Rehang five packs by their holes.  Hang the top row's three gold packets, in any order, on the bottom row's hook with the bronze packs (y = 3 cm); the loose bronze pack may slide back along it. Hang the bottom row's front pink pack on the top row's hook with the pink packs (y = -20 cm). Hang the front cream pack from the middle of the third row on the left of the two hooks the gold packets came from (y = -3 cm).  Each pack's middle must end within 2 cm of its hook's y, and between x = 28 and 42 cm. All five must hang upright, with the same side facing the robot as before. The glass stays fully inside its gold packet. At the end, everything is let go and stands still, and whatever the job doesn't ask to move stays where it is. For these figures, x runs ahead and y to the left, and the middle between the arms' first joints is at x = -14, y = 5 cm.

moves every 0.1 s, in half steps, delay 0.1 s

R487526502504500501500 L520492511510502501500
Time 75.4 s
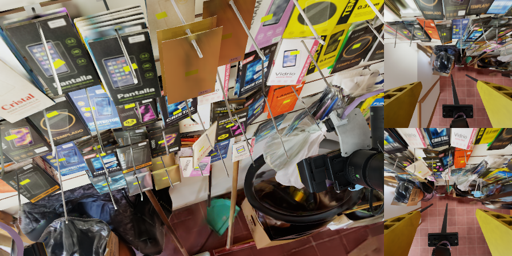C565 R567660308488588547596498528094 L425661262486588546595499531094

R474552502508502502500 L539482521520504504500
R463572503511502504500 L552474528528504505500
R461568510520504504500 L555460531535502507500
R462560521525508506500 L547456530537500508500
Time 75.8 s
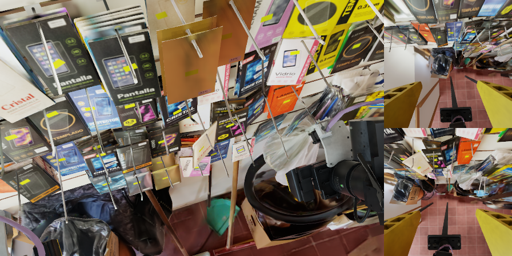C565 R562673305487588546595498530094 L432660265487584553597498526094

R462558525527510507500 L544458533538498506500
R461556529527510507500 L541460536538496506500
R461556529529510509500 L540460538538496506500
R472530529525510508500 L524464529530494504500
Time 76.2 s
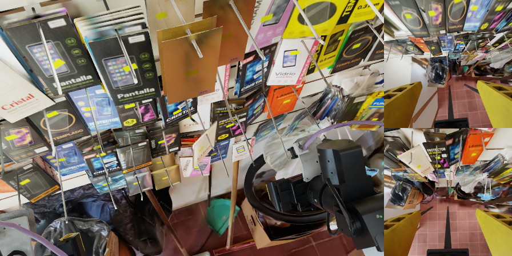C565 R557685305487585551596497529094 L440657269487576564597498523094

R472530529525510508500 L524460529532494504500
R467534529527510509500 L528458530534496505500
R462556521525508508500 L540458532536498506500
R473538518519508506500 L527460526530496504500
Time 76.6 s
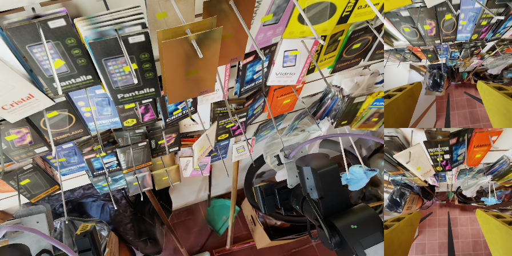C565 R551697306486580558596497528094 L448654273487566574598497520094

R473532525523510507500 L523456526532494504500
R467534529526510511500 L526456530535494503500
R462558521524510510500 L538454531539496504500
R472540520518510508500 L526458523533496502500
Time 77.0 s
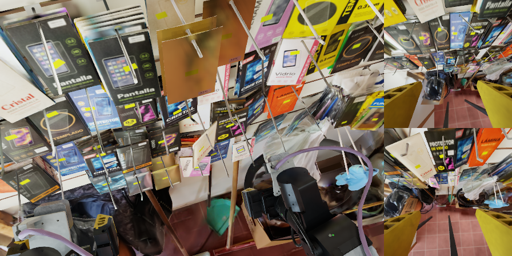C565 R546707307486576563596496526094 L455652277487557581598498517094

R470534526520510509500 L522452524535494503500
R465534529526510511500 L525448527537494502500
R459556522524508510500 L537448529541496503500
R471540518518508508500 L526452523534498500500
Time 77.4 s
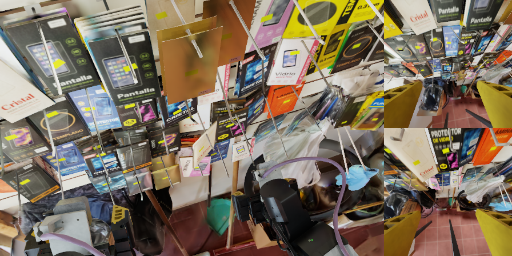C565 R542717307486573567597496525094 L461649281488546588599499515094

R468530525524510510500 L524450523535496501500
R463528530527510513500 L528444524538496500500
R457552522527510513500 L539446528539498502500
R473536518522510511500 L527450519534498500500
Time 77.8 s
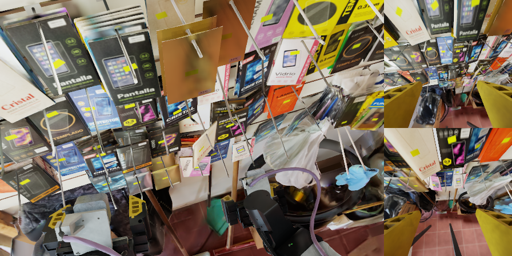C565 R538726308486570570597495524094 L466647284488536592599499513094

R469526524525510513500 L524448523534496500500
R460520531530510516500 L529450526535496501500
R454544525529510516500 L543452531537500504500
R469530517521510513500 L530462525530500504500
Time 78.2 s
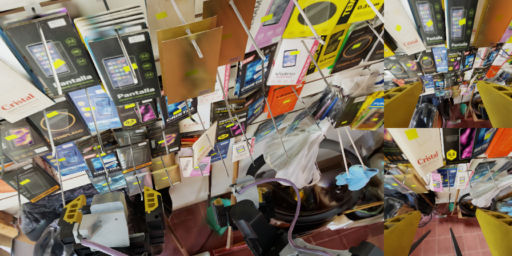C565 R532739309487565575597493522094 L473642288490522597599498511094

R468520521526510517500 L528456524533498502500
R460518527530510518500 L532448523535498501500
R456546519527510515500 L546446526539502502500
R467528518523508514500 L532456519531500502500
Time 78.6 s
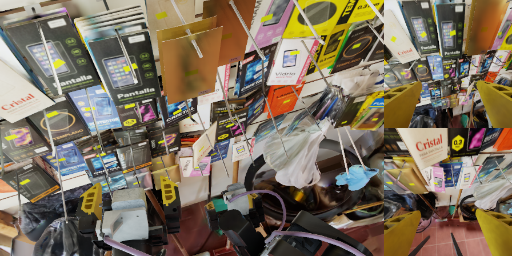C565 R529748309488561578598493521094 L479640292491511599600499509094

R460516527527510519500 L530456518531500502500
R455518529529510520500 L534448519534500500500
R453540522526510517500 L544450521535502501500
R468530513519508513500 L535460516529502501500
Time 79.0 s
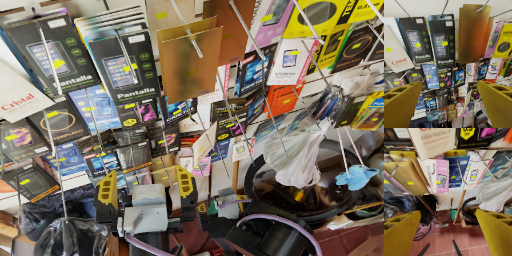C565 R523757311487554583598495519094 L485636296493499600600500507094

R477518513519510513500 L525462513527502502500
R480512515517510512500 L520458509525500500500
R482522511515508511500 L523462507525502500500
R488524504512506508500 L523470506521502501500
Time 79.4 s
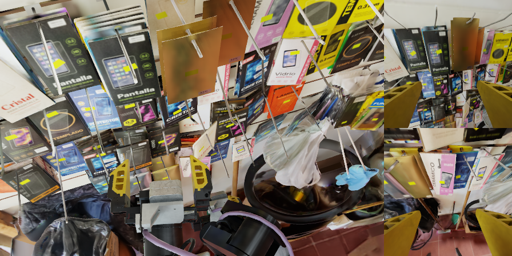C565 R518764312486548587598497517094 L490633299495487599600502506094

R493518502511506506500 L520474504519502500500
R493512502509506505500 L516476503515502501500
R493508502509506505500 L514480502513502500500
R496512501507506504500 L514482502513502500500
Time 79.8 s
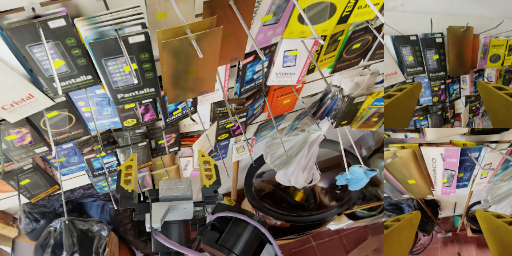C565 R516767313486545588599498517094 L492631300495482598600502505094

R498516499505506504500 L514484502511502499500
R501516498506506502500 L514484502511502499500
R503510499506506502500 L513486500508502501500
R505506497504504501500 L509486499508502501500
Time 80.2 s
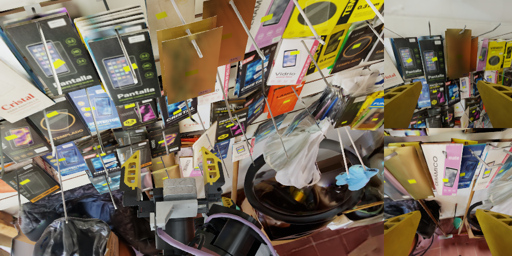C565 R515769313486543589599499516094 L494630301495479598600502505094

R507502498 L507488498506502500500
R507502498 L505490497
R507502498 L505492497
R507504498 L507494498
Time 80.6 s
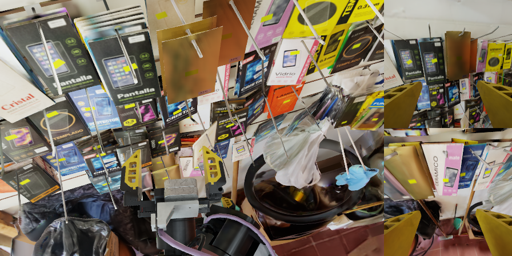C565 R515769313486543589599499516094 L494629301495477597600502505094

R507504498 L506496500
R505502497 L506498500
hold
hold
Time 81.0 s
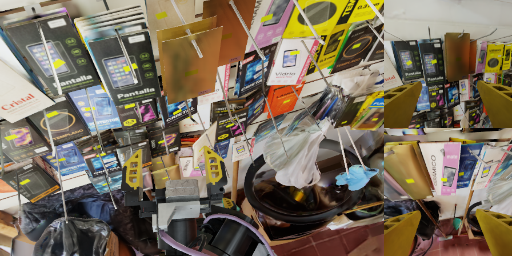C565 R516769313488542590599499514094 L494629301496476597600502505094

hold
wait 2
R492520510505508497500 L514506515492496499500
R486538523509514497500 L527512532486492498500
R478560535515522494500 L534516543480490496500
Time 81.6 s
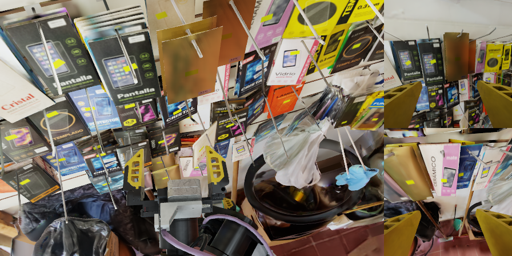C565 R514771315489539591599500512094 L497630303496478597600502504094

R483570539516526490500 L530516544477486494500
R493562534513526487500 L515514532479484493500
R499562535511528487500 L512512533479484493500
R500564540511530485500 L513518536477482493500
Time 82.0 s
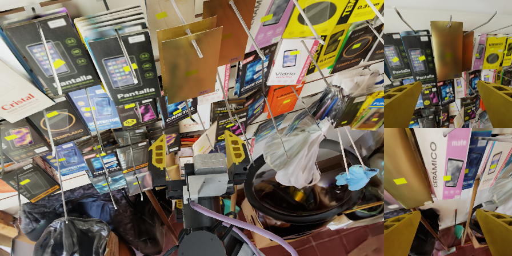C565 R509781321501531595600499500094 L504632309493487599600502508094

R501556534511526487500 L510518533480484496500
R509544543505520485500 L500522544480484496500
R517532556501516484500 L488522557482484496500
R512520567500510487500 L475512570487486496500
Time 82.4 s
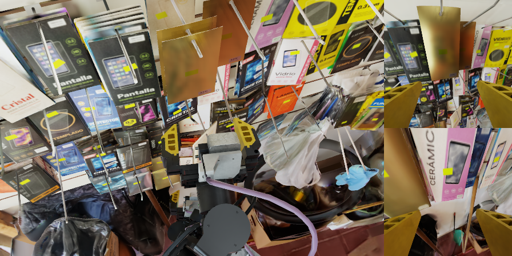C565 R506788327510525596599498490094 L508634316489495599599501511094

R512514571498506487500 L464510572490490497500
R510512545496500486500 L462506551494492498500
R503516537494496487500 L469502543
R498518533492494487500 L479496537
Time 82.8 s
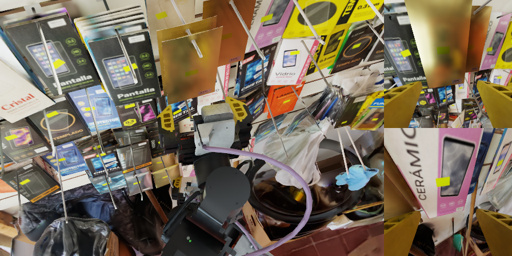C565 R509787337517522596599498483094 L504636325484498599599502516094

R496518532493494489500 L481492538
R504516527493494489500 L489496534
R514518521492494491500 L499498527
R517518514492494491500 L506498519
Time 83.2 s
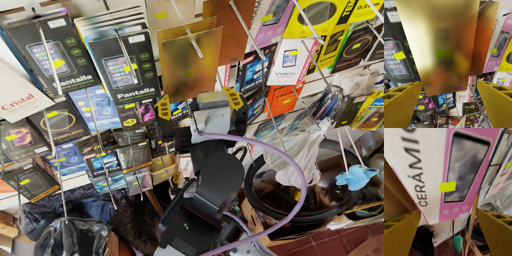C565 R508788341516523596599497484094 L504636330485498599599501515094

R511518512494490494500 L501498515499494497500
R505516510493484496500 L496496513499488497500
R503514509495480496500 L489496513499484497500
R503512511496480499500 L484498511499480497500
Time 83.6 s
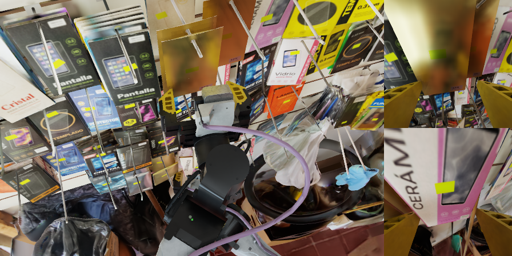C565 R510789343514524596599496487094 L505636332484498599599501516094

R492512510496478499500 L479500508499476497500
R484510510497476501500 L475500505499474497500
R484508505498480499500 L477498501499478497500
R488506504498484499500 L479498499498484499500
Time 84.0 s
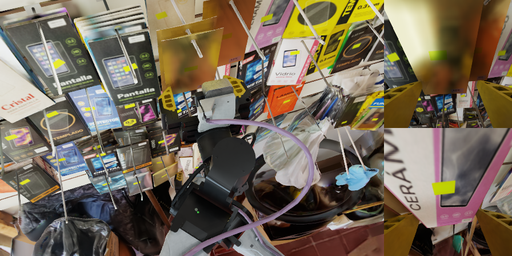C565 R509790344506525597600497495094 L504636334476498597597501524094

R493506502497490497500 L484498497498488499500
R497506503497492497500 L488498498499492497500
R499506504497494497500 L490498499499492497500
R501506503497494497500 L490498499499492497500
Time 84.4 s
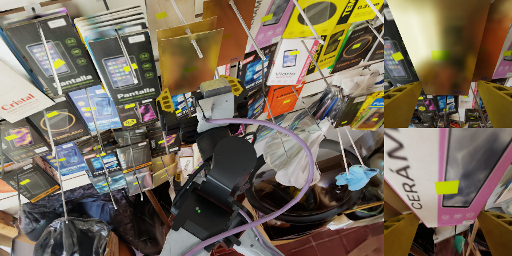C565 R508790344502525597600498498094 L503636334473498596596501527094

R501504503 L492498499499494497500
L496502501
L497504501
L499504502
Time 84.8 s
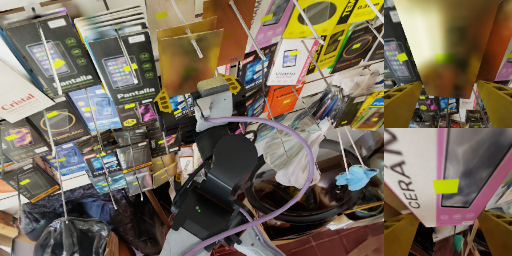C565 R508791344501526596600497500094 L502635333470498595595500530094

hold
hold
hold
hold
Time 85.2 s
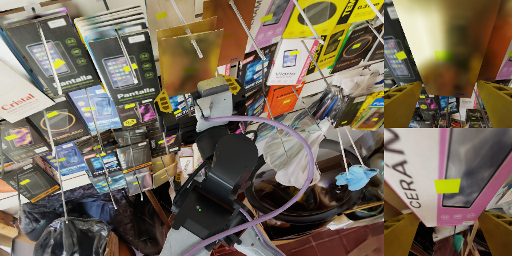C565 R508791344500526596600496501094 L502636333470499595595500530094

hold
L497498489504510501500
L497498476505518504500
L497498465505524504500
L499476458510528501500
L500466460512526502500
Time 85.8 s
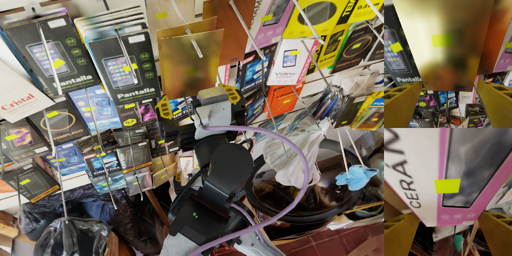C565 R508791344500526596600496501094 L502640330478500597597502522094

L499464472513520500500
L497468476511518499500
L495472475510518501500
L490474472510518501500
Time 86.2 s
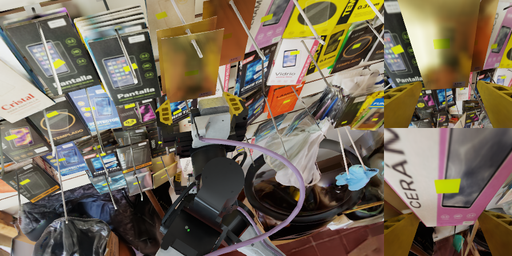C565 R508791344500526596600496501094 L504639328486499599599502514094

L489470469512518502500
L488466473513514500500
L490466478511510499500
L490468484511508499500
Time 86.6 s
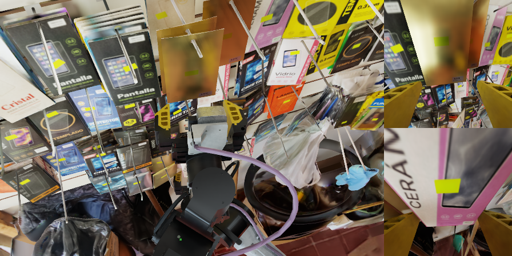C565 R508791344500526596600496501094 L504639325493497600600503508094

L490472486509506499500
L487474487508504501500
L485474487508502501500
L487476487506502500500
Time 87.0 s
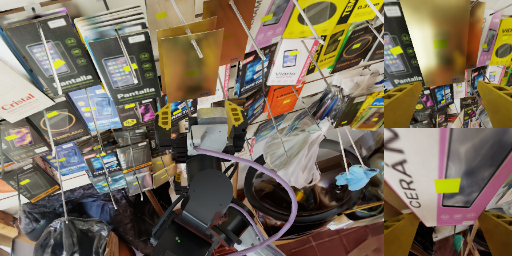C565 R508791344500527596600496501094 L504638325494496600600503506094

L492482491
L497492497
L499504502
L501510503
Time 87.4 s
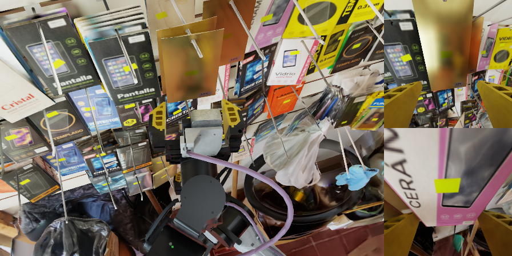C565 R508791344500527596600496501094 L502634323495493600600502505094

L501510503
L501508503
L501506503
L501506503
L501506503
L501506503
L501506503
L501506503
L498504520492500498500
L495504534489500496500
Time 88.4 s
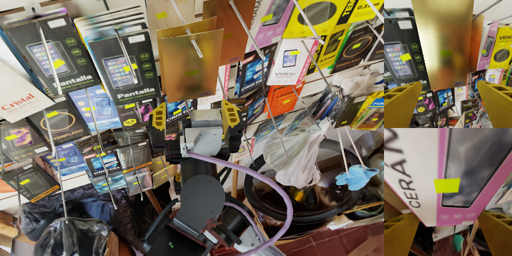C565 R508791344501527596600496500094 L502635324495494600600503505094

L494500544485500493500
L498502537487500494500
L513510525491502495500
L522514518492504498500
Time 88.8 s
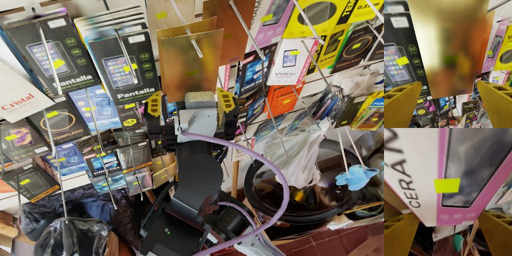C565 R508791344501527596600496500094 L501633329494498600600501506094

L526512517497504497500
L523504514
L518498510501498496500
L513494511501492496500
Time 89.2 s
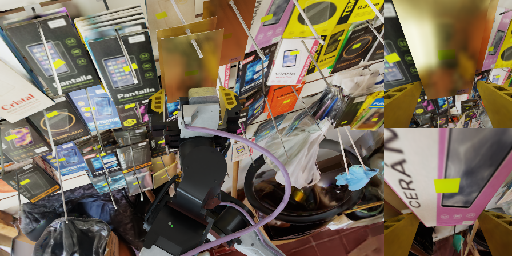C565 R508791344501527596600496500094 L502636331494501600600501506094

L511494512501486496500
L508496513501484496500
L501502509499480497500
L494502506499478497500
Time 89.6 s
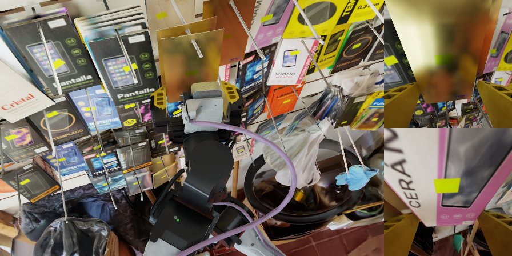C565 R508791344501527596600496500094 L502635333489501599599501511094

L492500504501482498500
L497500501501488496500
L504500501501492496500
L508500502
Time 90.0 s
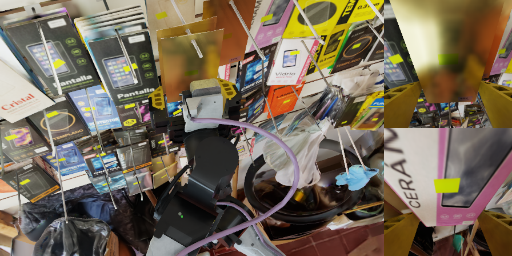C565 R508791344501527596600496500094 L500635333483501599599501517094

L510498501
L510498501
L508500501
L504500499
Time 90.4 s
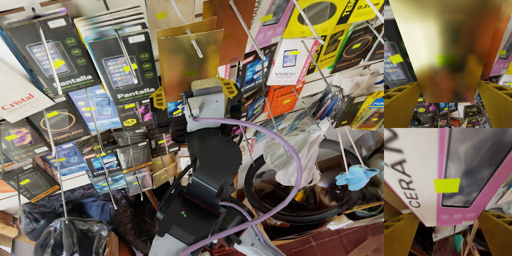C565 R508791344501527596600496500094 L502635333482501598598500518094

hold
hold
hold
hold
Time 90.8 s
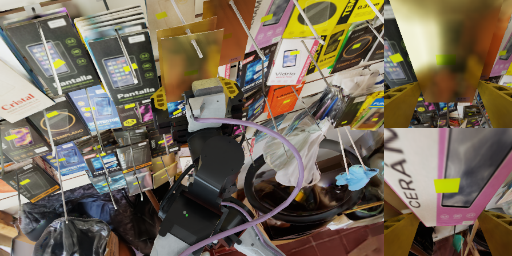C565 R508791344501527596600496500094 L501635333481501598598500519094

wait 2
R500500500502500501492 L502502501500502500492
R500500500502500501492 L500502500500502500492
R500500500502500501484 L500502500500502500484
R500500500502500501492 L500502500500502500484
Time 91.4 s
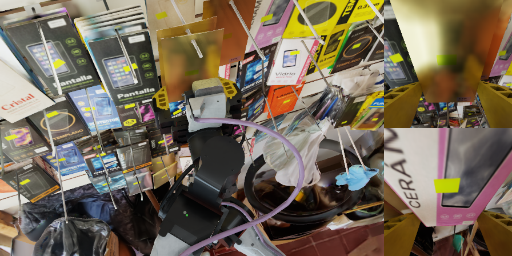C565 R508791344501527596600496500091 L502635333481501598598500519089

R500500500502500501492 L500502500500500500492
R502500501502500501492 L500502500500500500492
R501494492501500498490 L502498492496500501492
R499486483 L504494482493500502490
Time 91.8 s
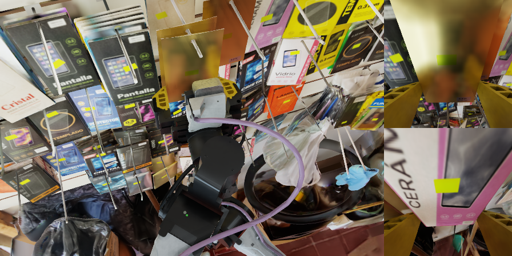C565 R508791344501526596600496500091 L502635333481501598598500519088

R504486468495496496490 L508494469484500499490
R505486458490494497490 L511494455473500498490
R504484451485490501490 L510494444468500496490
R499484451482486505490 L507494439466500495490
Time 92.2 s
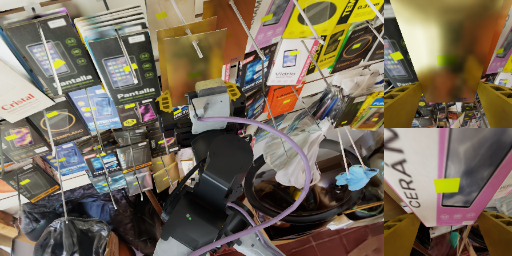C565 R512790338501531595600491502091 L503634329480510598598499520088

R495484450479484508490 L507494439465500497490
R490482453476484509490 L507496439465500497490
R492482453476484509490 L505494445475500498490
R493484451475484506490 L507490447485498499490
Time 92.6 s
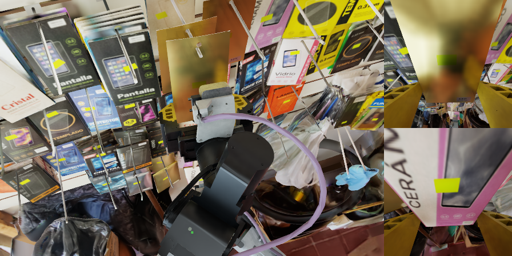C565 R514788330494541591599491510091 L505633322482526595598500519088

R495484452477486507490 L505484447494498500490
R494484454481488506490 L503478446
R493480458487492506490 L500472429
R492478461494494506490 L498468405
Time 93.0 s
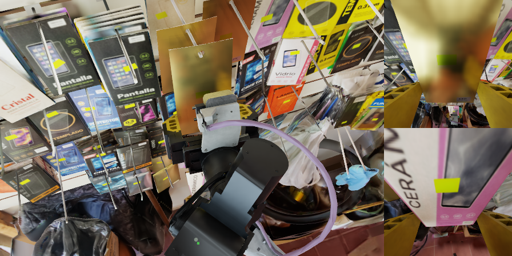C565 R516786323490550586598492517091 L507632317480528594598499521089

R492476461496496507490 L478492400497498503490
R492474466498498508490 L453516411495492503490
R492472472501500509490 L433528436496484501490
R504462470499502508490 L424536450498480499490
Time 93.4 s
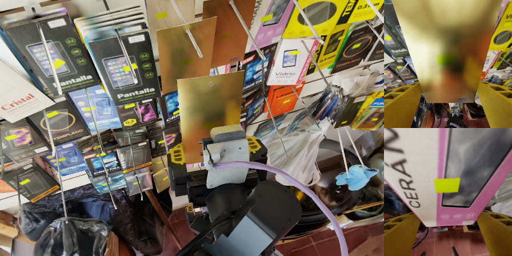C565 R516785316487552584598492520091 L506635303483532593598501518089

R520454464498500508490 L423538452501480498490
R528450461496500507490 L425534454503480497490
R542450469494498506490 L432528463508482494490
R549452478489496507490 L440524470511482491490
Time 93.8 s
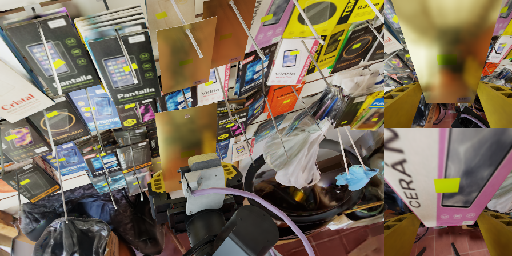C565 R522779310488555583598491520091 L499646296477536590597505522089

R558450483485494506490 L445532474511484493490
R542458493487494506490 L455518483511486493490
R537456491488488504490 L459522489513488494490
R536454487488484504490 L463528492513488494490
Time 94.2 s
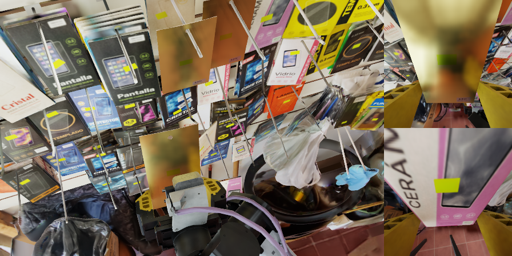C565 R533773308489560579598493519091 L494654292475537589597504525089

R549448478485482501490 L461542491512488496490
R535460484489486503490 L468524494512490496490
R523452489492484504490 L470522496515490494490
R518444489493482502490 L471524499515492492490
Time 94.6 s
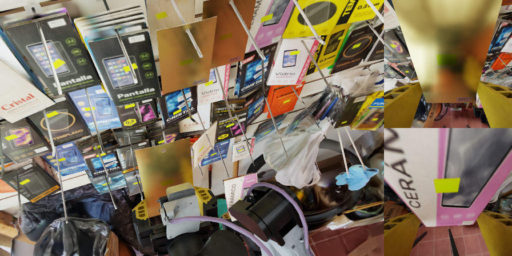C565 R542766307487565575597494522091 L492665291474538589596504526089

R532430487493482502490 L467538498515492494490
R527450488492486499490 L473524499512492496490
R518456483492486498490 L479524501512494496490
R513458479489486496490 L480526502513494494490
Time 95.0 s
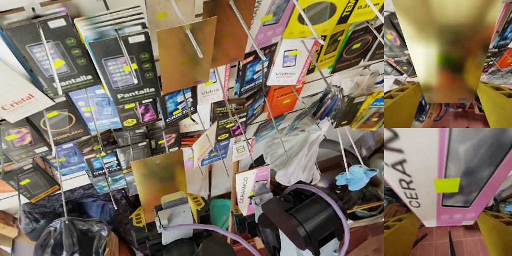C565 R548753308484563576597495525091 L490674290473537589596503528089

R516440482492488498490 L477546499512494496490
R516458484490490497490 L479532499509494497490
R513470479487490494490 L482528503510496495490
R514482471482490492490 L487530506512496496490
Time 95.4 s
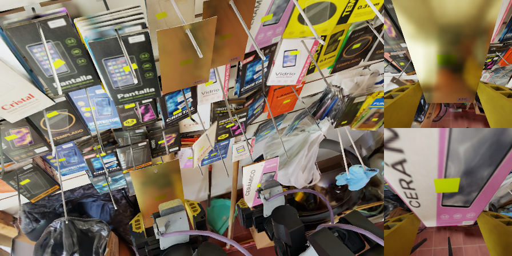C565 R549739310481557580596496526091 L488683289473536589596502528089

R514462477485492495490 L485552506509496497490
R512470483489494496490 L488544504506496500490
R509472484487494496490 L492544506506496500490
R508470484485494495490 L495544509509496497490
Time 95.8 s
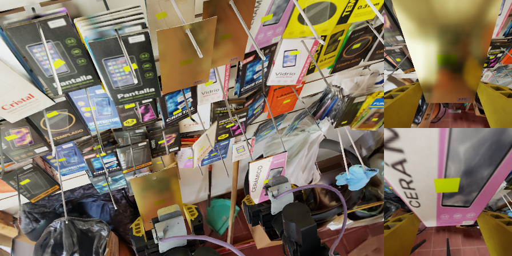C565 R552729310480556581596495527091 L487693289473536589596502529089

R508448490490494497490 L496558507507498498490
R502454494492494499490 L494546504506498500490
R501458492490494499490 L498542506507498498490
R502460488486494498490 L501542509509498497490
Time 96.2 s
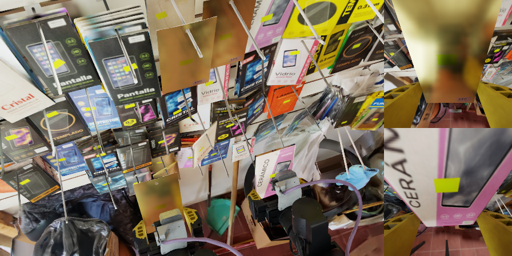C565 R553718311480554582596495527091 L487703289473536589596502529089

R501438492492496499490 L504558508508498496490
R499444496496496501490 L501546504507498498490
R496444492494496500490 L503542505508498496490
R497446489492496499490 L506538508510496495490
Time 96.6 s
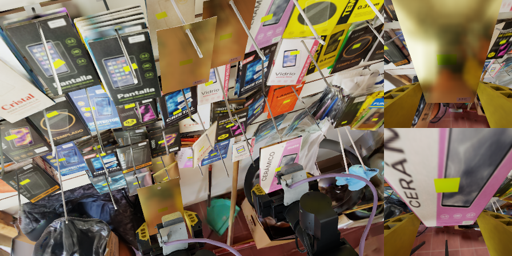C565 R554707312480553583596494526091 L488713290472536589596503529089

R494428492494498500490 L508554509509496497490
R494436494 L503544505507496498490
R494436492496500501490 L503542503509496497490
R497438489494502500490 L506538506512496496490
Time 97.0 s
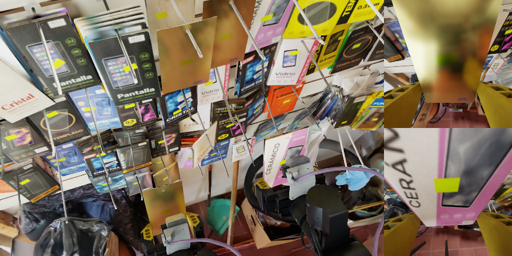C565 R554696313481552583596494526091 L489723291473537589596503528089

R496422488496504501490 L509554505510496495490
R497432491 L504540501509494497490
R497434489497504503490 L503536505509494497490
R498436487493506502490 L505534510512492496490
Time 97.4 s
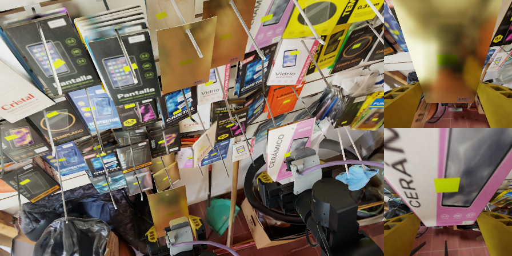C565 R553684313482551584597493524091 L491734291474537589596503527089

R494420487494506504490 L507550511512492496490
R494434492494506504490 L506536508511494497490
R497438489495508503490 L506532513512494496490
R498442487491508501490 L507532517514492496490
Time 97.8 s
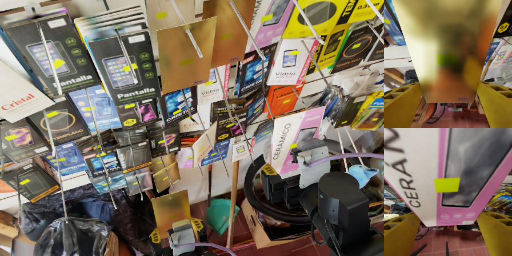C565 R552673313483550585597494522091 L492744291473537589596503528089

R496426488493508502490 L508546521514490496490
R499436489495508503490 L503538511511492499490
R502438488495508503490 L498538512511490499490
R501440485493508502490 L498538518511488499490
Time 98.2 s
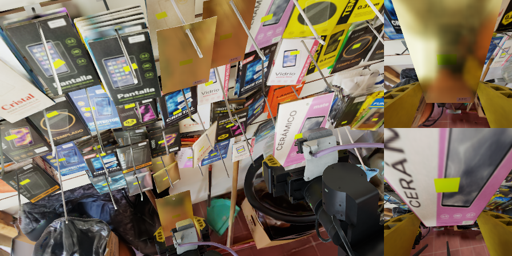C565 R551660312486550586598494519091 L494753294473535589596502529089

R497426489495508503490 L500552525511488499490
R499440489497506503490 L493542515508488501490
R502440488496508501490 L489542513508488502490
R502440486494508500490 L490544518510486503490
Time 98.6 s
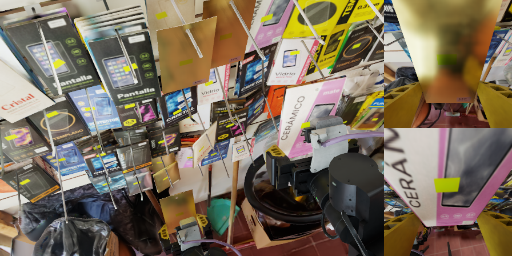C565 R551648312488549586599495516091 L496762297471534590595501531089

R497424489494508500490 L494556525510486503490
R502442486495508503490 L491544516508488502490
R504452489494508500490 L483536513507488504490
R503466490492508499490 L480528517507488504490
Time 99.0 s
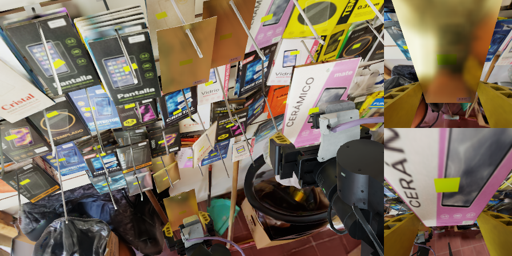C565 R550636312491548587599495513091 L498771300469531590595500532089

R499464496494506500490 L478530522507488504490
R502468494496506501490 L475528519504490506490
R504488499494506500490 L470522515502490507490
R503500505496504501490 L470516515502492507490
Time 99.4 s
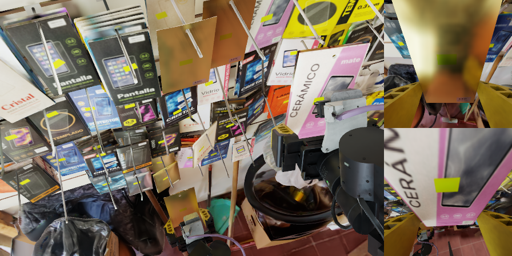C565 R549629313493548587599495511090 L498777304468530590594498534089

R501512509494502500490 L472512514503492505490
R501512511 L475512513501494504490
R500512513 L475512511500496506490
R496512513497500503490 L477512511498496506490
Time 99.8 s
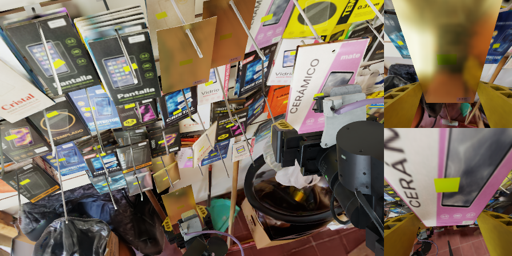C565 R550630315495550587599494510090 L497778306466528590593498536089

R493512515 L479514512
R490510511 L483512507
R491508510 L484512503
R489506507 L484512497498498506490
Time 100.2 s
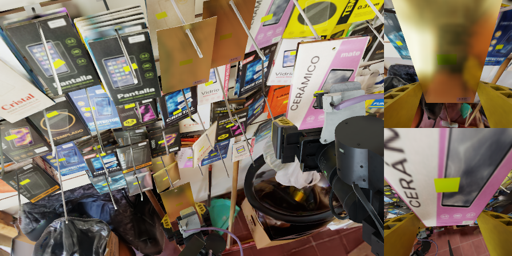C565 R550631316496550586599494508090 L496778308465528590593498537089

R492504506 L484510497498498506490
R492504504 L484508497
R492506504 L485506499
R493504502 L487504500
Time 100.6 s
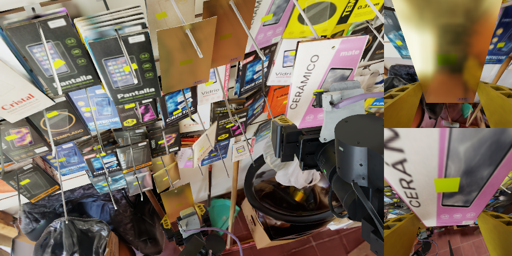C565 R550631317495550586599495509090 L495779308465528589593499537089

R495504503 L490502499
L496500499
hold
hold
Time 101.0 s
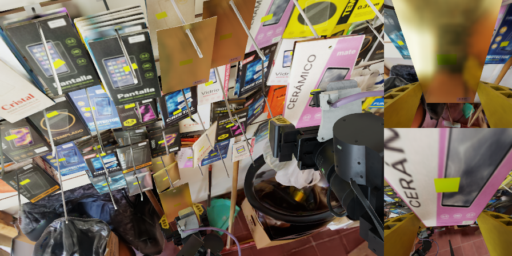C565 R549632317493551586599496510090 L494780308464528589593500537089

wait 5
R499504504 L497502503
R499508508 L498504506
R498510512501502503490 L497506510
R498508514 L496508513502498501490
R496504513 L494508513
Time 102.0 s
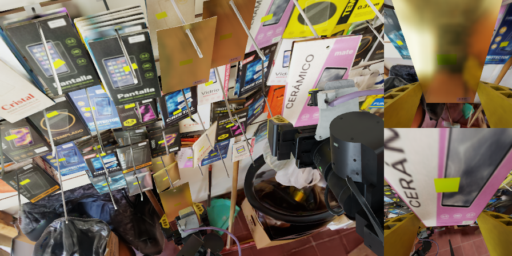C565 R549634319494551586599496509090 L494780309464527589593500537089

R495498509 L495506509
R496498505 L496502505
R497498503 L497498503
L499498504
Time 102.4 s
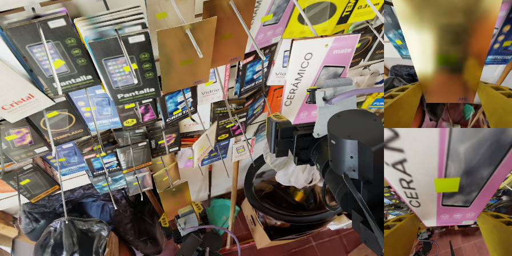C565 R549634320494551586600496509090 L494781310464527589593500538089

hold
R497500503 L498502508
R498502508 L496504511
R498506512 L493508515
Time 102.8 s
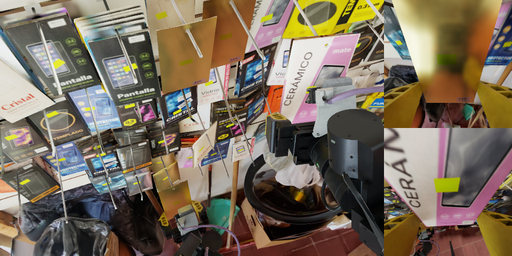C565 R549634320494550586600497509090 L493781311463527589592500538089

R498506512 L494510511
R498504508 L498508506
R497500503 L504506501
L504504501
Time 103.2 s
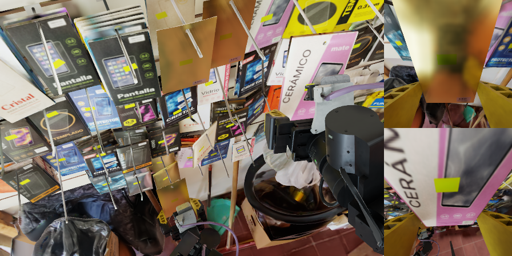C565 R548635321494550586600497509090 L492782312462526589592500540089

L506504502
L506504500
L504504499
L504504499
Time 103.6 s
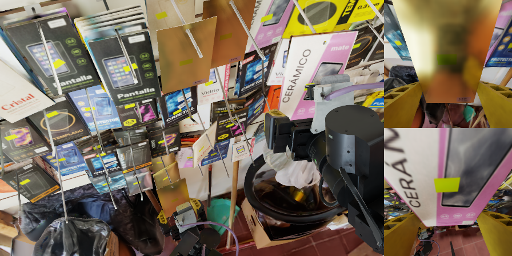C565 R548635321494550586600497509090 L492782312463526589592500539089

L503502499
hold
hold
hold
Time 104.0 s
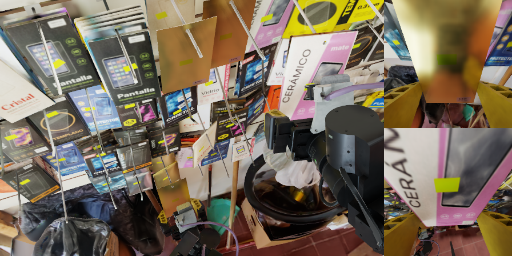C565 R548635321494550586600497509090 L493782312463527589592500538089

hold
R498508512
R498514525
R495516542508494501490
R491514552514488502490
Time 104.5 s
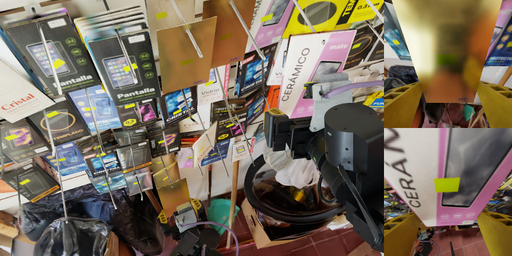C565 R548637324494550586600497509090 L493782312463527589593500538089

R487504559522482503490
R483496558526476504490
R481494559528474505490 L496506511
R479494558527474507490 L493512523502502501490
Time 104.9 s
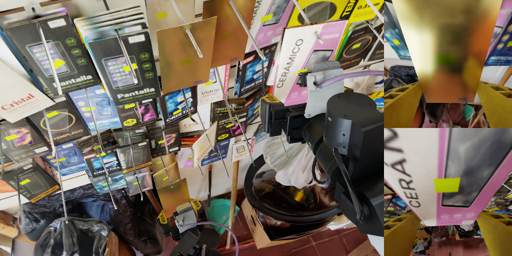C565 R547639334485540590598497517091 L492782312463527589593500538089

R476492560525476506490 L485514539511504504490
R472492565521478507490 L479510550518506508490
R471492568515486505490 L479504552522508509490
R474492561510490503490 L484496548520508511490
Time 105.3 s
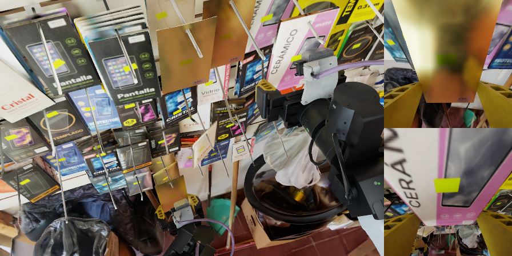C565 R544639344476530592596497526091 L490785319464520591593498537089

R477492549506494502490 L485496539518508510490
R486492531 L491494527512506508490
R490492524 L494494523509506505490
R491492522 L495494522505506504490
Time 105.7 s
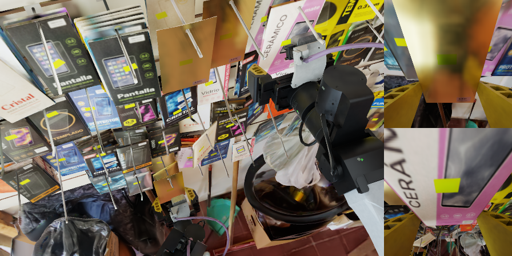C565 R542640351474528592596497528091 L487786323466512593594500534088

R493492523 L496494524506506502490
R493492521 L497494522506506502490
R494492519 L498494520506506502490
R494492519 L498494518506506502490
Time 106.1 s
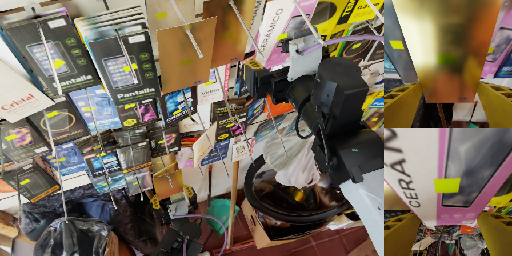C565 R540640354474528592596497528091 L486786326468510594595500533088

R494492519 L498494518506506502490
R495492515 L499494516506504500490
R497492510 L502494513
R499492504 L503494509
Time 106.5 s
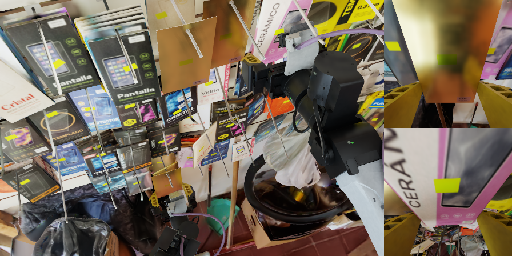C565 R540640357474528592596497528091 L485786327469509595595501531088

R499492502 L504494508
R499492502 L502494507
R499492502 L502494507
R500492500 L502496507
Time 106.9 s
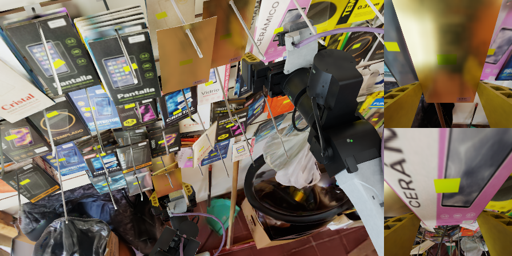C565 R539639357473528592596497529091 L486786328469508595595500531088

R501494498 L501496504
hold
hold
hold
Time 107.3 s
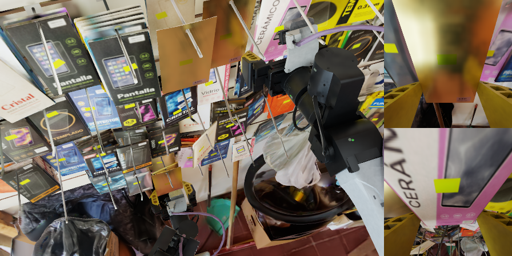C565 R539639357473528592596497529091 L486785328470508595595500530088

hold
hold
R500500500500500500514 L500500500500500500514
R500500500500500500505 L501500498500500500507
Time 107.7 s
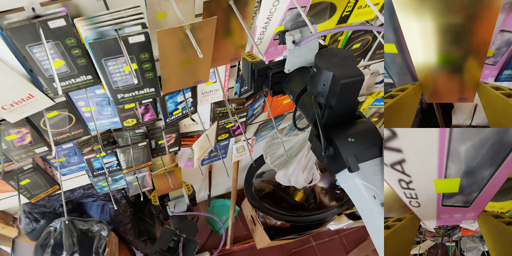C565 R539639357473528592596497529091 L486785328470508595595500530089

L501500498500500500505
hold
hold
hold
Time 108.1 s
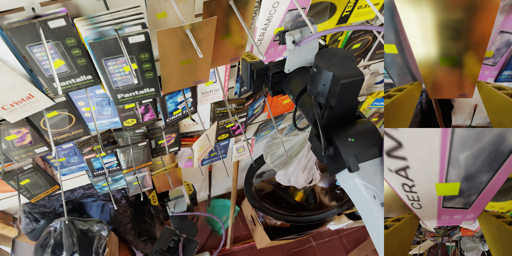C565 R539639357473528592596497529094 L486785328470507595595499530094

R506500481 L509504478494500500500
R515502461 L521506456488502498500
R522504440499502502500 L529506438487502496500
R527504423 L541486440490500491500
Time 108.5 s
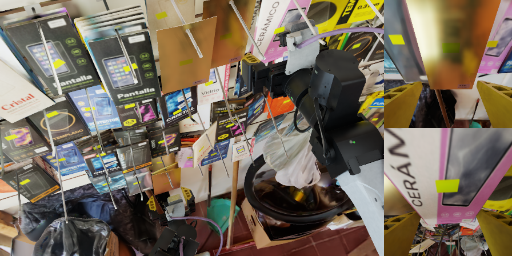C565 R541639354473529592596497529094 L484791320470516594595505529094

R522502413501500504500 L538454447496498486500
R518508407498500506500 L527434450497498484500
R510516417496500505500 L512434456499496485500
R483516431496498507500 L490426472499496485500
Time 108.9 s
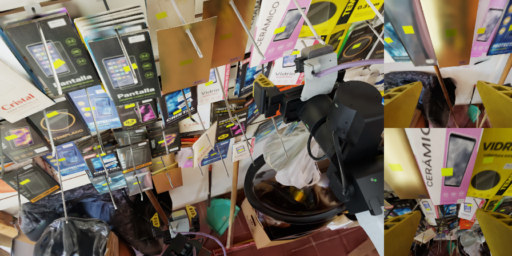C565 R545637340473525593596498528094 L488788308474525593596506526094

R453516445498496508500 L474418483496498486500
R436518452498496508500 L466404489494500485500
R457520469 L479418506501500485500
R462508475502504507500 L479422508501502485500
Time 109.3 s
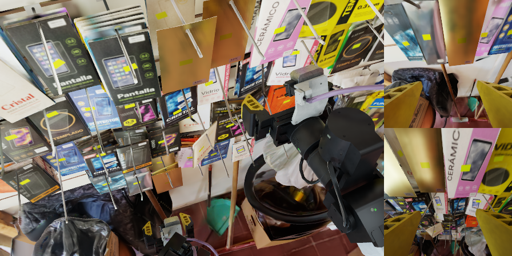C565 R535637332466525591594500535094 L481778302473532591596505526094

R455496477506504508500 L479426499498506487500
R436492471508500509500 L467418485493510489500
R456494481506502508500 L478432497497506489500
R458494486506504508500 L480432502501508490500
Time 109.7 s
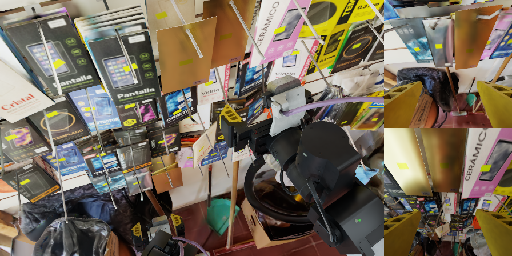C565 R526636328463522590593501538094 L476770299476537590597504525094

R450496486506504508500 L482430498501510492500
R431494479508500509500 L467418485496510492500
R450496486506502506500 L477430494500508494500
R458490495506504508500 L479430499504510495500
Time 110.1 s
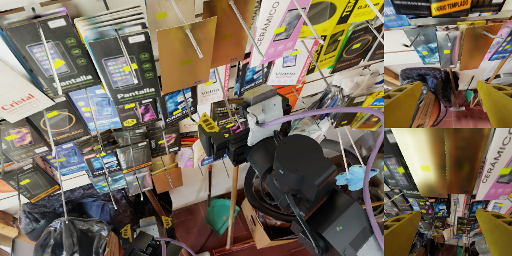C565 R515636323459519589591501542094 L469760295479541589597501523094

R456484498508506509500 L479436493503512497500
R445482495507502511500 L468428483503512499500
R456480494507502511500 L475434492504508499500
R477480507507504511500 L485440499506510500500
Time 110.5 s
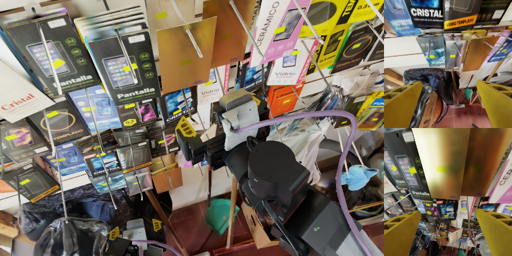C565 R508636323458517589590501543094 L464753292482543589598500520094

R490480518506506508500 L491448501504510499500
R491480522506506508500 L487452496503508499500
R491486520504506508500 L485458495500506500500
R492490516504504508500 L489472494498506499500
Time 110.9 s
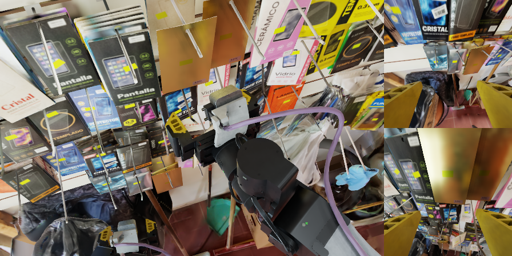C565 R504634325458515589590502543094 L460745292485540590599499517094

R496490513503504505500 L494480494497506501500
R498488514503504505500 L494484492496506501500
R498486512503504505500 L494484494
R498490512503504505500 L493480496
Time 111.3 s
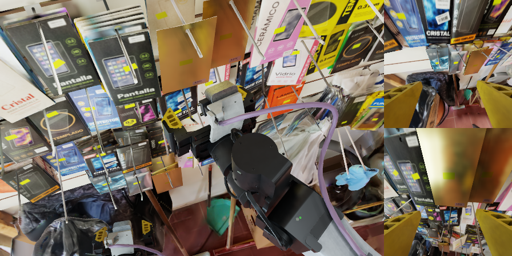C565 R503634326458514590591502542094 L459743290487541590599499515094

R496494511503502505500 L493482496
R499494510 L497488495
R499494508 L499492497
R499492504 L501494498
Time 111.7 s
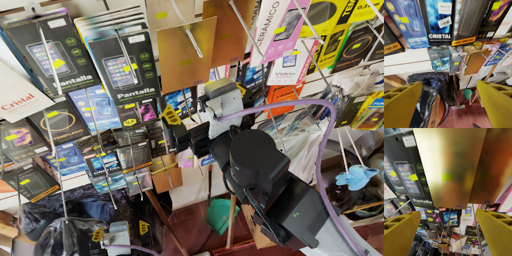C565 R503634328459514590591502541094 L458741290488541590599499514094

R497492501 L500494500
R497492501 L500494500
R497492501 L500492500
R497494501 L500494500
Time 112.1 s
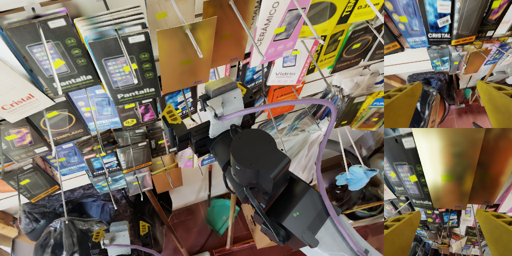C565 R503633328459513590591502541094 L458740290488541590599499514094

R499496502
hold
hold
hold
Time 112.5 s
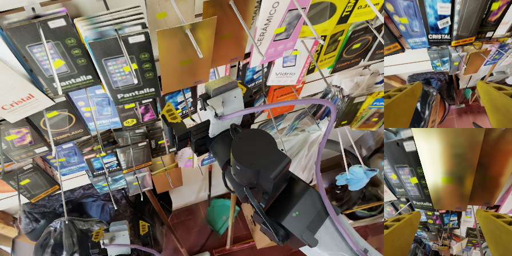C565 R503633328459512590591503541094 L458740290488542590599499514094

hold
hold
R494502517
R489502534498502499500
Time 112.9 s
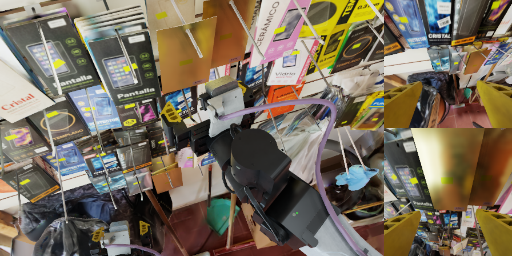C565 R503632328459512590591504541094 L458740290488542590599499514094

R487502546
R487504546498502499500
R491504529
R486500512
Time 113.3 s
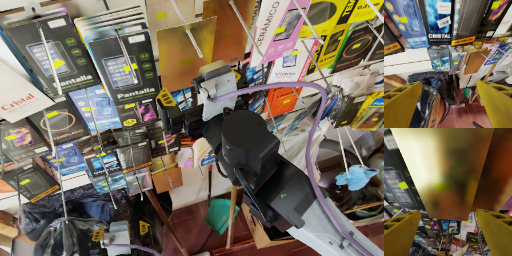C565 R501633336461513591592504539094 L458740290488542590599499514094

R479498501
R479498499
R485502501501504498500
R489504503499510497500
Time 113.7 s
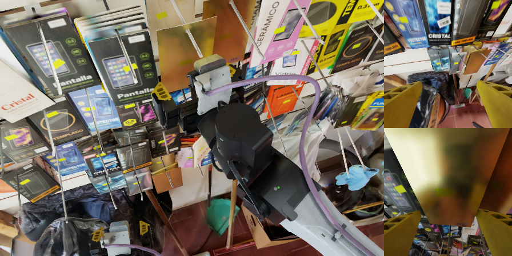C565 R499633337460513591592504539094 L458740290488542590599499514094

R494502506499514497500
R498504508499518496500
R508508507499516496500
R515512507497514495500
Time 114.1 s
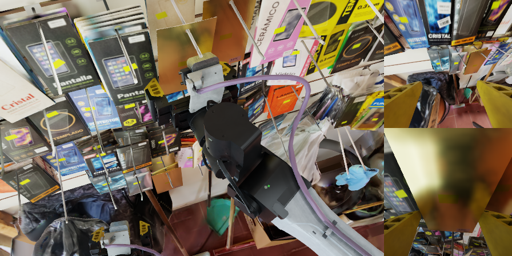C565 R497632338466512593594504534094 L458740290488542590599499514094

R520512509497512495500
R517512506497508495500
R513512504497506495500
R508512502497504495500
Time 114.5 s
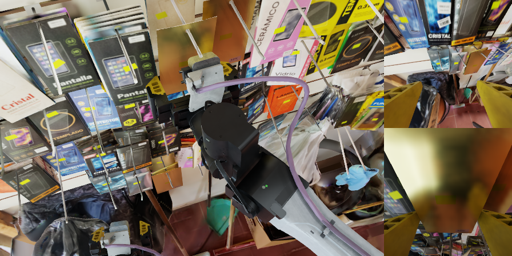C565 R498632339468512594595504532094 L458740290488542590599499514094

R506512500497504495500
R506512500497504495500
R506512500497504495500
R506512502497502495500
R504512501
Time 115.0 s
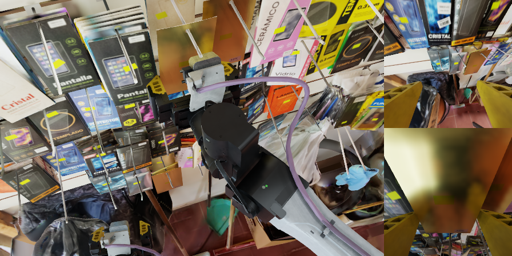C565 R498632339469512594595503530094 L458740290488542590599499514094

R503510499
R503510499
R503508499
R500506500
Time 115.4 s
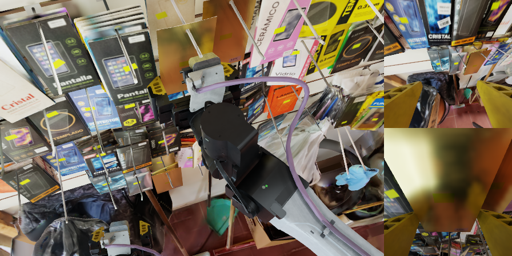C565 R498633339470513594595503530094 L458740290488542590599499514094

R500506500
R500504500
hold
hold
hold
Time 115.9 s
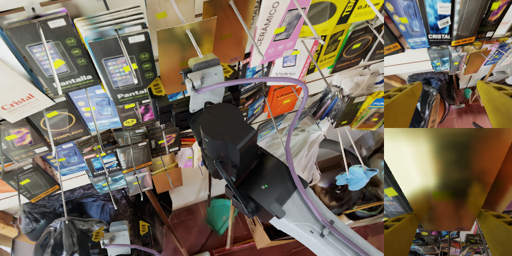C565 R499633339470514594595502530094 L458740290488542590599499514094

hold
R501498498500500500492
R501500498500500500492
R500498500500500500484
R500500500500500500484
R500498500500500500484
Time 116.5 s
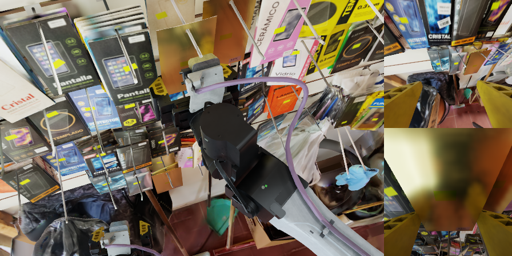C565 R499633339470514594595502530089 L458740290488542590599499514094

R500498500500500500492
R500500500500500500492
R502496488497500501492
R506492477493502502490
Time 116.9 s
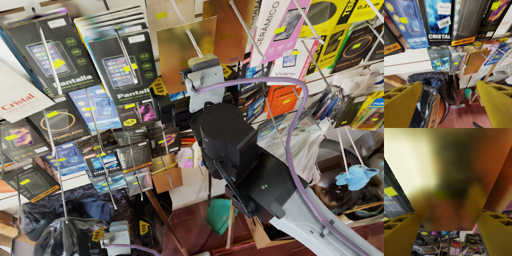C565 R499633339470514594595502530089 L458740290488542590599499514094

R513494460486504498490
R521494448478508495490
R522494440473510493490
R524494439470512494490
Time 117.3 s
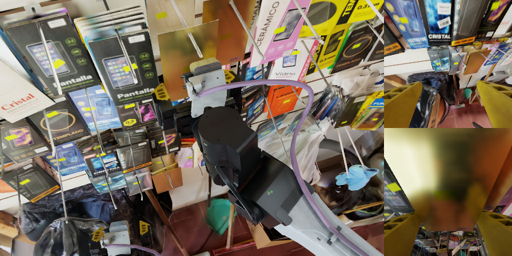C565 R500633333473522594596501528089 L458740290488542590599499514094

R529492438472512495490
R527494437472512495490
R525496443474512496490
R522494446478512497490
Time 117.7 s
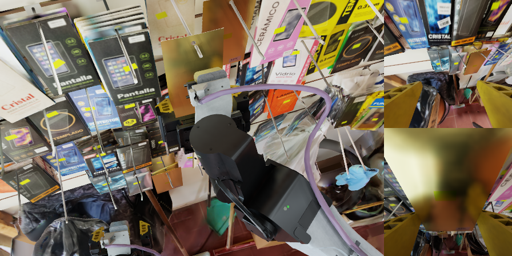C565 R504632324477535591597500524089 L458740290488542590599499514094

R517490455487510500490
R514486458493508502490
R514484456496508501490
R516472451499506504490
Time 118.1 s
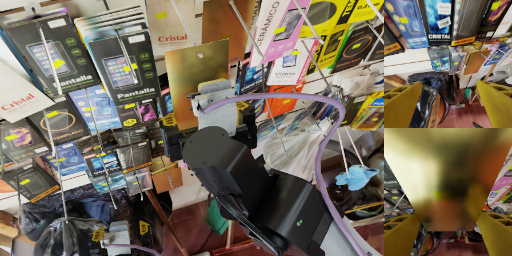C565 R505631318481541589598500521089 L458740290488542590599499514094

R521488435499500504490
R528512427499496504490
R528516442
R528530459498498506490
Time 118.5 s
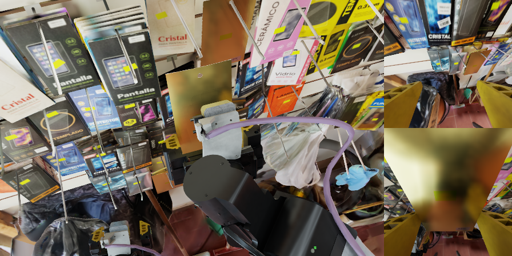C565 R508633307478543587597498526089 L458740290488542590599499514094

R521544475499498508490
R515568473498494506490
R502544480499494510490
R493534483501494515490
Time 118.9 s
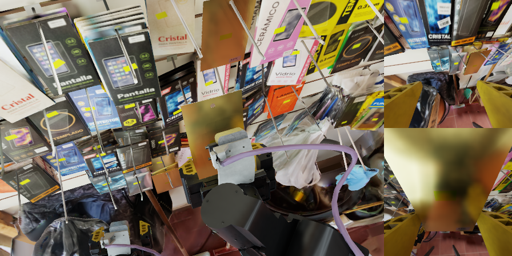C565 R513646303479547585596494527089 L458740290488542590599499514094

R490538486503494518490
R493560483501492515490
R489540488502494513490
R483536494503496516490
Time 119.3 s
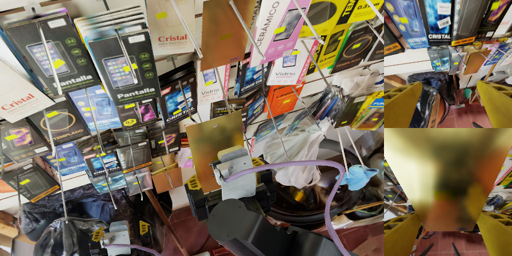C565 R515656301477549584596495529089 L458740290488542590599499514094

R478538497505496516490
R482560496503498516490
R482540496504498514490
R479536499505498516490
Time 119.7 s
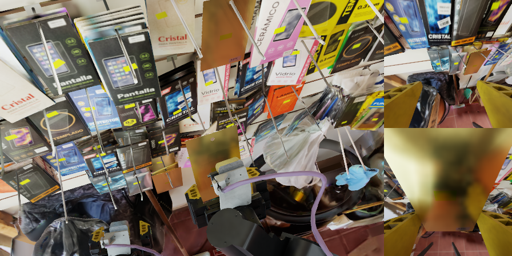C565 R515667300477549584595494530089 L458740290488542590599499514094

R479538501506498519490
R481558500505498518490
R481540500505498516490
R479536501507498517490
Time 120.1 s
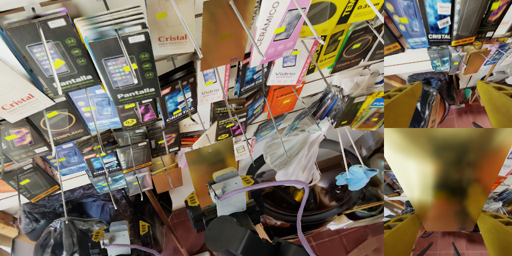C565 R515681300476550583595494530088 L458740290488542590599499514094

R476536503506500519490
R479558501505500516490
R480544502504500514490
R478546503504500514490
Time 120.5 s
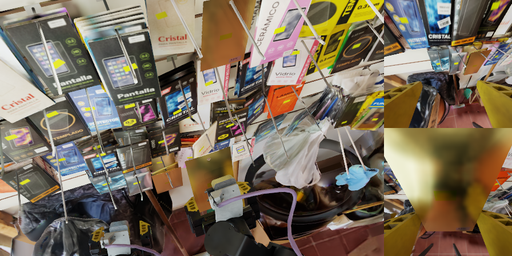C565 R514692300475549584595495531088 L458740290488542590599499514094

R476548503505500516490
R478564503506500515490
R480548502504500514490
R478544503505500516490
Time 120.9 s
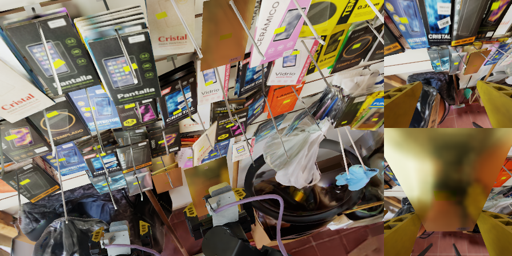C565 R514705300476550583595494531088 L458740290488542590599499514094

R475542505506500519490
R478562503505500516490
R480548502504500514490
R476542503507500517490
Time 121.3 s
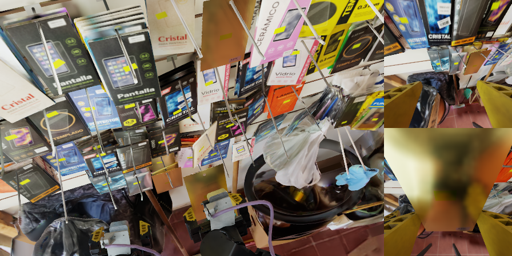C565 R514715300476550583595494531088 L458740290488542590599499514094

R473540504508500520490
R476560503507502517490
R482544503505502516490
R477538505506502519490
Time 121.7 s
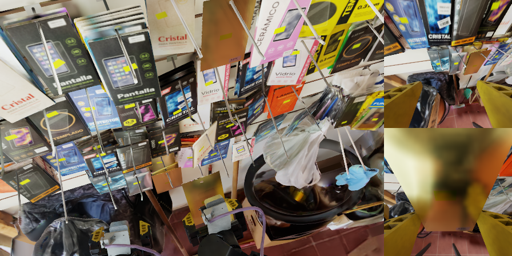C565 R513729299476551583595493532088 L458740290488542590599499514094

R474536508508502521490
R477558507506502519490
R484544503505502516490
R477540505506502519490
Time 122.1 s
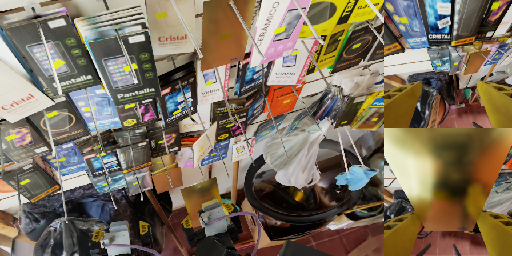C565 R513740299476551583595494532088 L458740290488542590599499514094

R468538508508500521490
R464560507506500519490
R466542508507500517490
R455534510508498520490
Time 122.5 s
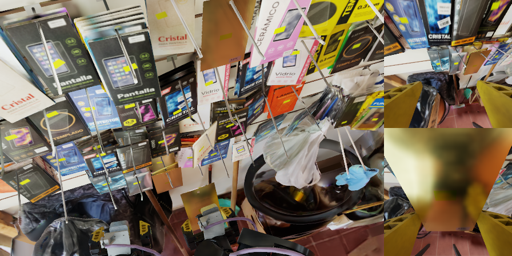C565 R512750300475550583595494532088 L458740290488542590599499514094

R448534512508496521490
R446556512507494517490
R461546504504494512490
R459548503505494510490
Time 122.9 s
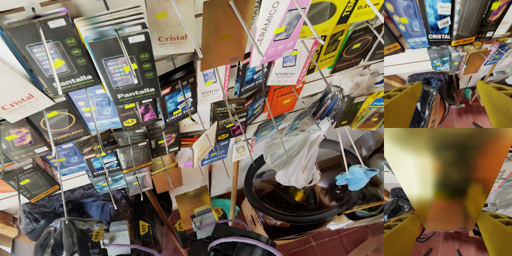C565 R506761302472548583594498533088 L458740290488542590599499514094

R452548505505492510490
R447562508505492510490
R466546501502492507490
R472536508503494505490
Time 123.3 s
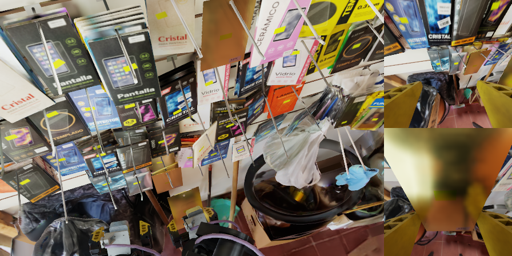C565 R501770303469546583594499535088 L458740290488542590599499514094

R474528515504494506490
R474532521506496506490
R483528513503496503490
R491522514503498503490
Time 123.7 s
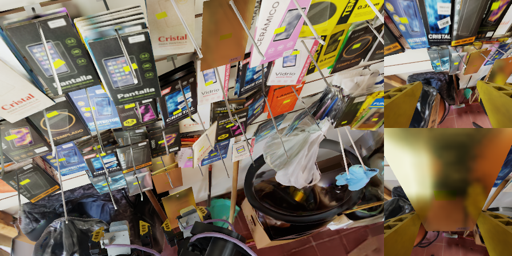C565 R497775306467544584593500537088 L458740290488542590599499514094

R491514516503498505490
R489516515504498506490
R491516514
R492516512
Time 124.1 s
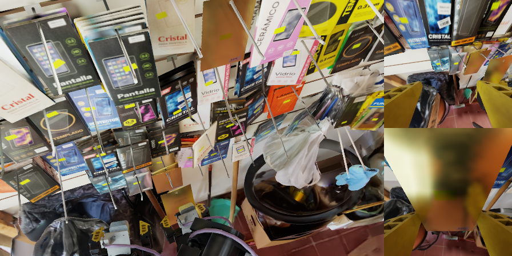C565 R495777308467542584593501537088 L458740290488542590599499514094

R492514512
R492514512503498503490
R496514507
R498512499
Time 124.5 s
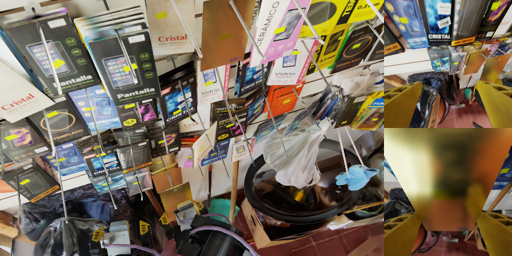C565 R494778311466541585593501537088 L458740290488542590599499514094

R499508497
R499504497
R499504497
R499506497
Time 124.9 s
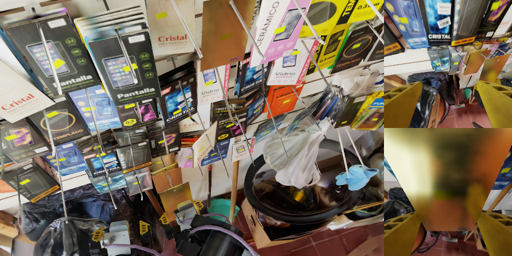C565 R494778311466541585593500537088 L458740290488542590599499514094

R499506497
R498504499
hold
R496496501
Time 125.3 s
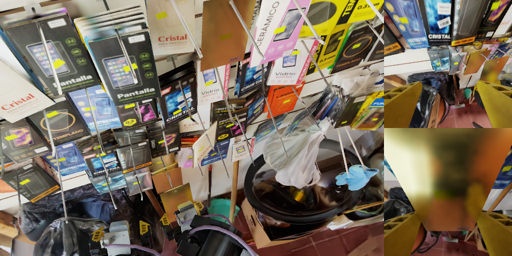C565 R494779310465541584593501537088 L458740290488542590599499514094

hold
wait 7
R499504504
R497508510
R494510513
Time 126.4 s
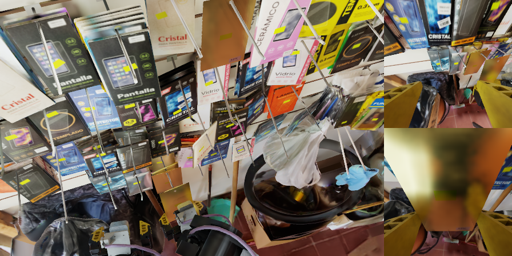C565 R494778311465540585593502538088 L458740290488542590599499514094

R496516511
R503518505
R504518499
R506516496497498495490
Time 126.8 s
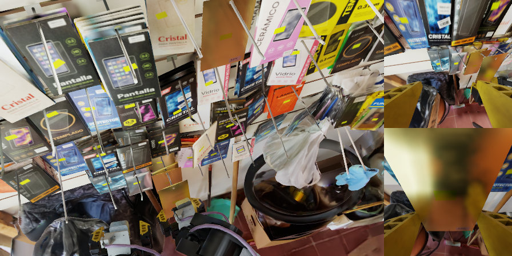C565 R492778313465539585593503537088 L458740290488542590599499514094

R506516496
R506516496
R505512497
R503508499
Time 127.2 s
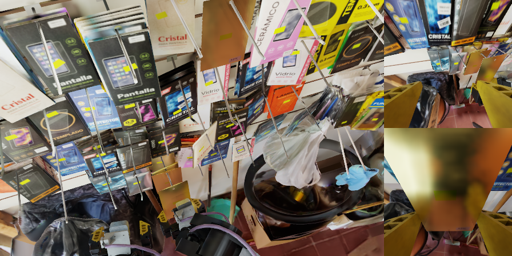C565 R493780312464539585593502538088 L458740290488542590599499514094

R503506499
R502504501
R503504499
hold
hold
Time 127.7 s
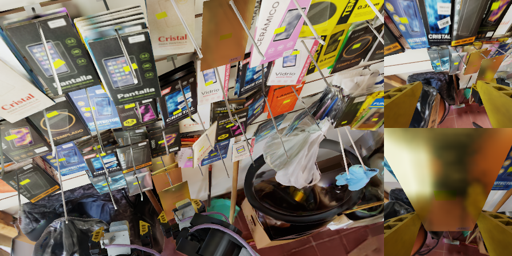C565 R493780312465540584592502538088 L458740290488542590599499514094

R498502506
R496504511
R495506515
R496506511
R496506505
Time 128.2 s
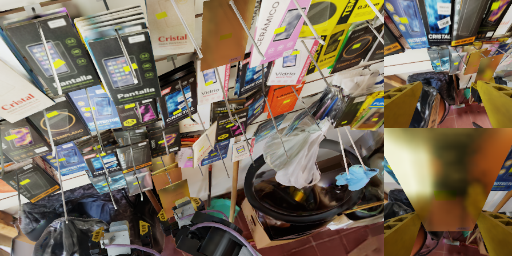C565 R492781314465540585593502537088 L458740290488542590599499514094

R498504499
hold
hold
hold
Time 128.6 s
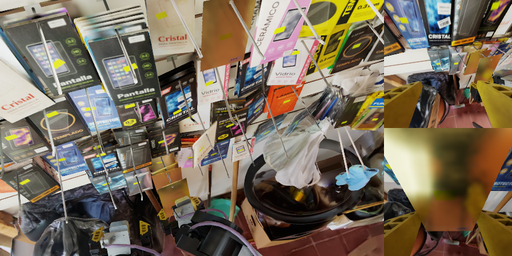C565 R492782314465540585593502538088 L458740290488542590599499514094

R497506510
R493510521
R489512534508504502490
R487510540515506505490
R487506540521506507490
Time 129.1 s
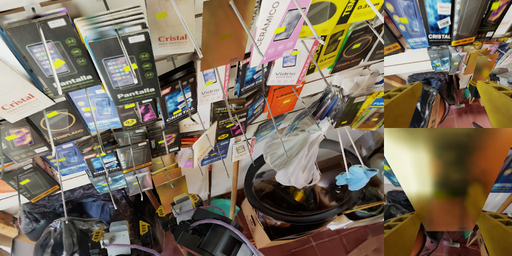C565 R490784319465538586593502537088 L458740290488542590599499514094

R490496537523508507490
R496494532521508507490
R501494521514508502490
R502492520512508502490
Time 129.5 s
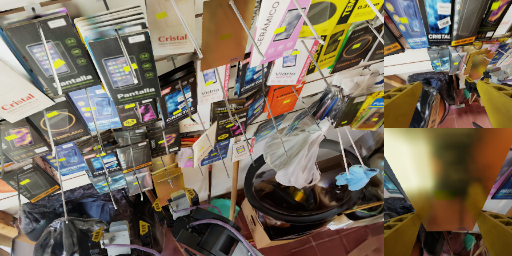C565 R487785324465528590594502535088 L458740290488542590599499514094

R503492518510508503490
R499492521511508504490
R499492521511508504490
R499492521511508504490
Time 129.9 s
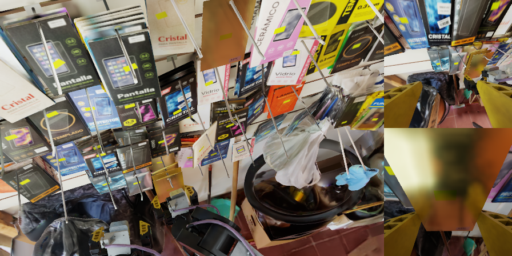C565 R487785326467524591594501533088 L458740290488542590599499514094

R500492519509508505490
R502492513507506504490
R504492508505504504490
R504490506506504502490
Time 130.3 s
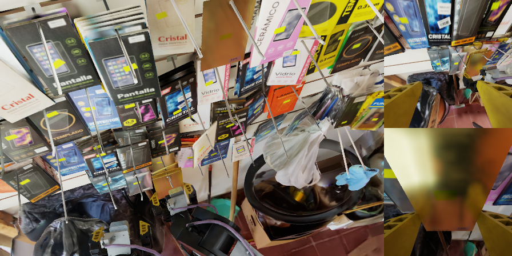C565 R486785328469521592595501532088 L458740290488542590599499514094

R504490506503504503490
R505490504503504503490
R505490504
R505492504
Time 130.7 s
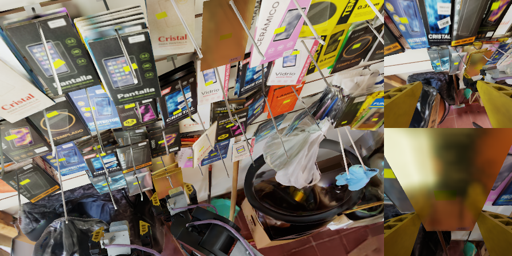C565 R486785328469521593595501531088 L458740290488542590599499514094

R503492503
R501494503
hold
hold
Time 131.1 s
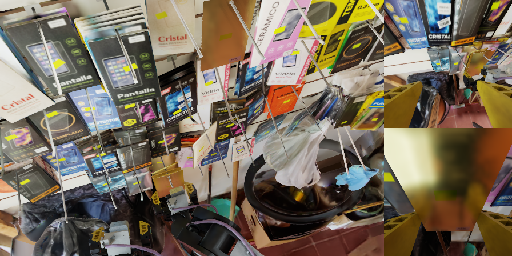C565 R487784329470520593595502530088 L458740290488542590599499514094

hold
hold
R500500500500500500514
R500500500500500500507
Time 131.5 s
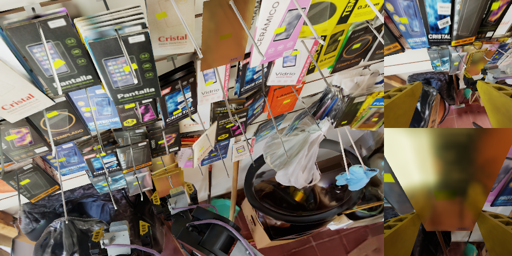C565 R487784329470519593595502530089 L458740290488542590599499514094

R500500500500500500506
hold
hold
hold
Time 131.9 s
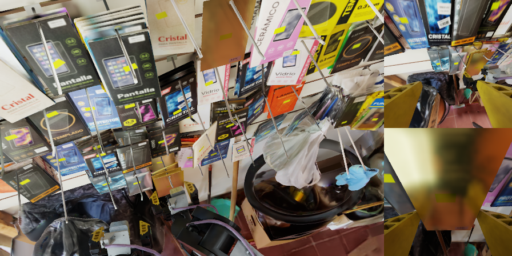C565 R487784329470519593595502530094 L458740290488542590599499514094

R506504477496498499500
R511506453490498497500
R521506431487498496500
R514496420486498498500
R503474421488500504500
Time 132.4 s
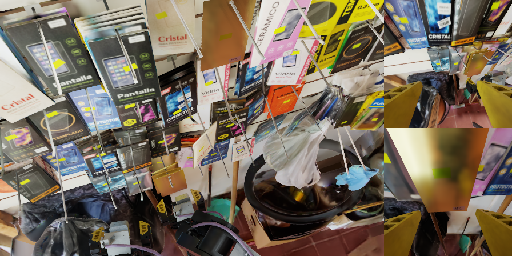C565 R494790318471529591595496531094 L458740290488542590599499514094

R498460428492502510500
R504458430492504510500
R512440445494506511500
R519422462495506509500
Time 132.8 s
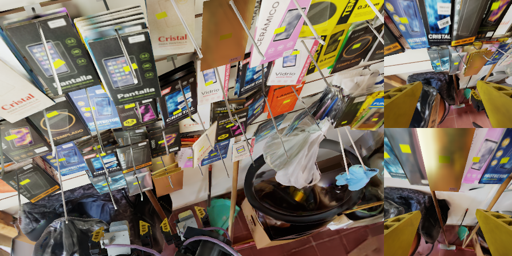C565 R497787305470535589594496533094 L458740290488542590599499514094

R518402478496508511500
R512392496500508513500
R510394503503506511500
R512398508503504509500
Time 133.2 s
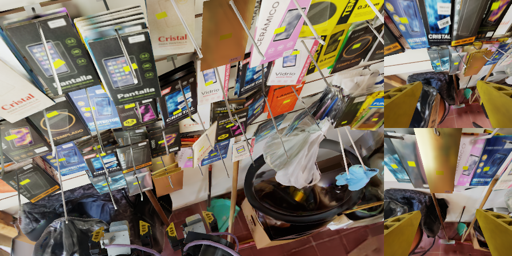C565 R502773303472536589595498531094 L458740290488542590599499514094

R510424509501502509500
R510422509504502508500
R511420510504500506500
R510404508504500506500
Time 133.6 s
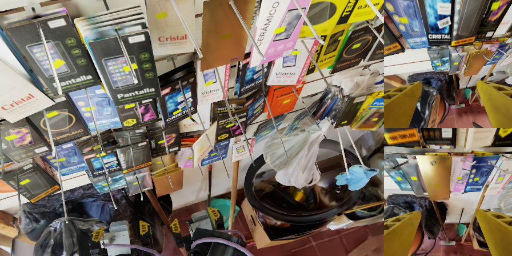C565 R505762303474534590596499528094 L458740290488542590599499514094

R504420508504498506500
R504422508504498506500
R511428506506496502500
R518414504508496501500
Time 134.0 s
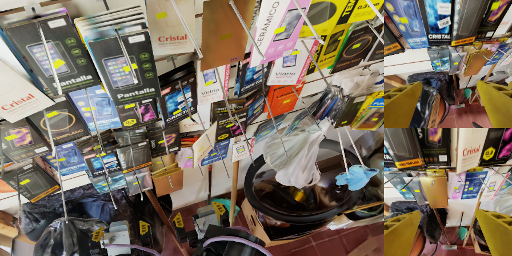C565 R507751305474531591596502527094 L458740290488542590599499514094

R511432504506496500500
R507428504510496503500
R510424503510496501500
R518410504512496502500
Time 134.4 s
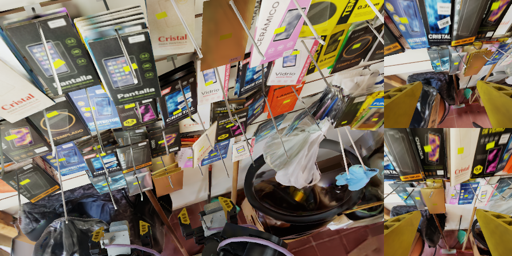C565 R512739306474527593596501527094 L458740290488542590599499514094

R509426505511496504500
R508430502512496502500
R511432499513496500500
R516412501516496503500
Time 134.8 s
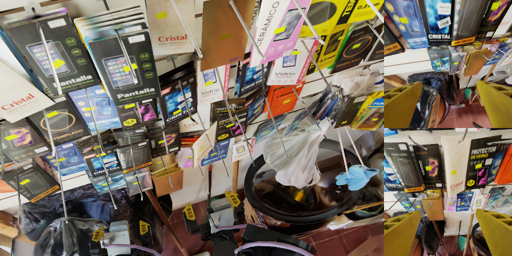C565 R514727307474520594596501527094 L458740290488542590599499514094

R510426503513496504500
R510428503510496501500
R511430499506494496500
R515416499506494496500
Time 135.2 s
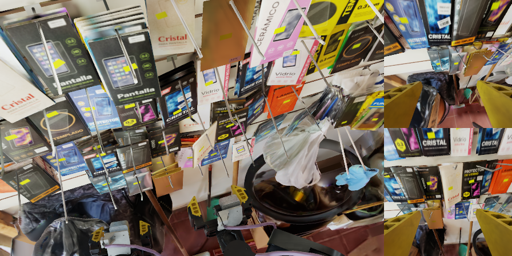C565 R517714308474512596596504526094 L458740290488542590599499514094

R509440499502494494500
R508456496499494489500
R509466497495494484500
R511444497498494487500
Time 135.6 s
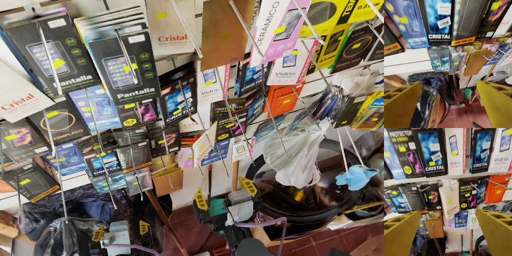C565 R519701309474507596596505526094 L458740290488542590599499514094

R507452498499496491500
R501454498497494489500
R497452501496494486500
R502430501497494489500
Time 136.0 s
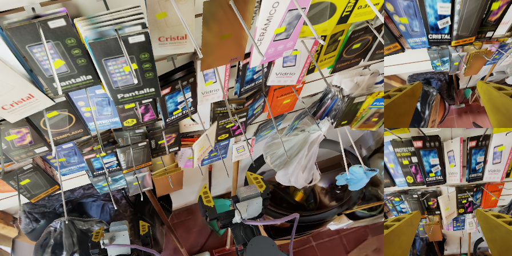C565 R522691309474505596597504526094 L458740290488542590599499514094

R500438500498494493500
R498444499497494491500 L518498508502498501500
R500450500496494488500 L537496516506496502500
R503432499497494489500 L551496525508492501500
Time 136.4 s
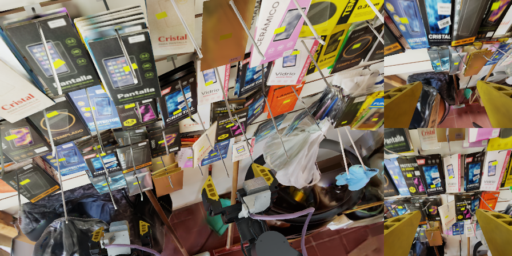C565 R523679310474504597597504526094 L460740291488540591599499513094

R501438496500494494500 L540500519506492500500
R501434496500494494500 L538508519504484501500
R503436497498494493500 L544512521503478503500
R505420497500496494500 L558512529507476504500
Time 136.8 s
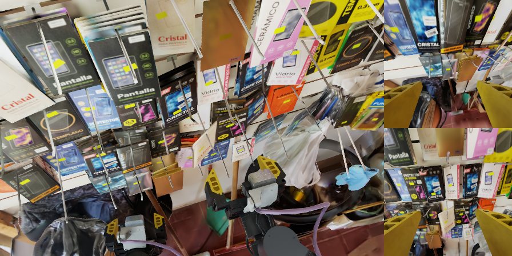C565 R524668310474503597597503526094 L469737296487534593599498515094

R506430496501494496500 L544514519503480503500
R506430496501494496500 L535518516503476505500
R506432496500494494500 L534518518503474505500
R506416496501494496500 L552516528504472506500
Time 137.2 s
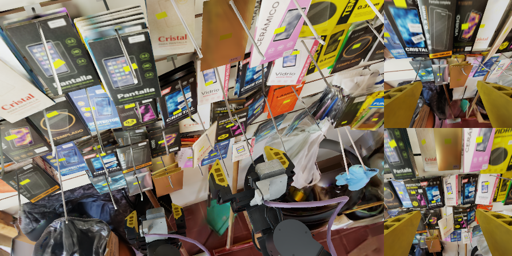C565 R525658311475501597597504525094 L479736301482528594598497519094

R507426492503494499500 L545516517503478505500
R508426494501494496500 L542516514502478507500
R509428499497492495500 L539522515501474509500
R508414502497492495500 L553520524503474509500
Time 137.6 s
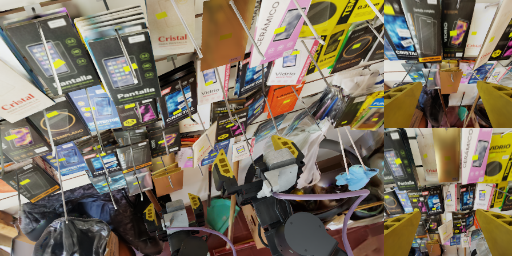C565 R527645312475500597597503525094 L491735307474522594596495527094

R504432501499490496500 L544520514501480509500
R494464517490484492500 L545520511501480509500
R490488537481480487500 L542522514501476511500
R485488552477476488500 L558520523503476509500
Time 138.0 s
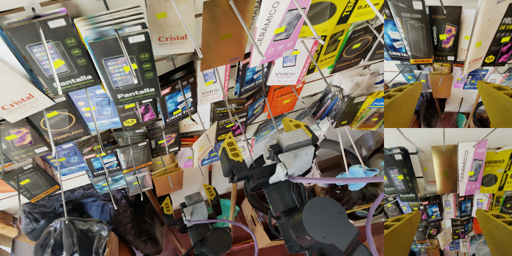C565 R529635317474502597597502526094 L501735313467516593594493534094

R481490532479474493500 L546518513501480509500
R476494522482474498500 L547520509501480511500
R474498523484476499500 L549524512502478513500
R472496533484476499500 L560524522504476512500
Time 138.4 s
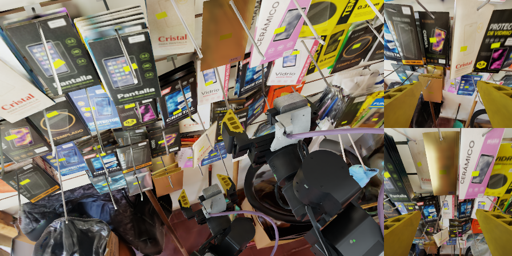C565 R527635326467512594594501533094 L512733318460510591591490541094

R479494525487482500500 L547524511500482513500
R477492524491484503500 L532522517498482514500
R475488524494486504500 L519520525497482516500
R476484528498488506500 L518522533498482514500
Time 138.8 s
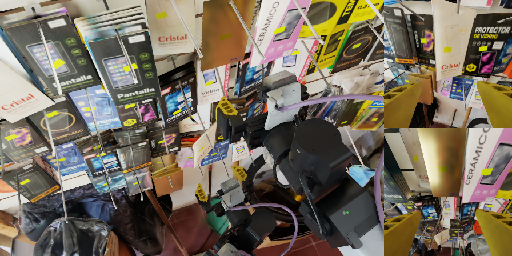C565 R525636333464518592593501536094 L520733323455506589588487545094

R483484520499492504500 L510526520495486515500
R485478514501492504500 L491528514491490516500
R486470510504494506500 L479528512491492516500
R488468511504494506500 L474526517491492514500
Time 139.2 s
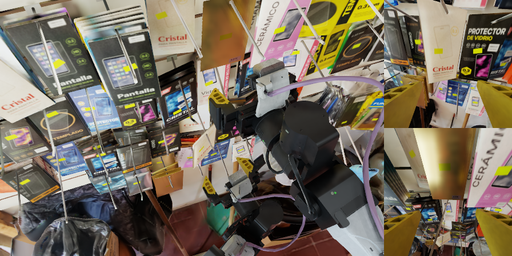C565 R523638338462520590592502538094 L523733327452503588587488548094

R490474511504494506500 L475526519492494510500
R491472510504494506500 L478524516493494508500
R489470509504494506500 L484522516494498506500
R489466507506494506500 L489522515494498506500
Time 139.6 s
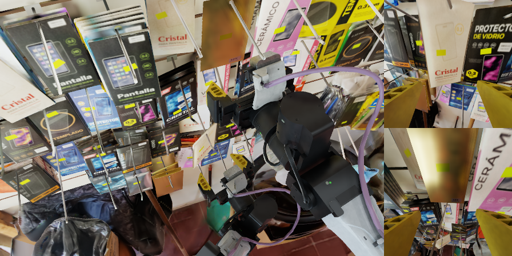C565 R522639342462522590592502538094 L520733330449503586585490551094

R489466507506494506500 L489524515494500506500
R493468502506496506500 L492526512493500508500
R492468498506496506500 L496528507493500508500
R494466494506496506500 L499526504494500506500
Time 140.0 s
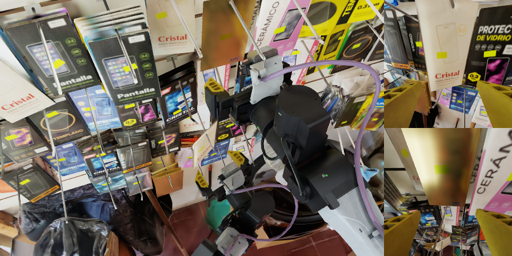C565 R521639343462522590592502539094 L518733332448503585585491552094

R494464492506496506500 L501524503494502506500
R494466492506496506500 L501522503494502504500
R494468492506496506500 L501522503494502504500
R496474492504496506500 L499520502494500504500
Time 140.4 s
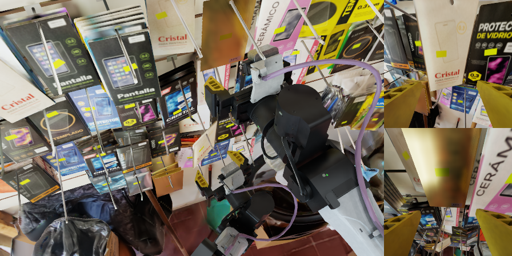C565 R521637343462520590592502539094 L518734332448503586585491552094

R497482495503496503500 L499516502496500505500
R499486496 L497510501
R499492496
R499496496
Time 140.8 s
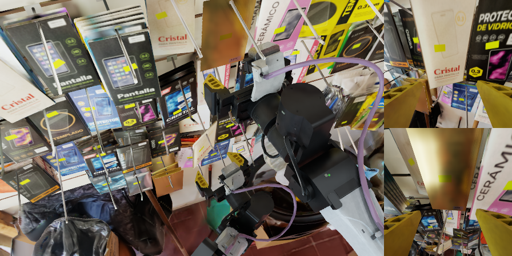C565 R520635343460519590591503541094 L518737332449503586586494552094

R501496496 L498496499
R503498497
R503498499 L500496500
R503498497
R503498497
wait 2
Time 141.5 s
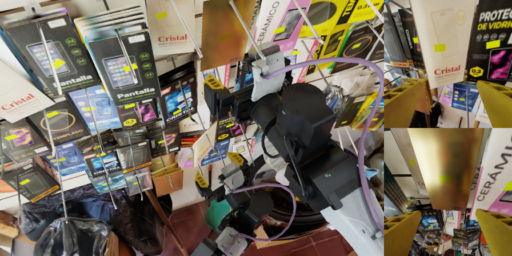C565 R520635343459518590591503541094 L518737332448503586585495552094

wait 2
R499504502
R499504502
R494506517 L493498508498484499500
R489506534 L486496518497470501500
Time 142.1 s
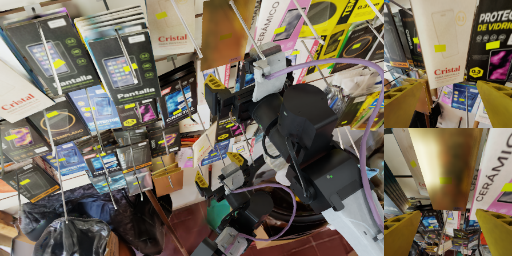C565 R520634342459518590591503541094 L518736332448503585585494552094

R485506546 L471498530497472501500
R481512551 L456512526494478504500
R484516543498502499500 L446530518491484510500
R478512529 L461534515491490508500
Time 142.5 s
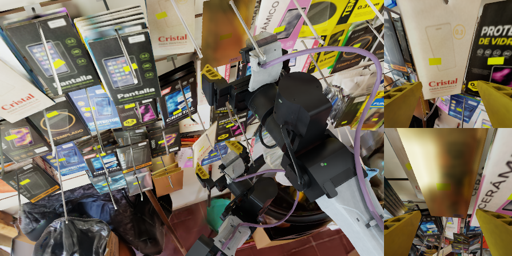C565 R518634348459518590591503541094 L515733339440503580579491560094

R475506519 L483524513494494506500
R474504517 L501512511494496504500
R478504516502506501500 L506506508494494504500
R482506515501510498500 L500510506494488504500
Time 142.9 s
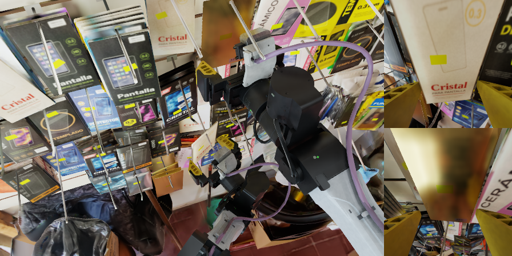C565 R516634349459518590591504541094 L513735341438503578578493562094

R490508518501516498500 L493516502494484504500
R492508518501518496500 L486522498492480504500
R501512523499522496500 L480522491492478506500
R506514527499526496500 L477520488492476506500
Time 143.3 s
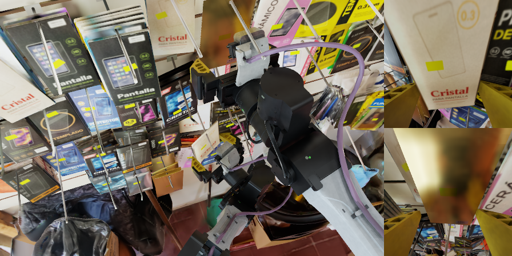C565 R515634350465517592594502535094 L513734343434504575575492566094

R506514525499524496500 L477520486494480506500
R505516518499518496500 L480520485494484506500
R501514515499510496500 L482522484494488506500
R500514513499506497500 L485520487494492506500
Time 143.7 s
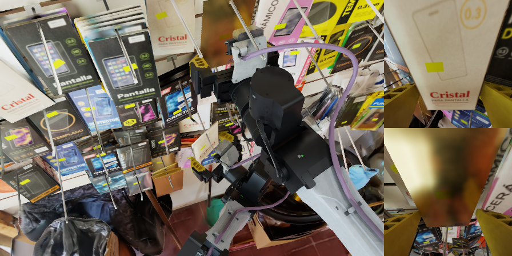C565 R516634352472517595596501528094 L512735343430505571571494570094

R496514511 L489514488496492505500
R496514511 L490512491498492506500
R494512511 L492510491499494504500
R496506507 L494506494
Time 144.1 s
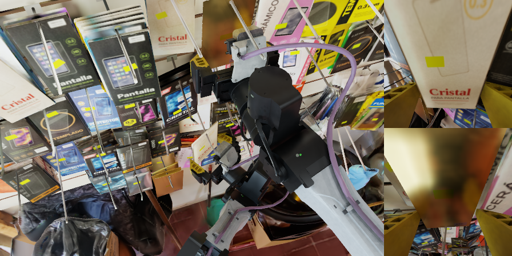C565 R517635353474518595596501526094 L511736342428505570569495572094

R497498503 L497500497
R498492499
R499492497
R499496497
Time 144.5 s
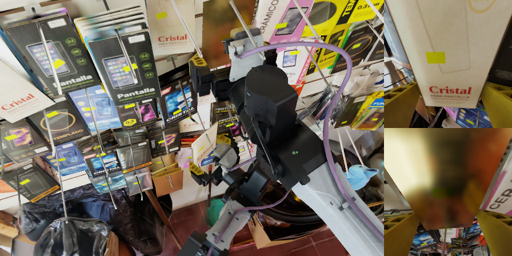C565 R516636353475518595597500526094 L510737342427504569568496573094

hold
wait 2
R500500500500500500492 L500498500500500500492
R500500500500500500492 L500498500500500500492
R500500500500500500484 L500500500500500500484
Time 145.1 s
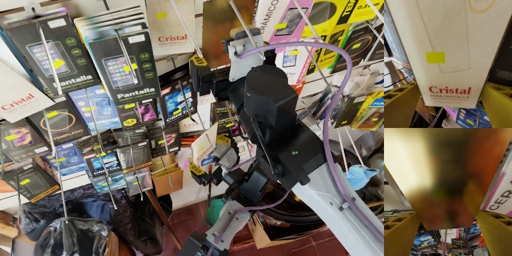C565 R516636353474518595597500526089 L510737341427504569568496573092

R500500500500500500484 L500500500500500500492
R500500500500500500484 L500498500500500500492
R500500500500500500492 L500498500500500500492
R500500500500500500492
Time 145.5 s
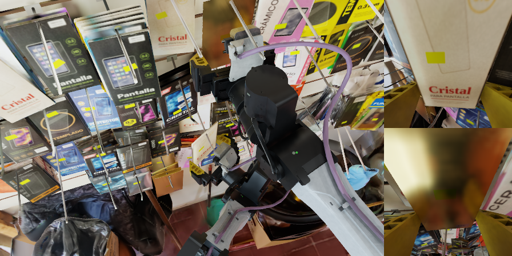C565 R516636353474518595597500526089 L510737341427504569568496573092

R506496489499500502492 L509494492498502499490
R511492480 L516490484499506497490
R518492459 L520490477494514494490
R526492439 L526490471490522491490
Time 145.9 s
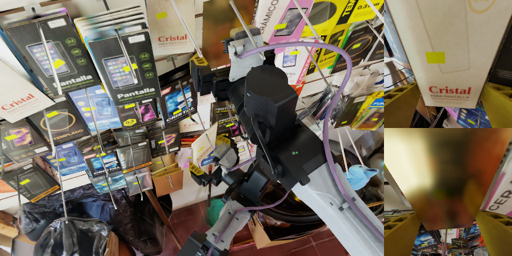C565 R516635353474518595597501526089 L510737341428505569569498573092

R531496424 L529490470492528485490
R534498423 L533490471494530481490
R531504430492506499490 L535488471495532477490
R529506436486508498490 L534488473495532477490
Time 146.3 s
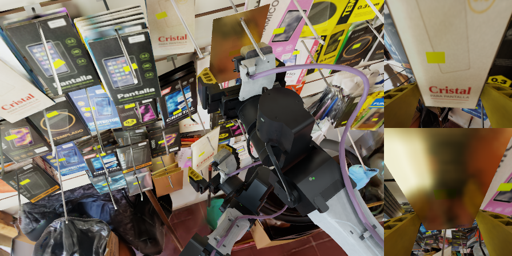C565 R520633341473518595596501527089 L511736335437514577578504563092

R530506440480512496490 L532486473495532477490
R533504439477514494490 L532486473494532479490
R533502439473516493490 L530486472492532479490
R533504437471516493490 L531484470490532480490
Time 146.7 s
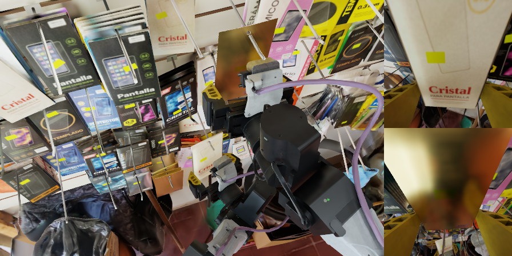C565 R522633333478527594598502522089 L514736329450523584586504550092

R532502435471516493490 L531480470493526483490
R532502435473516493490 L531476468497520484490
R530496440478514495490 L531468468500512487490
R526494447484512497490 L531462464502506488490
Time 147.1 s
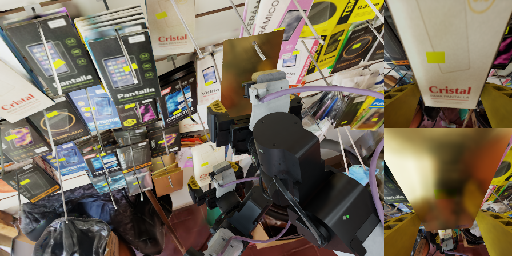C565 R524633323484539591599502516089 L515735325460530586591503541092

R524488453490510497490 L531454456504504489490
R523484457496508499490 L535448446505502491490
R526480452499506497490 L523446430505502491490
R528478446 L508446416502502492490
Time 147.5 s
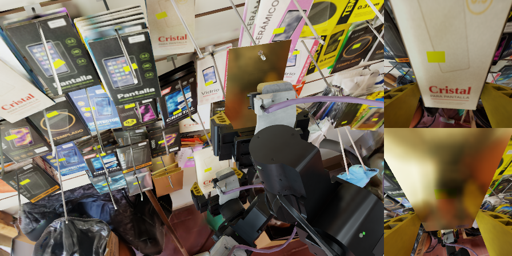C565 R525631318486542590599502514089 L517732319462532587592501540092

R528480448 L497450427502502494490
R541514459495500496490 L483444437502500492490
R554552469492496493490 L473442443503500490490
R556576476490494492490 L469448441503502490490
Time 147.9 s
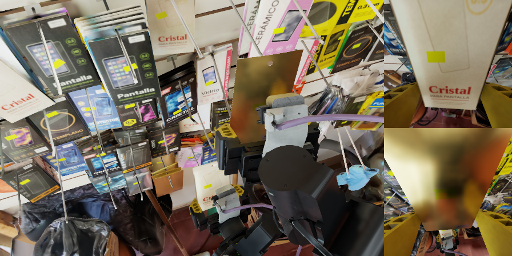C565 R527628311485541590599504515089 L515729307463534586592502538092

R542584487492490493490 L468446451505502491490
R523584495495486496490 L468444462505502491490
R515590501495482496490 L466440470505502491490
R506570500497484497490 L477446482505504491490
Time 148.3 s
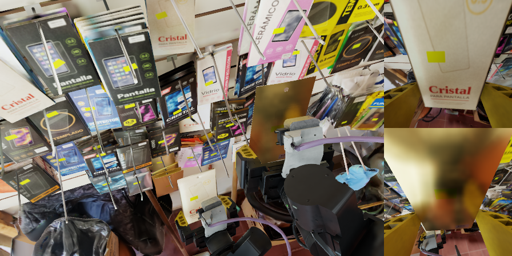C565 R536644308484547587598501518089 L506723298463535586592503539092

R500564500498486499490 L475446486505504491490
R496568501502488501490 L468448487504504493490
R497586501500492500490 L458446486502504492490
R499570502501494498490 L471448493504504493490
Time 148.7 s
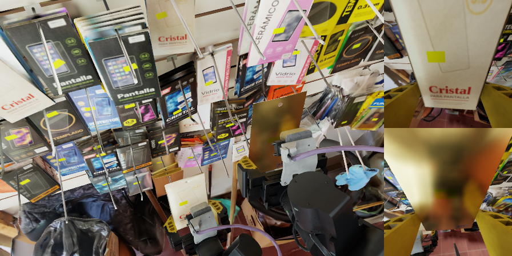C565 R537656308480548585598501522089 L499718295463535586592502539092

R497564503 L475444494504506493490
R497566503 L473446491504506495490
R499584502 L463442486502506494490
R499568502 L471448491502506494490
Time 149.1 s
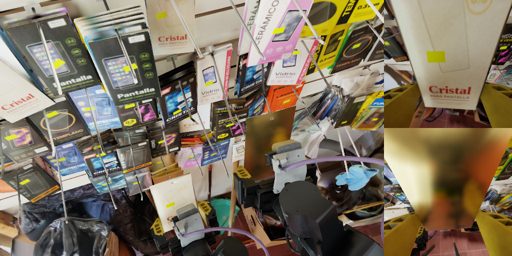C565 R537668308480549585597501523089 L493711293463535586592500540092

R499566504 L478446491501508496490
R499566504 L480446489499508497490
R501582503 L473440485498508499490
R501568503 L478448489498506499490
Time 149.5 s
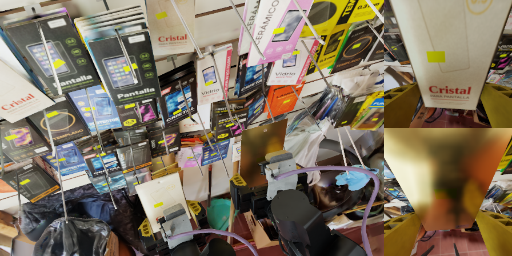C565 R536678308479549585597501523089 L488704292463534586592498540092

R499564504 L484446491498506499490
R499566504505498504490 L490446491497508501490
R501586503 L492432493498508499490
R501572503 L497430497501506496490
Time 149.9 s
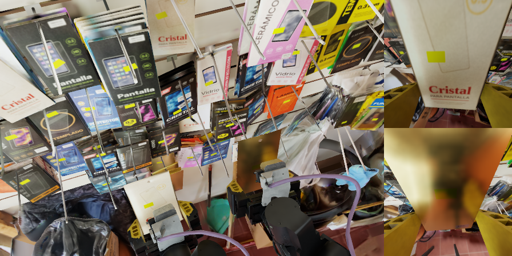C565 R536692308479548585597501523089 L484696290463535586592500539092

R497568503 L506420502504506495490
R492566504 L512422502501506496490
R492584499 L513416500501508498490
R496570499 L513426498501508496490
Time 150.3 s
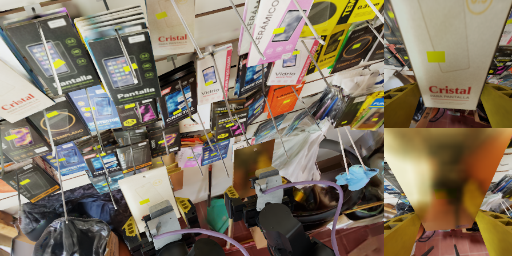C565 R536704308479549585597501523089 L484686291463535586592499539092

R490564499 L514424496501506496490
R485558499507500504490 L516424497501506498490
R484576497507502504490 L518414497501506496490
R491560495505502504490 L514428496501506496490
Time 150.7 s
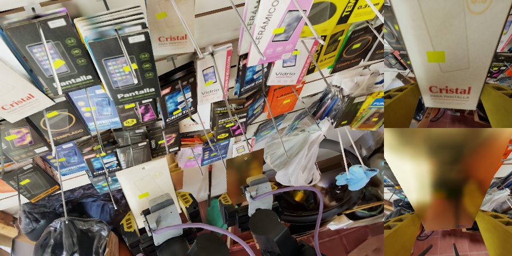C565 R533717307478551583597499526089 L484676291463535586592500539092

R486552498508504507490 L515428494501506496490
R479544501511504510490 L515428494501506498490
R474564496508504507490 L516414495501506496490
R485550493506506506490 L518428495504506495490
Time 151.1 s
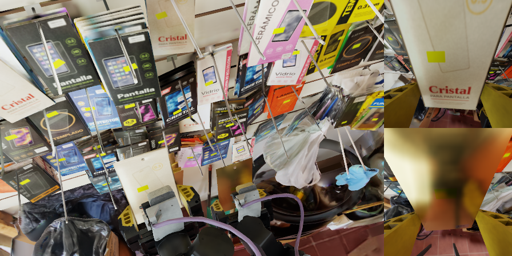C565 R529730306478551583596498527089 L485666292464535586592499539092

R480540496510506509490 L518434495
R474536496511508512490 L519440494
R469558492506506508490 L520428496
R476540496506506508490 L518436495
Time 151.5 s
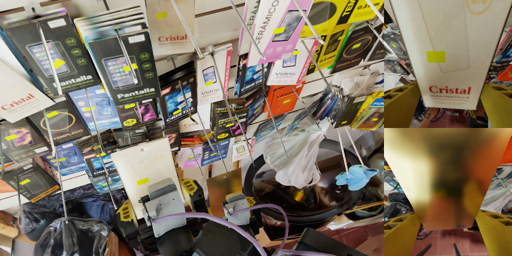C565 R525739304478551583596498527089 L486658292464535587592499538092

R472534501509508511490 L520440498
R470538501509508511490 L525442502
R466560495504506506490 L530432506500504500490
R479550493503506503490 L525442502
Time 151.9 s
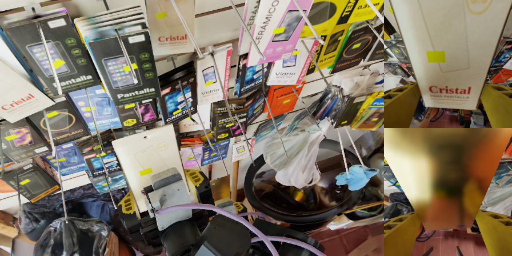C565 R517749303476549584596500528089 L489647294466535587593498537092

R478546497503506503490 L525446502502506501490
R475550500506504502490 L531446508502506501490
R468568500 L541438516504508501490
R482558496 L536450512504508501490
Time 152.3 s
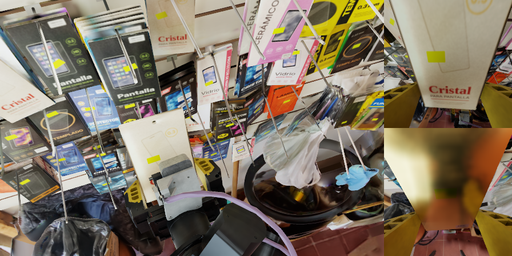C565 R509758303474546585596503528089 L493639297467534588593497536092

R482554498503502497490 L538456512503508503490
R478554503505500497490 L543456516503510503490
R469568505503498497490 L553448524503512503490
R483558501502498494490 L545460517503510503490
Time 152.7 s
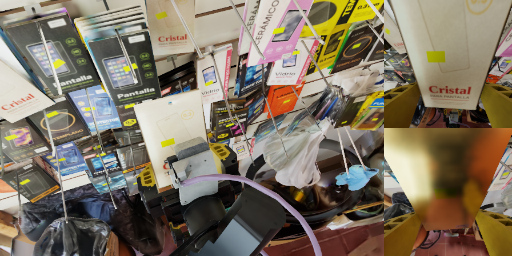C565 R501766304471543586595505530089 L499633301470532590594497533092

R490548505502498492490 L540466519503510503490
R494544511502500492490 L537472523501510503490
R496546513501500490490 L537470529504510501490
R505542510500500487490 L532476525502510501490
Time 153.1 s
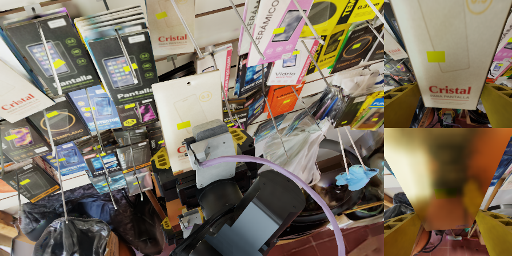C565 R496771305469541586595507531089 L503629305471531591595497532092

R513538511498500487490 L523488520499510502490
R518538510499500485490 L518494516500510500490
R520540511497500484490 L511498516500508500490
R520540509497498484490 L509498518501508498490
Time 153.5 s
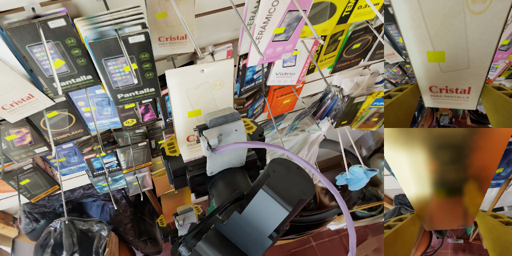C565 R493774308469539587595507531089 L506628308472531591596499529092

R521538507494498485490 L511500523503508497490
R519538506494498485490 L515500524504508495490
R519538506494498485490 L515500524504508495490
R520538502495498484490 L515498520504506495490
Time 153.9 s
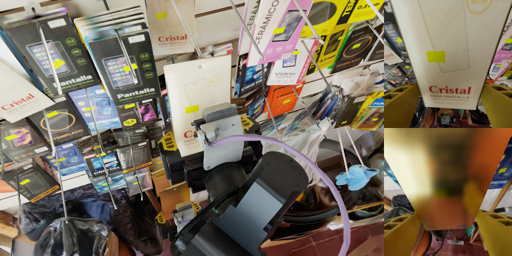C565 R491775311469538587595508531089 L505630311472531591596500529092

R525536495495498484490 L517496514504506495490
R528534492493498483490 L516494509504506495490
R528532492493498483490 L515492507504506495490
R528532492493498483490 L515490507504506495490
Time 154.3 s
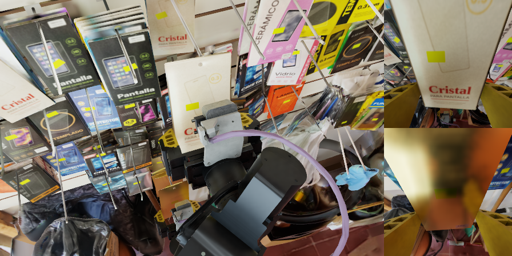C565 R491775311469538587595507531089 L505630312472531591596500529092

R528530492495498484490 L515490507504506495490
R526528492494500485490 L513490504504506495490
R521522492496500488490 L508488502504504495490
R512512496498500493490 L504488499
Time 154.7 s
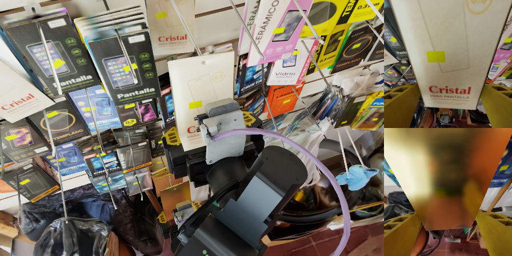C565 R494779310471542586595502531089 L507630313475531592596499527092

R504502499 L501490498
L501496498
hold
hold
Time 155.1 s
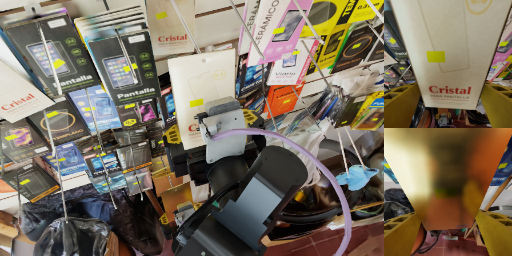C565 R495780310471543586595500532089 L507629313476530592596497527092

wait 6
R496500505 L499504504501500503490
R495502509504500501490 L497506510
R492504510 L494506513505500504490
R487504513506498502490 L489498513508500501490
R486500512506498502490 L486492512511498499490
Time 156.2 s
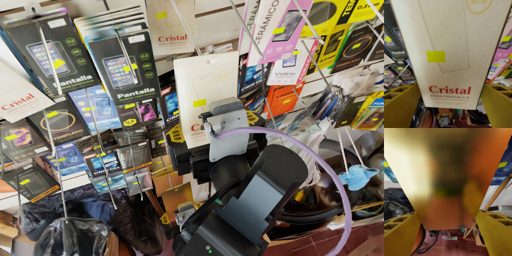C565 R495781311472543586595499531089 L508633314475530592597500526092

R486496510506498502490 L482478505509500499490
R489494507 L482478503507498498490
R490492505 L481478500
R490494505 L482480498
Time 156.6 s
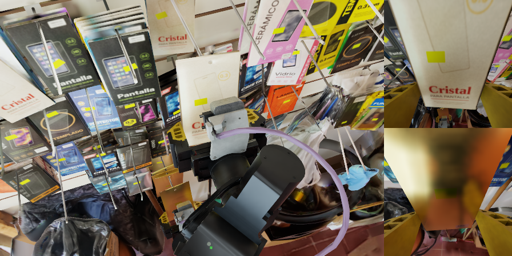C565 R495781311471542586595498532089 L508633316476528593597499526092

R490494505 L482482498
R492494504 L484482497
R497498503 L484484497
L487486496
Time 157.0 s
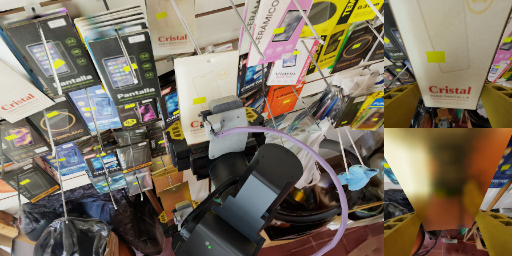C565 R494781312471541587595499532089 L507633316475528593596499526092

L493490496
L501496496
L507500498
L507504498
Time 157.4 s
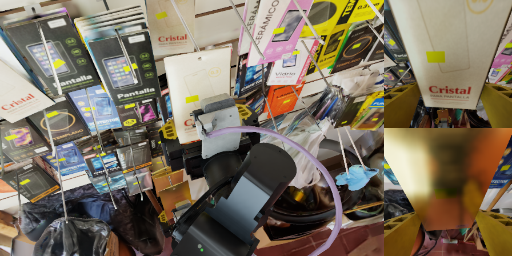C565 R494781312471540587595499532089 L505630316474526593596497527092

L506504500
L506504500
L506504500
L504504499
L502504501
L502504501
L502504501
L502504501
L499504502
hold
L502504501
L502504501
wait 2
R496502505 L500506506
R495504509 L499506510
R494506513 L499508515
R498508512 L501508515
R501510504 L502508513
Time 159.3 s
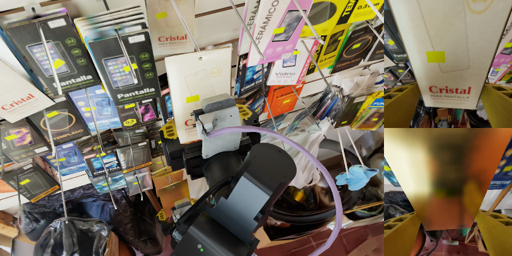C565 R492781314470539587595501532089 L506631316475527593596498526092

R502508501 L500508513
R503506499 L500506513
R503506499 L498506512
R503506499 L498506512
R503506499 L498504512
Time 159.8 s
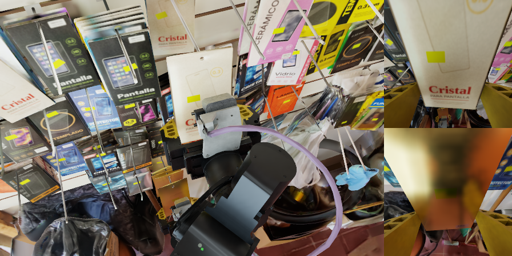C565 R492781314470539587595500532089 L506631316475527593596498526092

R503506499 L499500508
R503504499 L501500504
hold
hold
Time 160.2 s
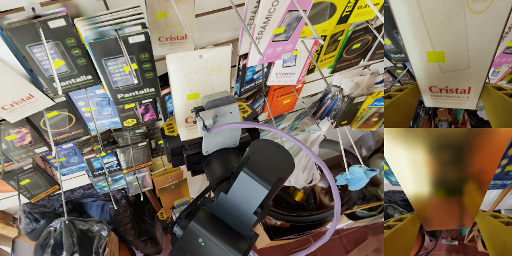C565 R493782314471540587595499532089 L506632318475527593596498527092

hold
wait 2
L499504510
L496510520498502499490
R495504509 L494510532504498501490
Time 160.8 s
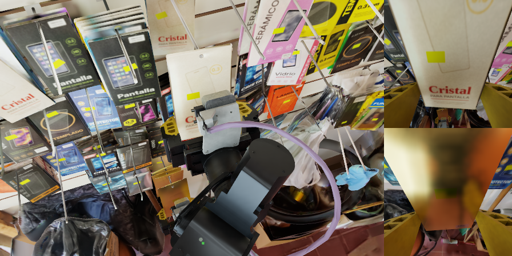C565 R493782314471541587595499532089 L506632319475527593596498527092

R494510519 L492510537510496501490
R488512530508502502490 L493504540520494504490
R489514532515504505490 L493502540526492504490
R488510530521506507490 L489498539527490507490
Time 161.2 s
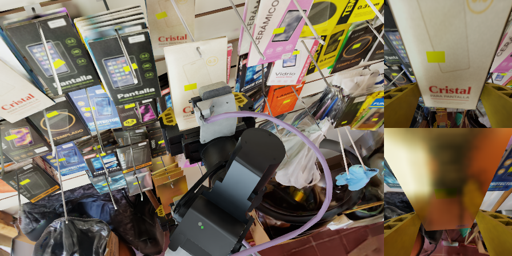C565 R491784318471538588595499532089 L505634325473520594596496529092

R491500527523506507490 L486496531525490508490
R494496523521506507490 L486496525520490509490
R501494515515506505490 L489496515515492507490
R502494513513506504490 L489496513513492506490
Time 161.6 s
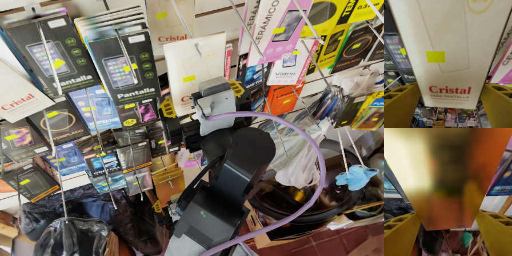C565 R489785322471529591595500530089 L503634330469510595595496531092

R501494515511508504490 L489496513511492504490
R500492519513508504490 L491500516513492504490
R500492519513510504490 L491504516513492504490
R503492518513510504490 L489506515511492504490
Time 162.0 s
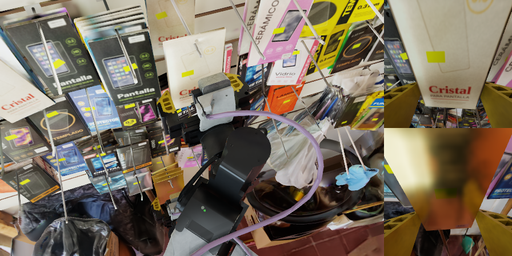C565 R488785324473524593596500528089 L503633333467502594594496533092

R504492512511508506490 L491504510508494502490
R506492508507506504490 L494502504506496502490
R505492504505504504490 L496504499
R505492504505504504490 L496506499
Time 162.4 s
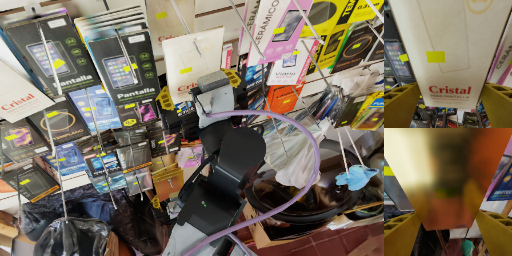C565 R488785326474522594596499526089 L502633334466498594594495534092

R503492503505504504490 L497508497
R504492501504504506490 L497508497
R504494501503502503490 L497508497
R502494501 L497502497
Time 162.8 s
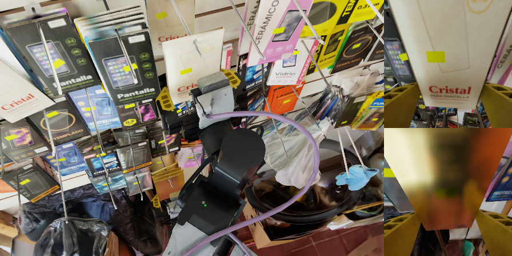C565 R488784326475520595597500525089 L502634334465498594594496535092

hold
L499496497
L499496497
L499496497
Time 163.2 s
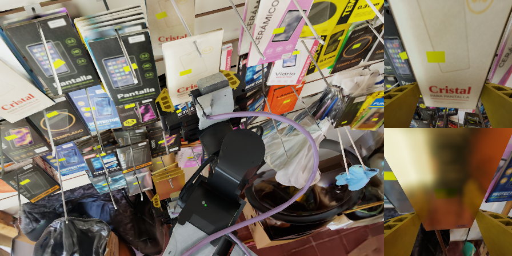C565 R488784326475519595597501525089 L502634334464498593593496536092

hold
L499496497
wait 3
R500502500500500500514 L499496497500500500514
R501502498500500500507
R500502500500500500506
hold
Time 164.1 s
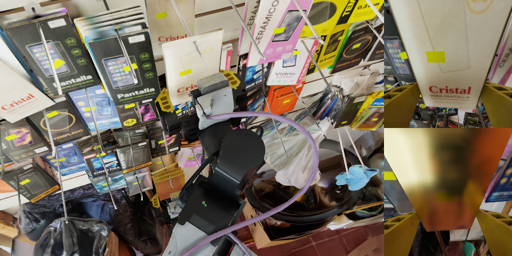C565 R488784326475519595597500525094 L502635334464498593593496536094

hold
hold
R504504482498500499500 L509498480
R506504464496500499500 L521500461
R512506451494500498500 L524500445499500502500
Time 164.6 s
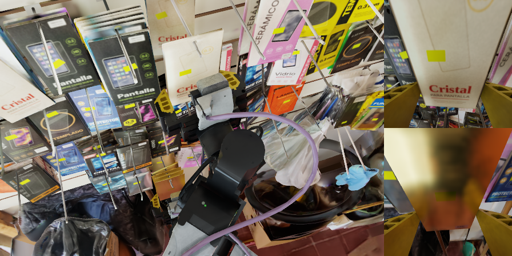C565 R490784325476520595597499525094 L501636333463499593593497537094

R508502450493500502500 L529494438
R499492466496500507500 L522488452
R497484476497502510500 L515488461
R495480484499504510500 L511490466503498499500
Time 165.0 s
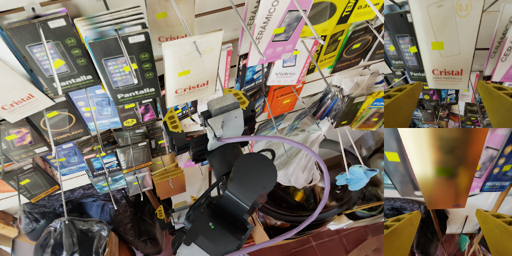C565 R493788317476525594596496526094 L505635325465499593593498535094

R491478482497504510500 L511498466501500503500
R486474485498502512500 L514496469
R485474489498502512500 L513494473
R484472492499502510500 L512492477
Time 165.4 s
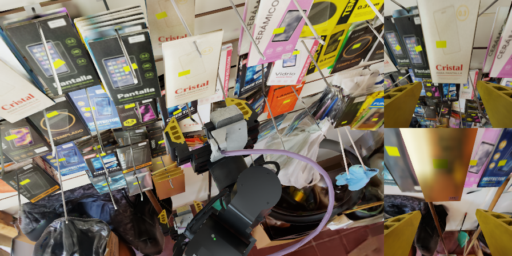C565 R495789314476527593597496526094 L506636321464499593593500536094

R481470494501502511500 L512492477502500501500
R479468493501502511500 L512494477
R478470495501502511500 L511494478
R478470497501502511500 L509496484
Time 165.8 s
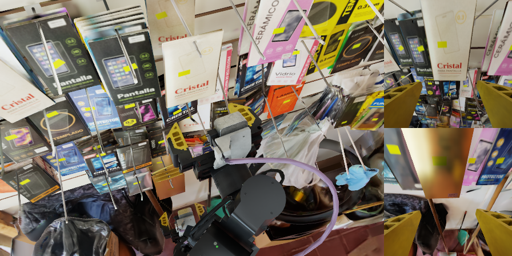C565 R495789312476528593597496525094 L507636318464499593593501536094

R479470501501502511500 L508494490
R478470503501502511500 L506496494
R477470505501502509500 L508496494
R477470505501502509500 L508496494
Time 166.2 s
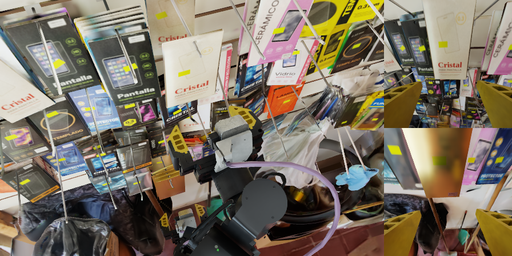C565 R495789312477528593597497525094 L507636317464499593593501536094

R477470505501502509500 L508496494
R480476504502500507500 L508496496
R489488501 L505496497
hold
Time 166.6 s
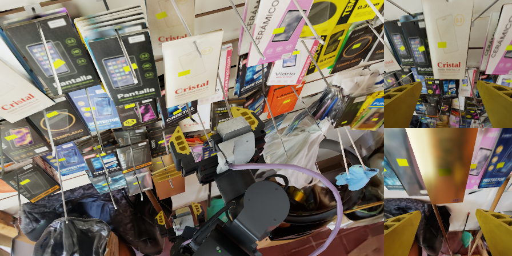C565 R492785313476526594597501525094 L508636317464498593593500536094

R503506497
R503506499
R503504499
R503504499
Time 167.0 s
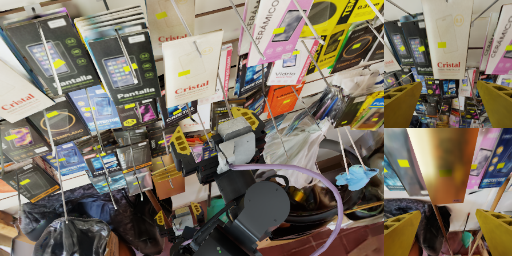C565 R492785312476526594597501525094 L508635317464498593593500536094

R503504499
R503504499
hold
hold
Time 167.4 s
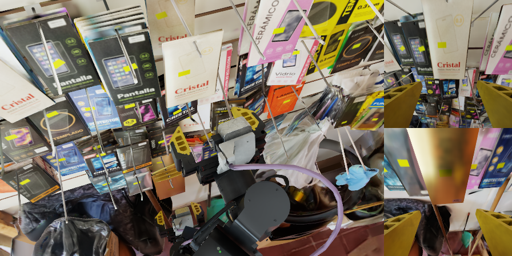C565 R492785312476526594597501525094 L508635317464498593593500536094

hold
hold
hold
hold
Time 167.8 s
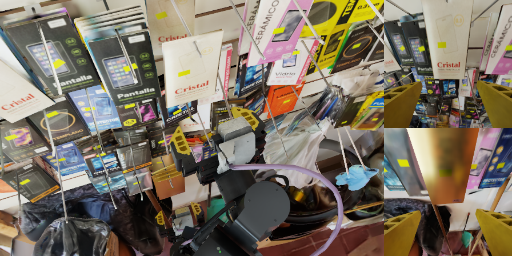C565 R492785312476526594597501525094 L508635317464498593593500536094

hold
hold
hold
hold
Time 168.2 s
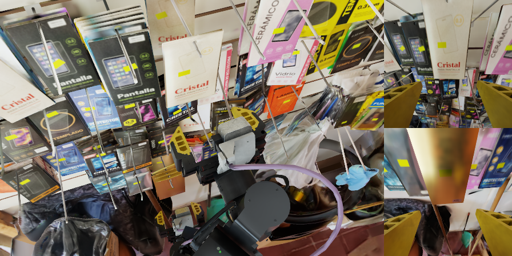C565 R492785312476526594597501525094 L508635317464498593593500536094

done
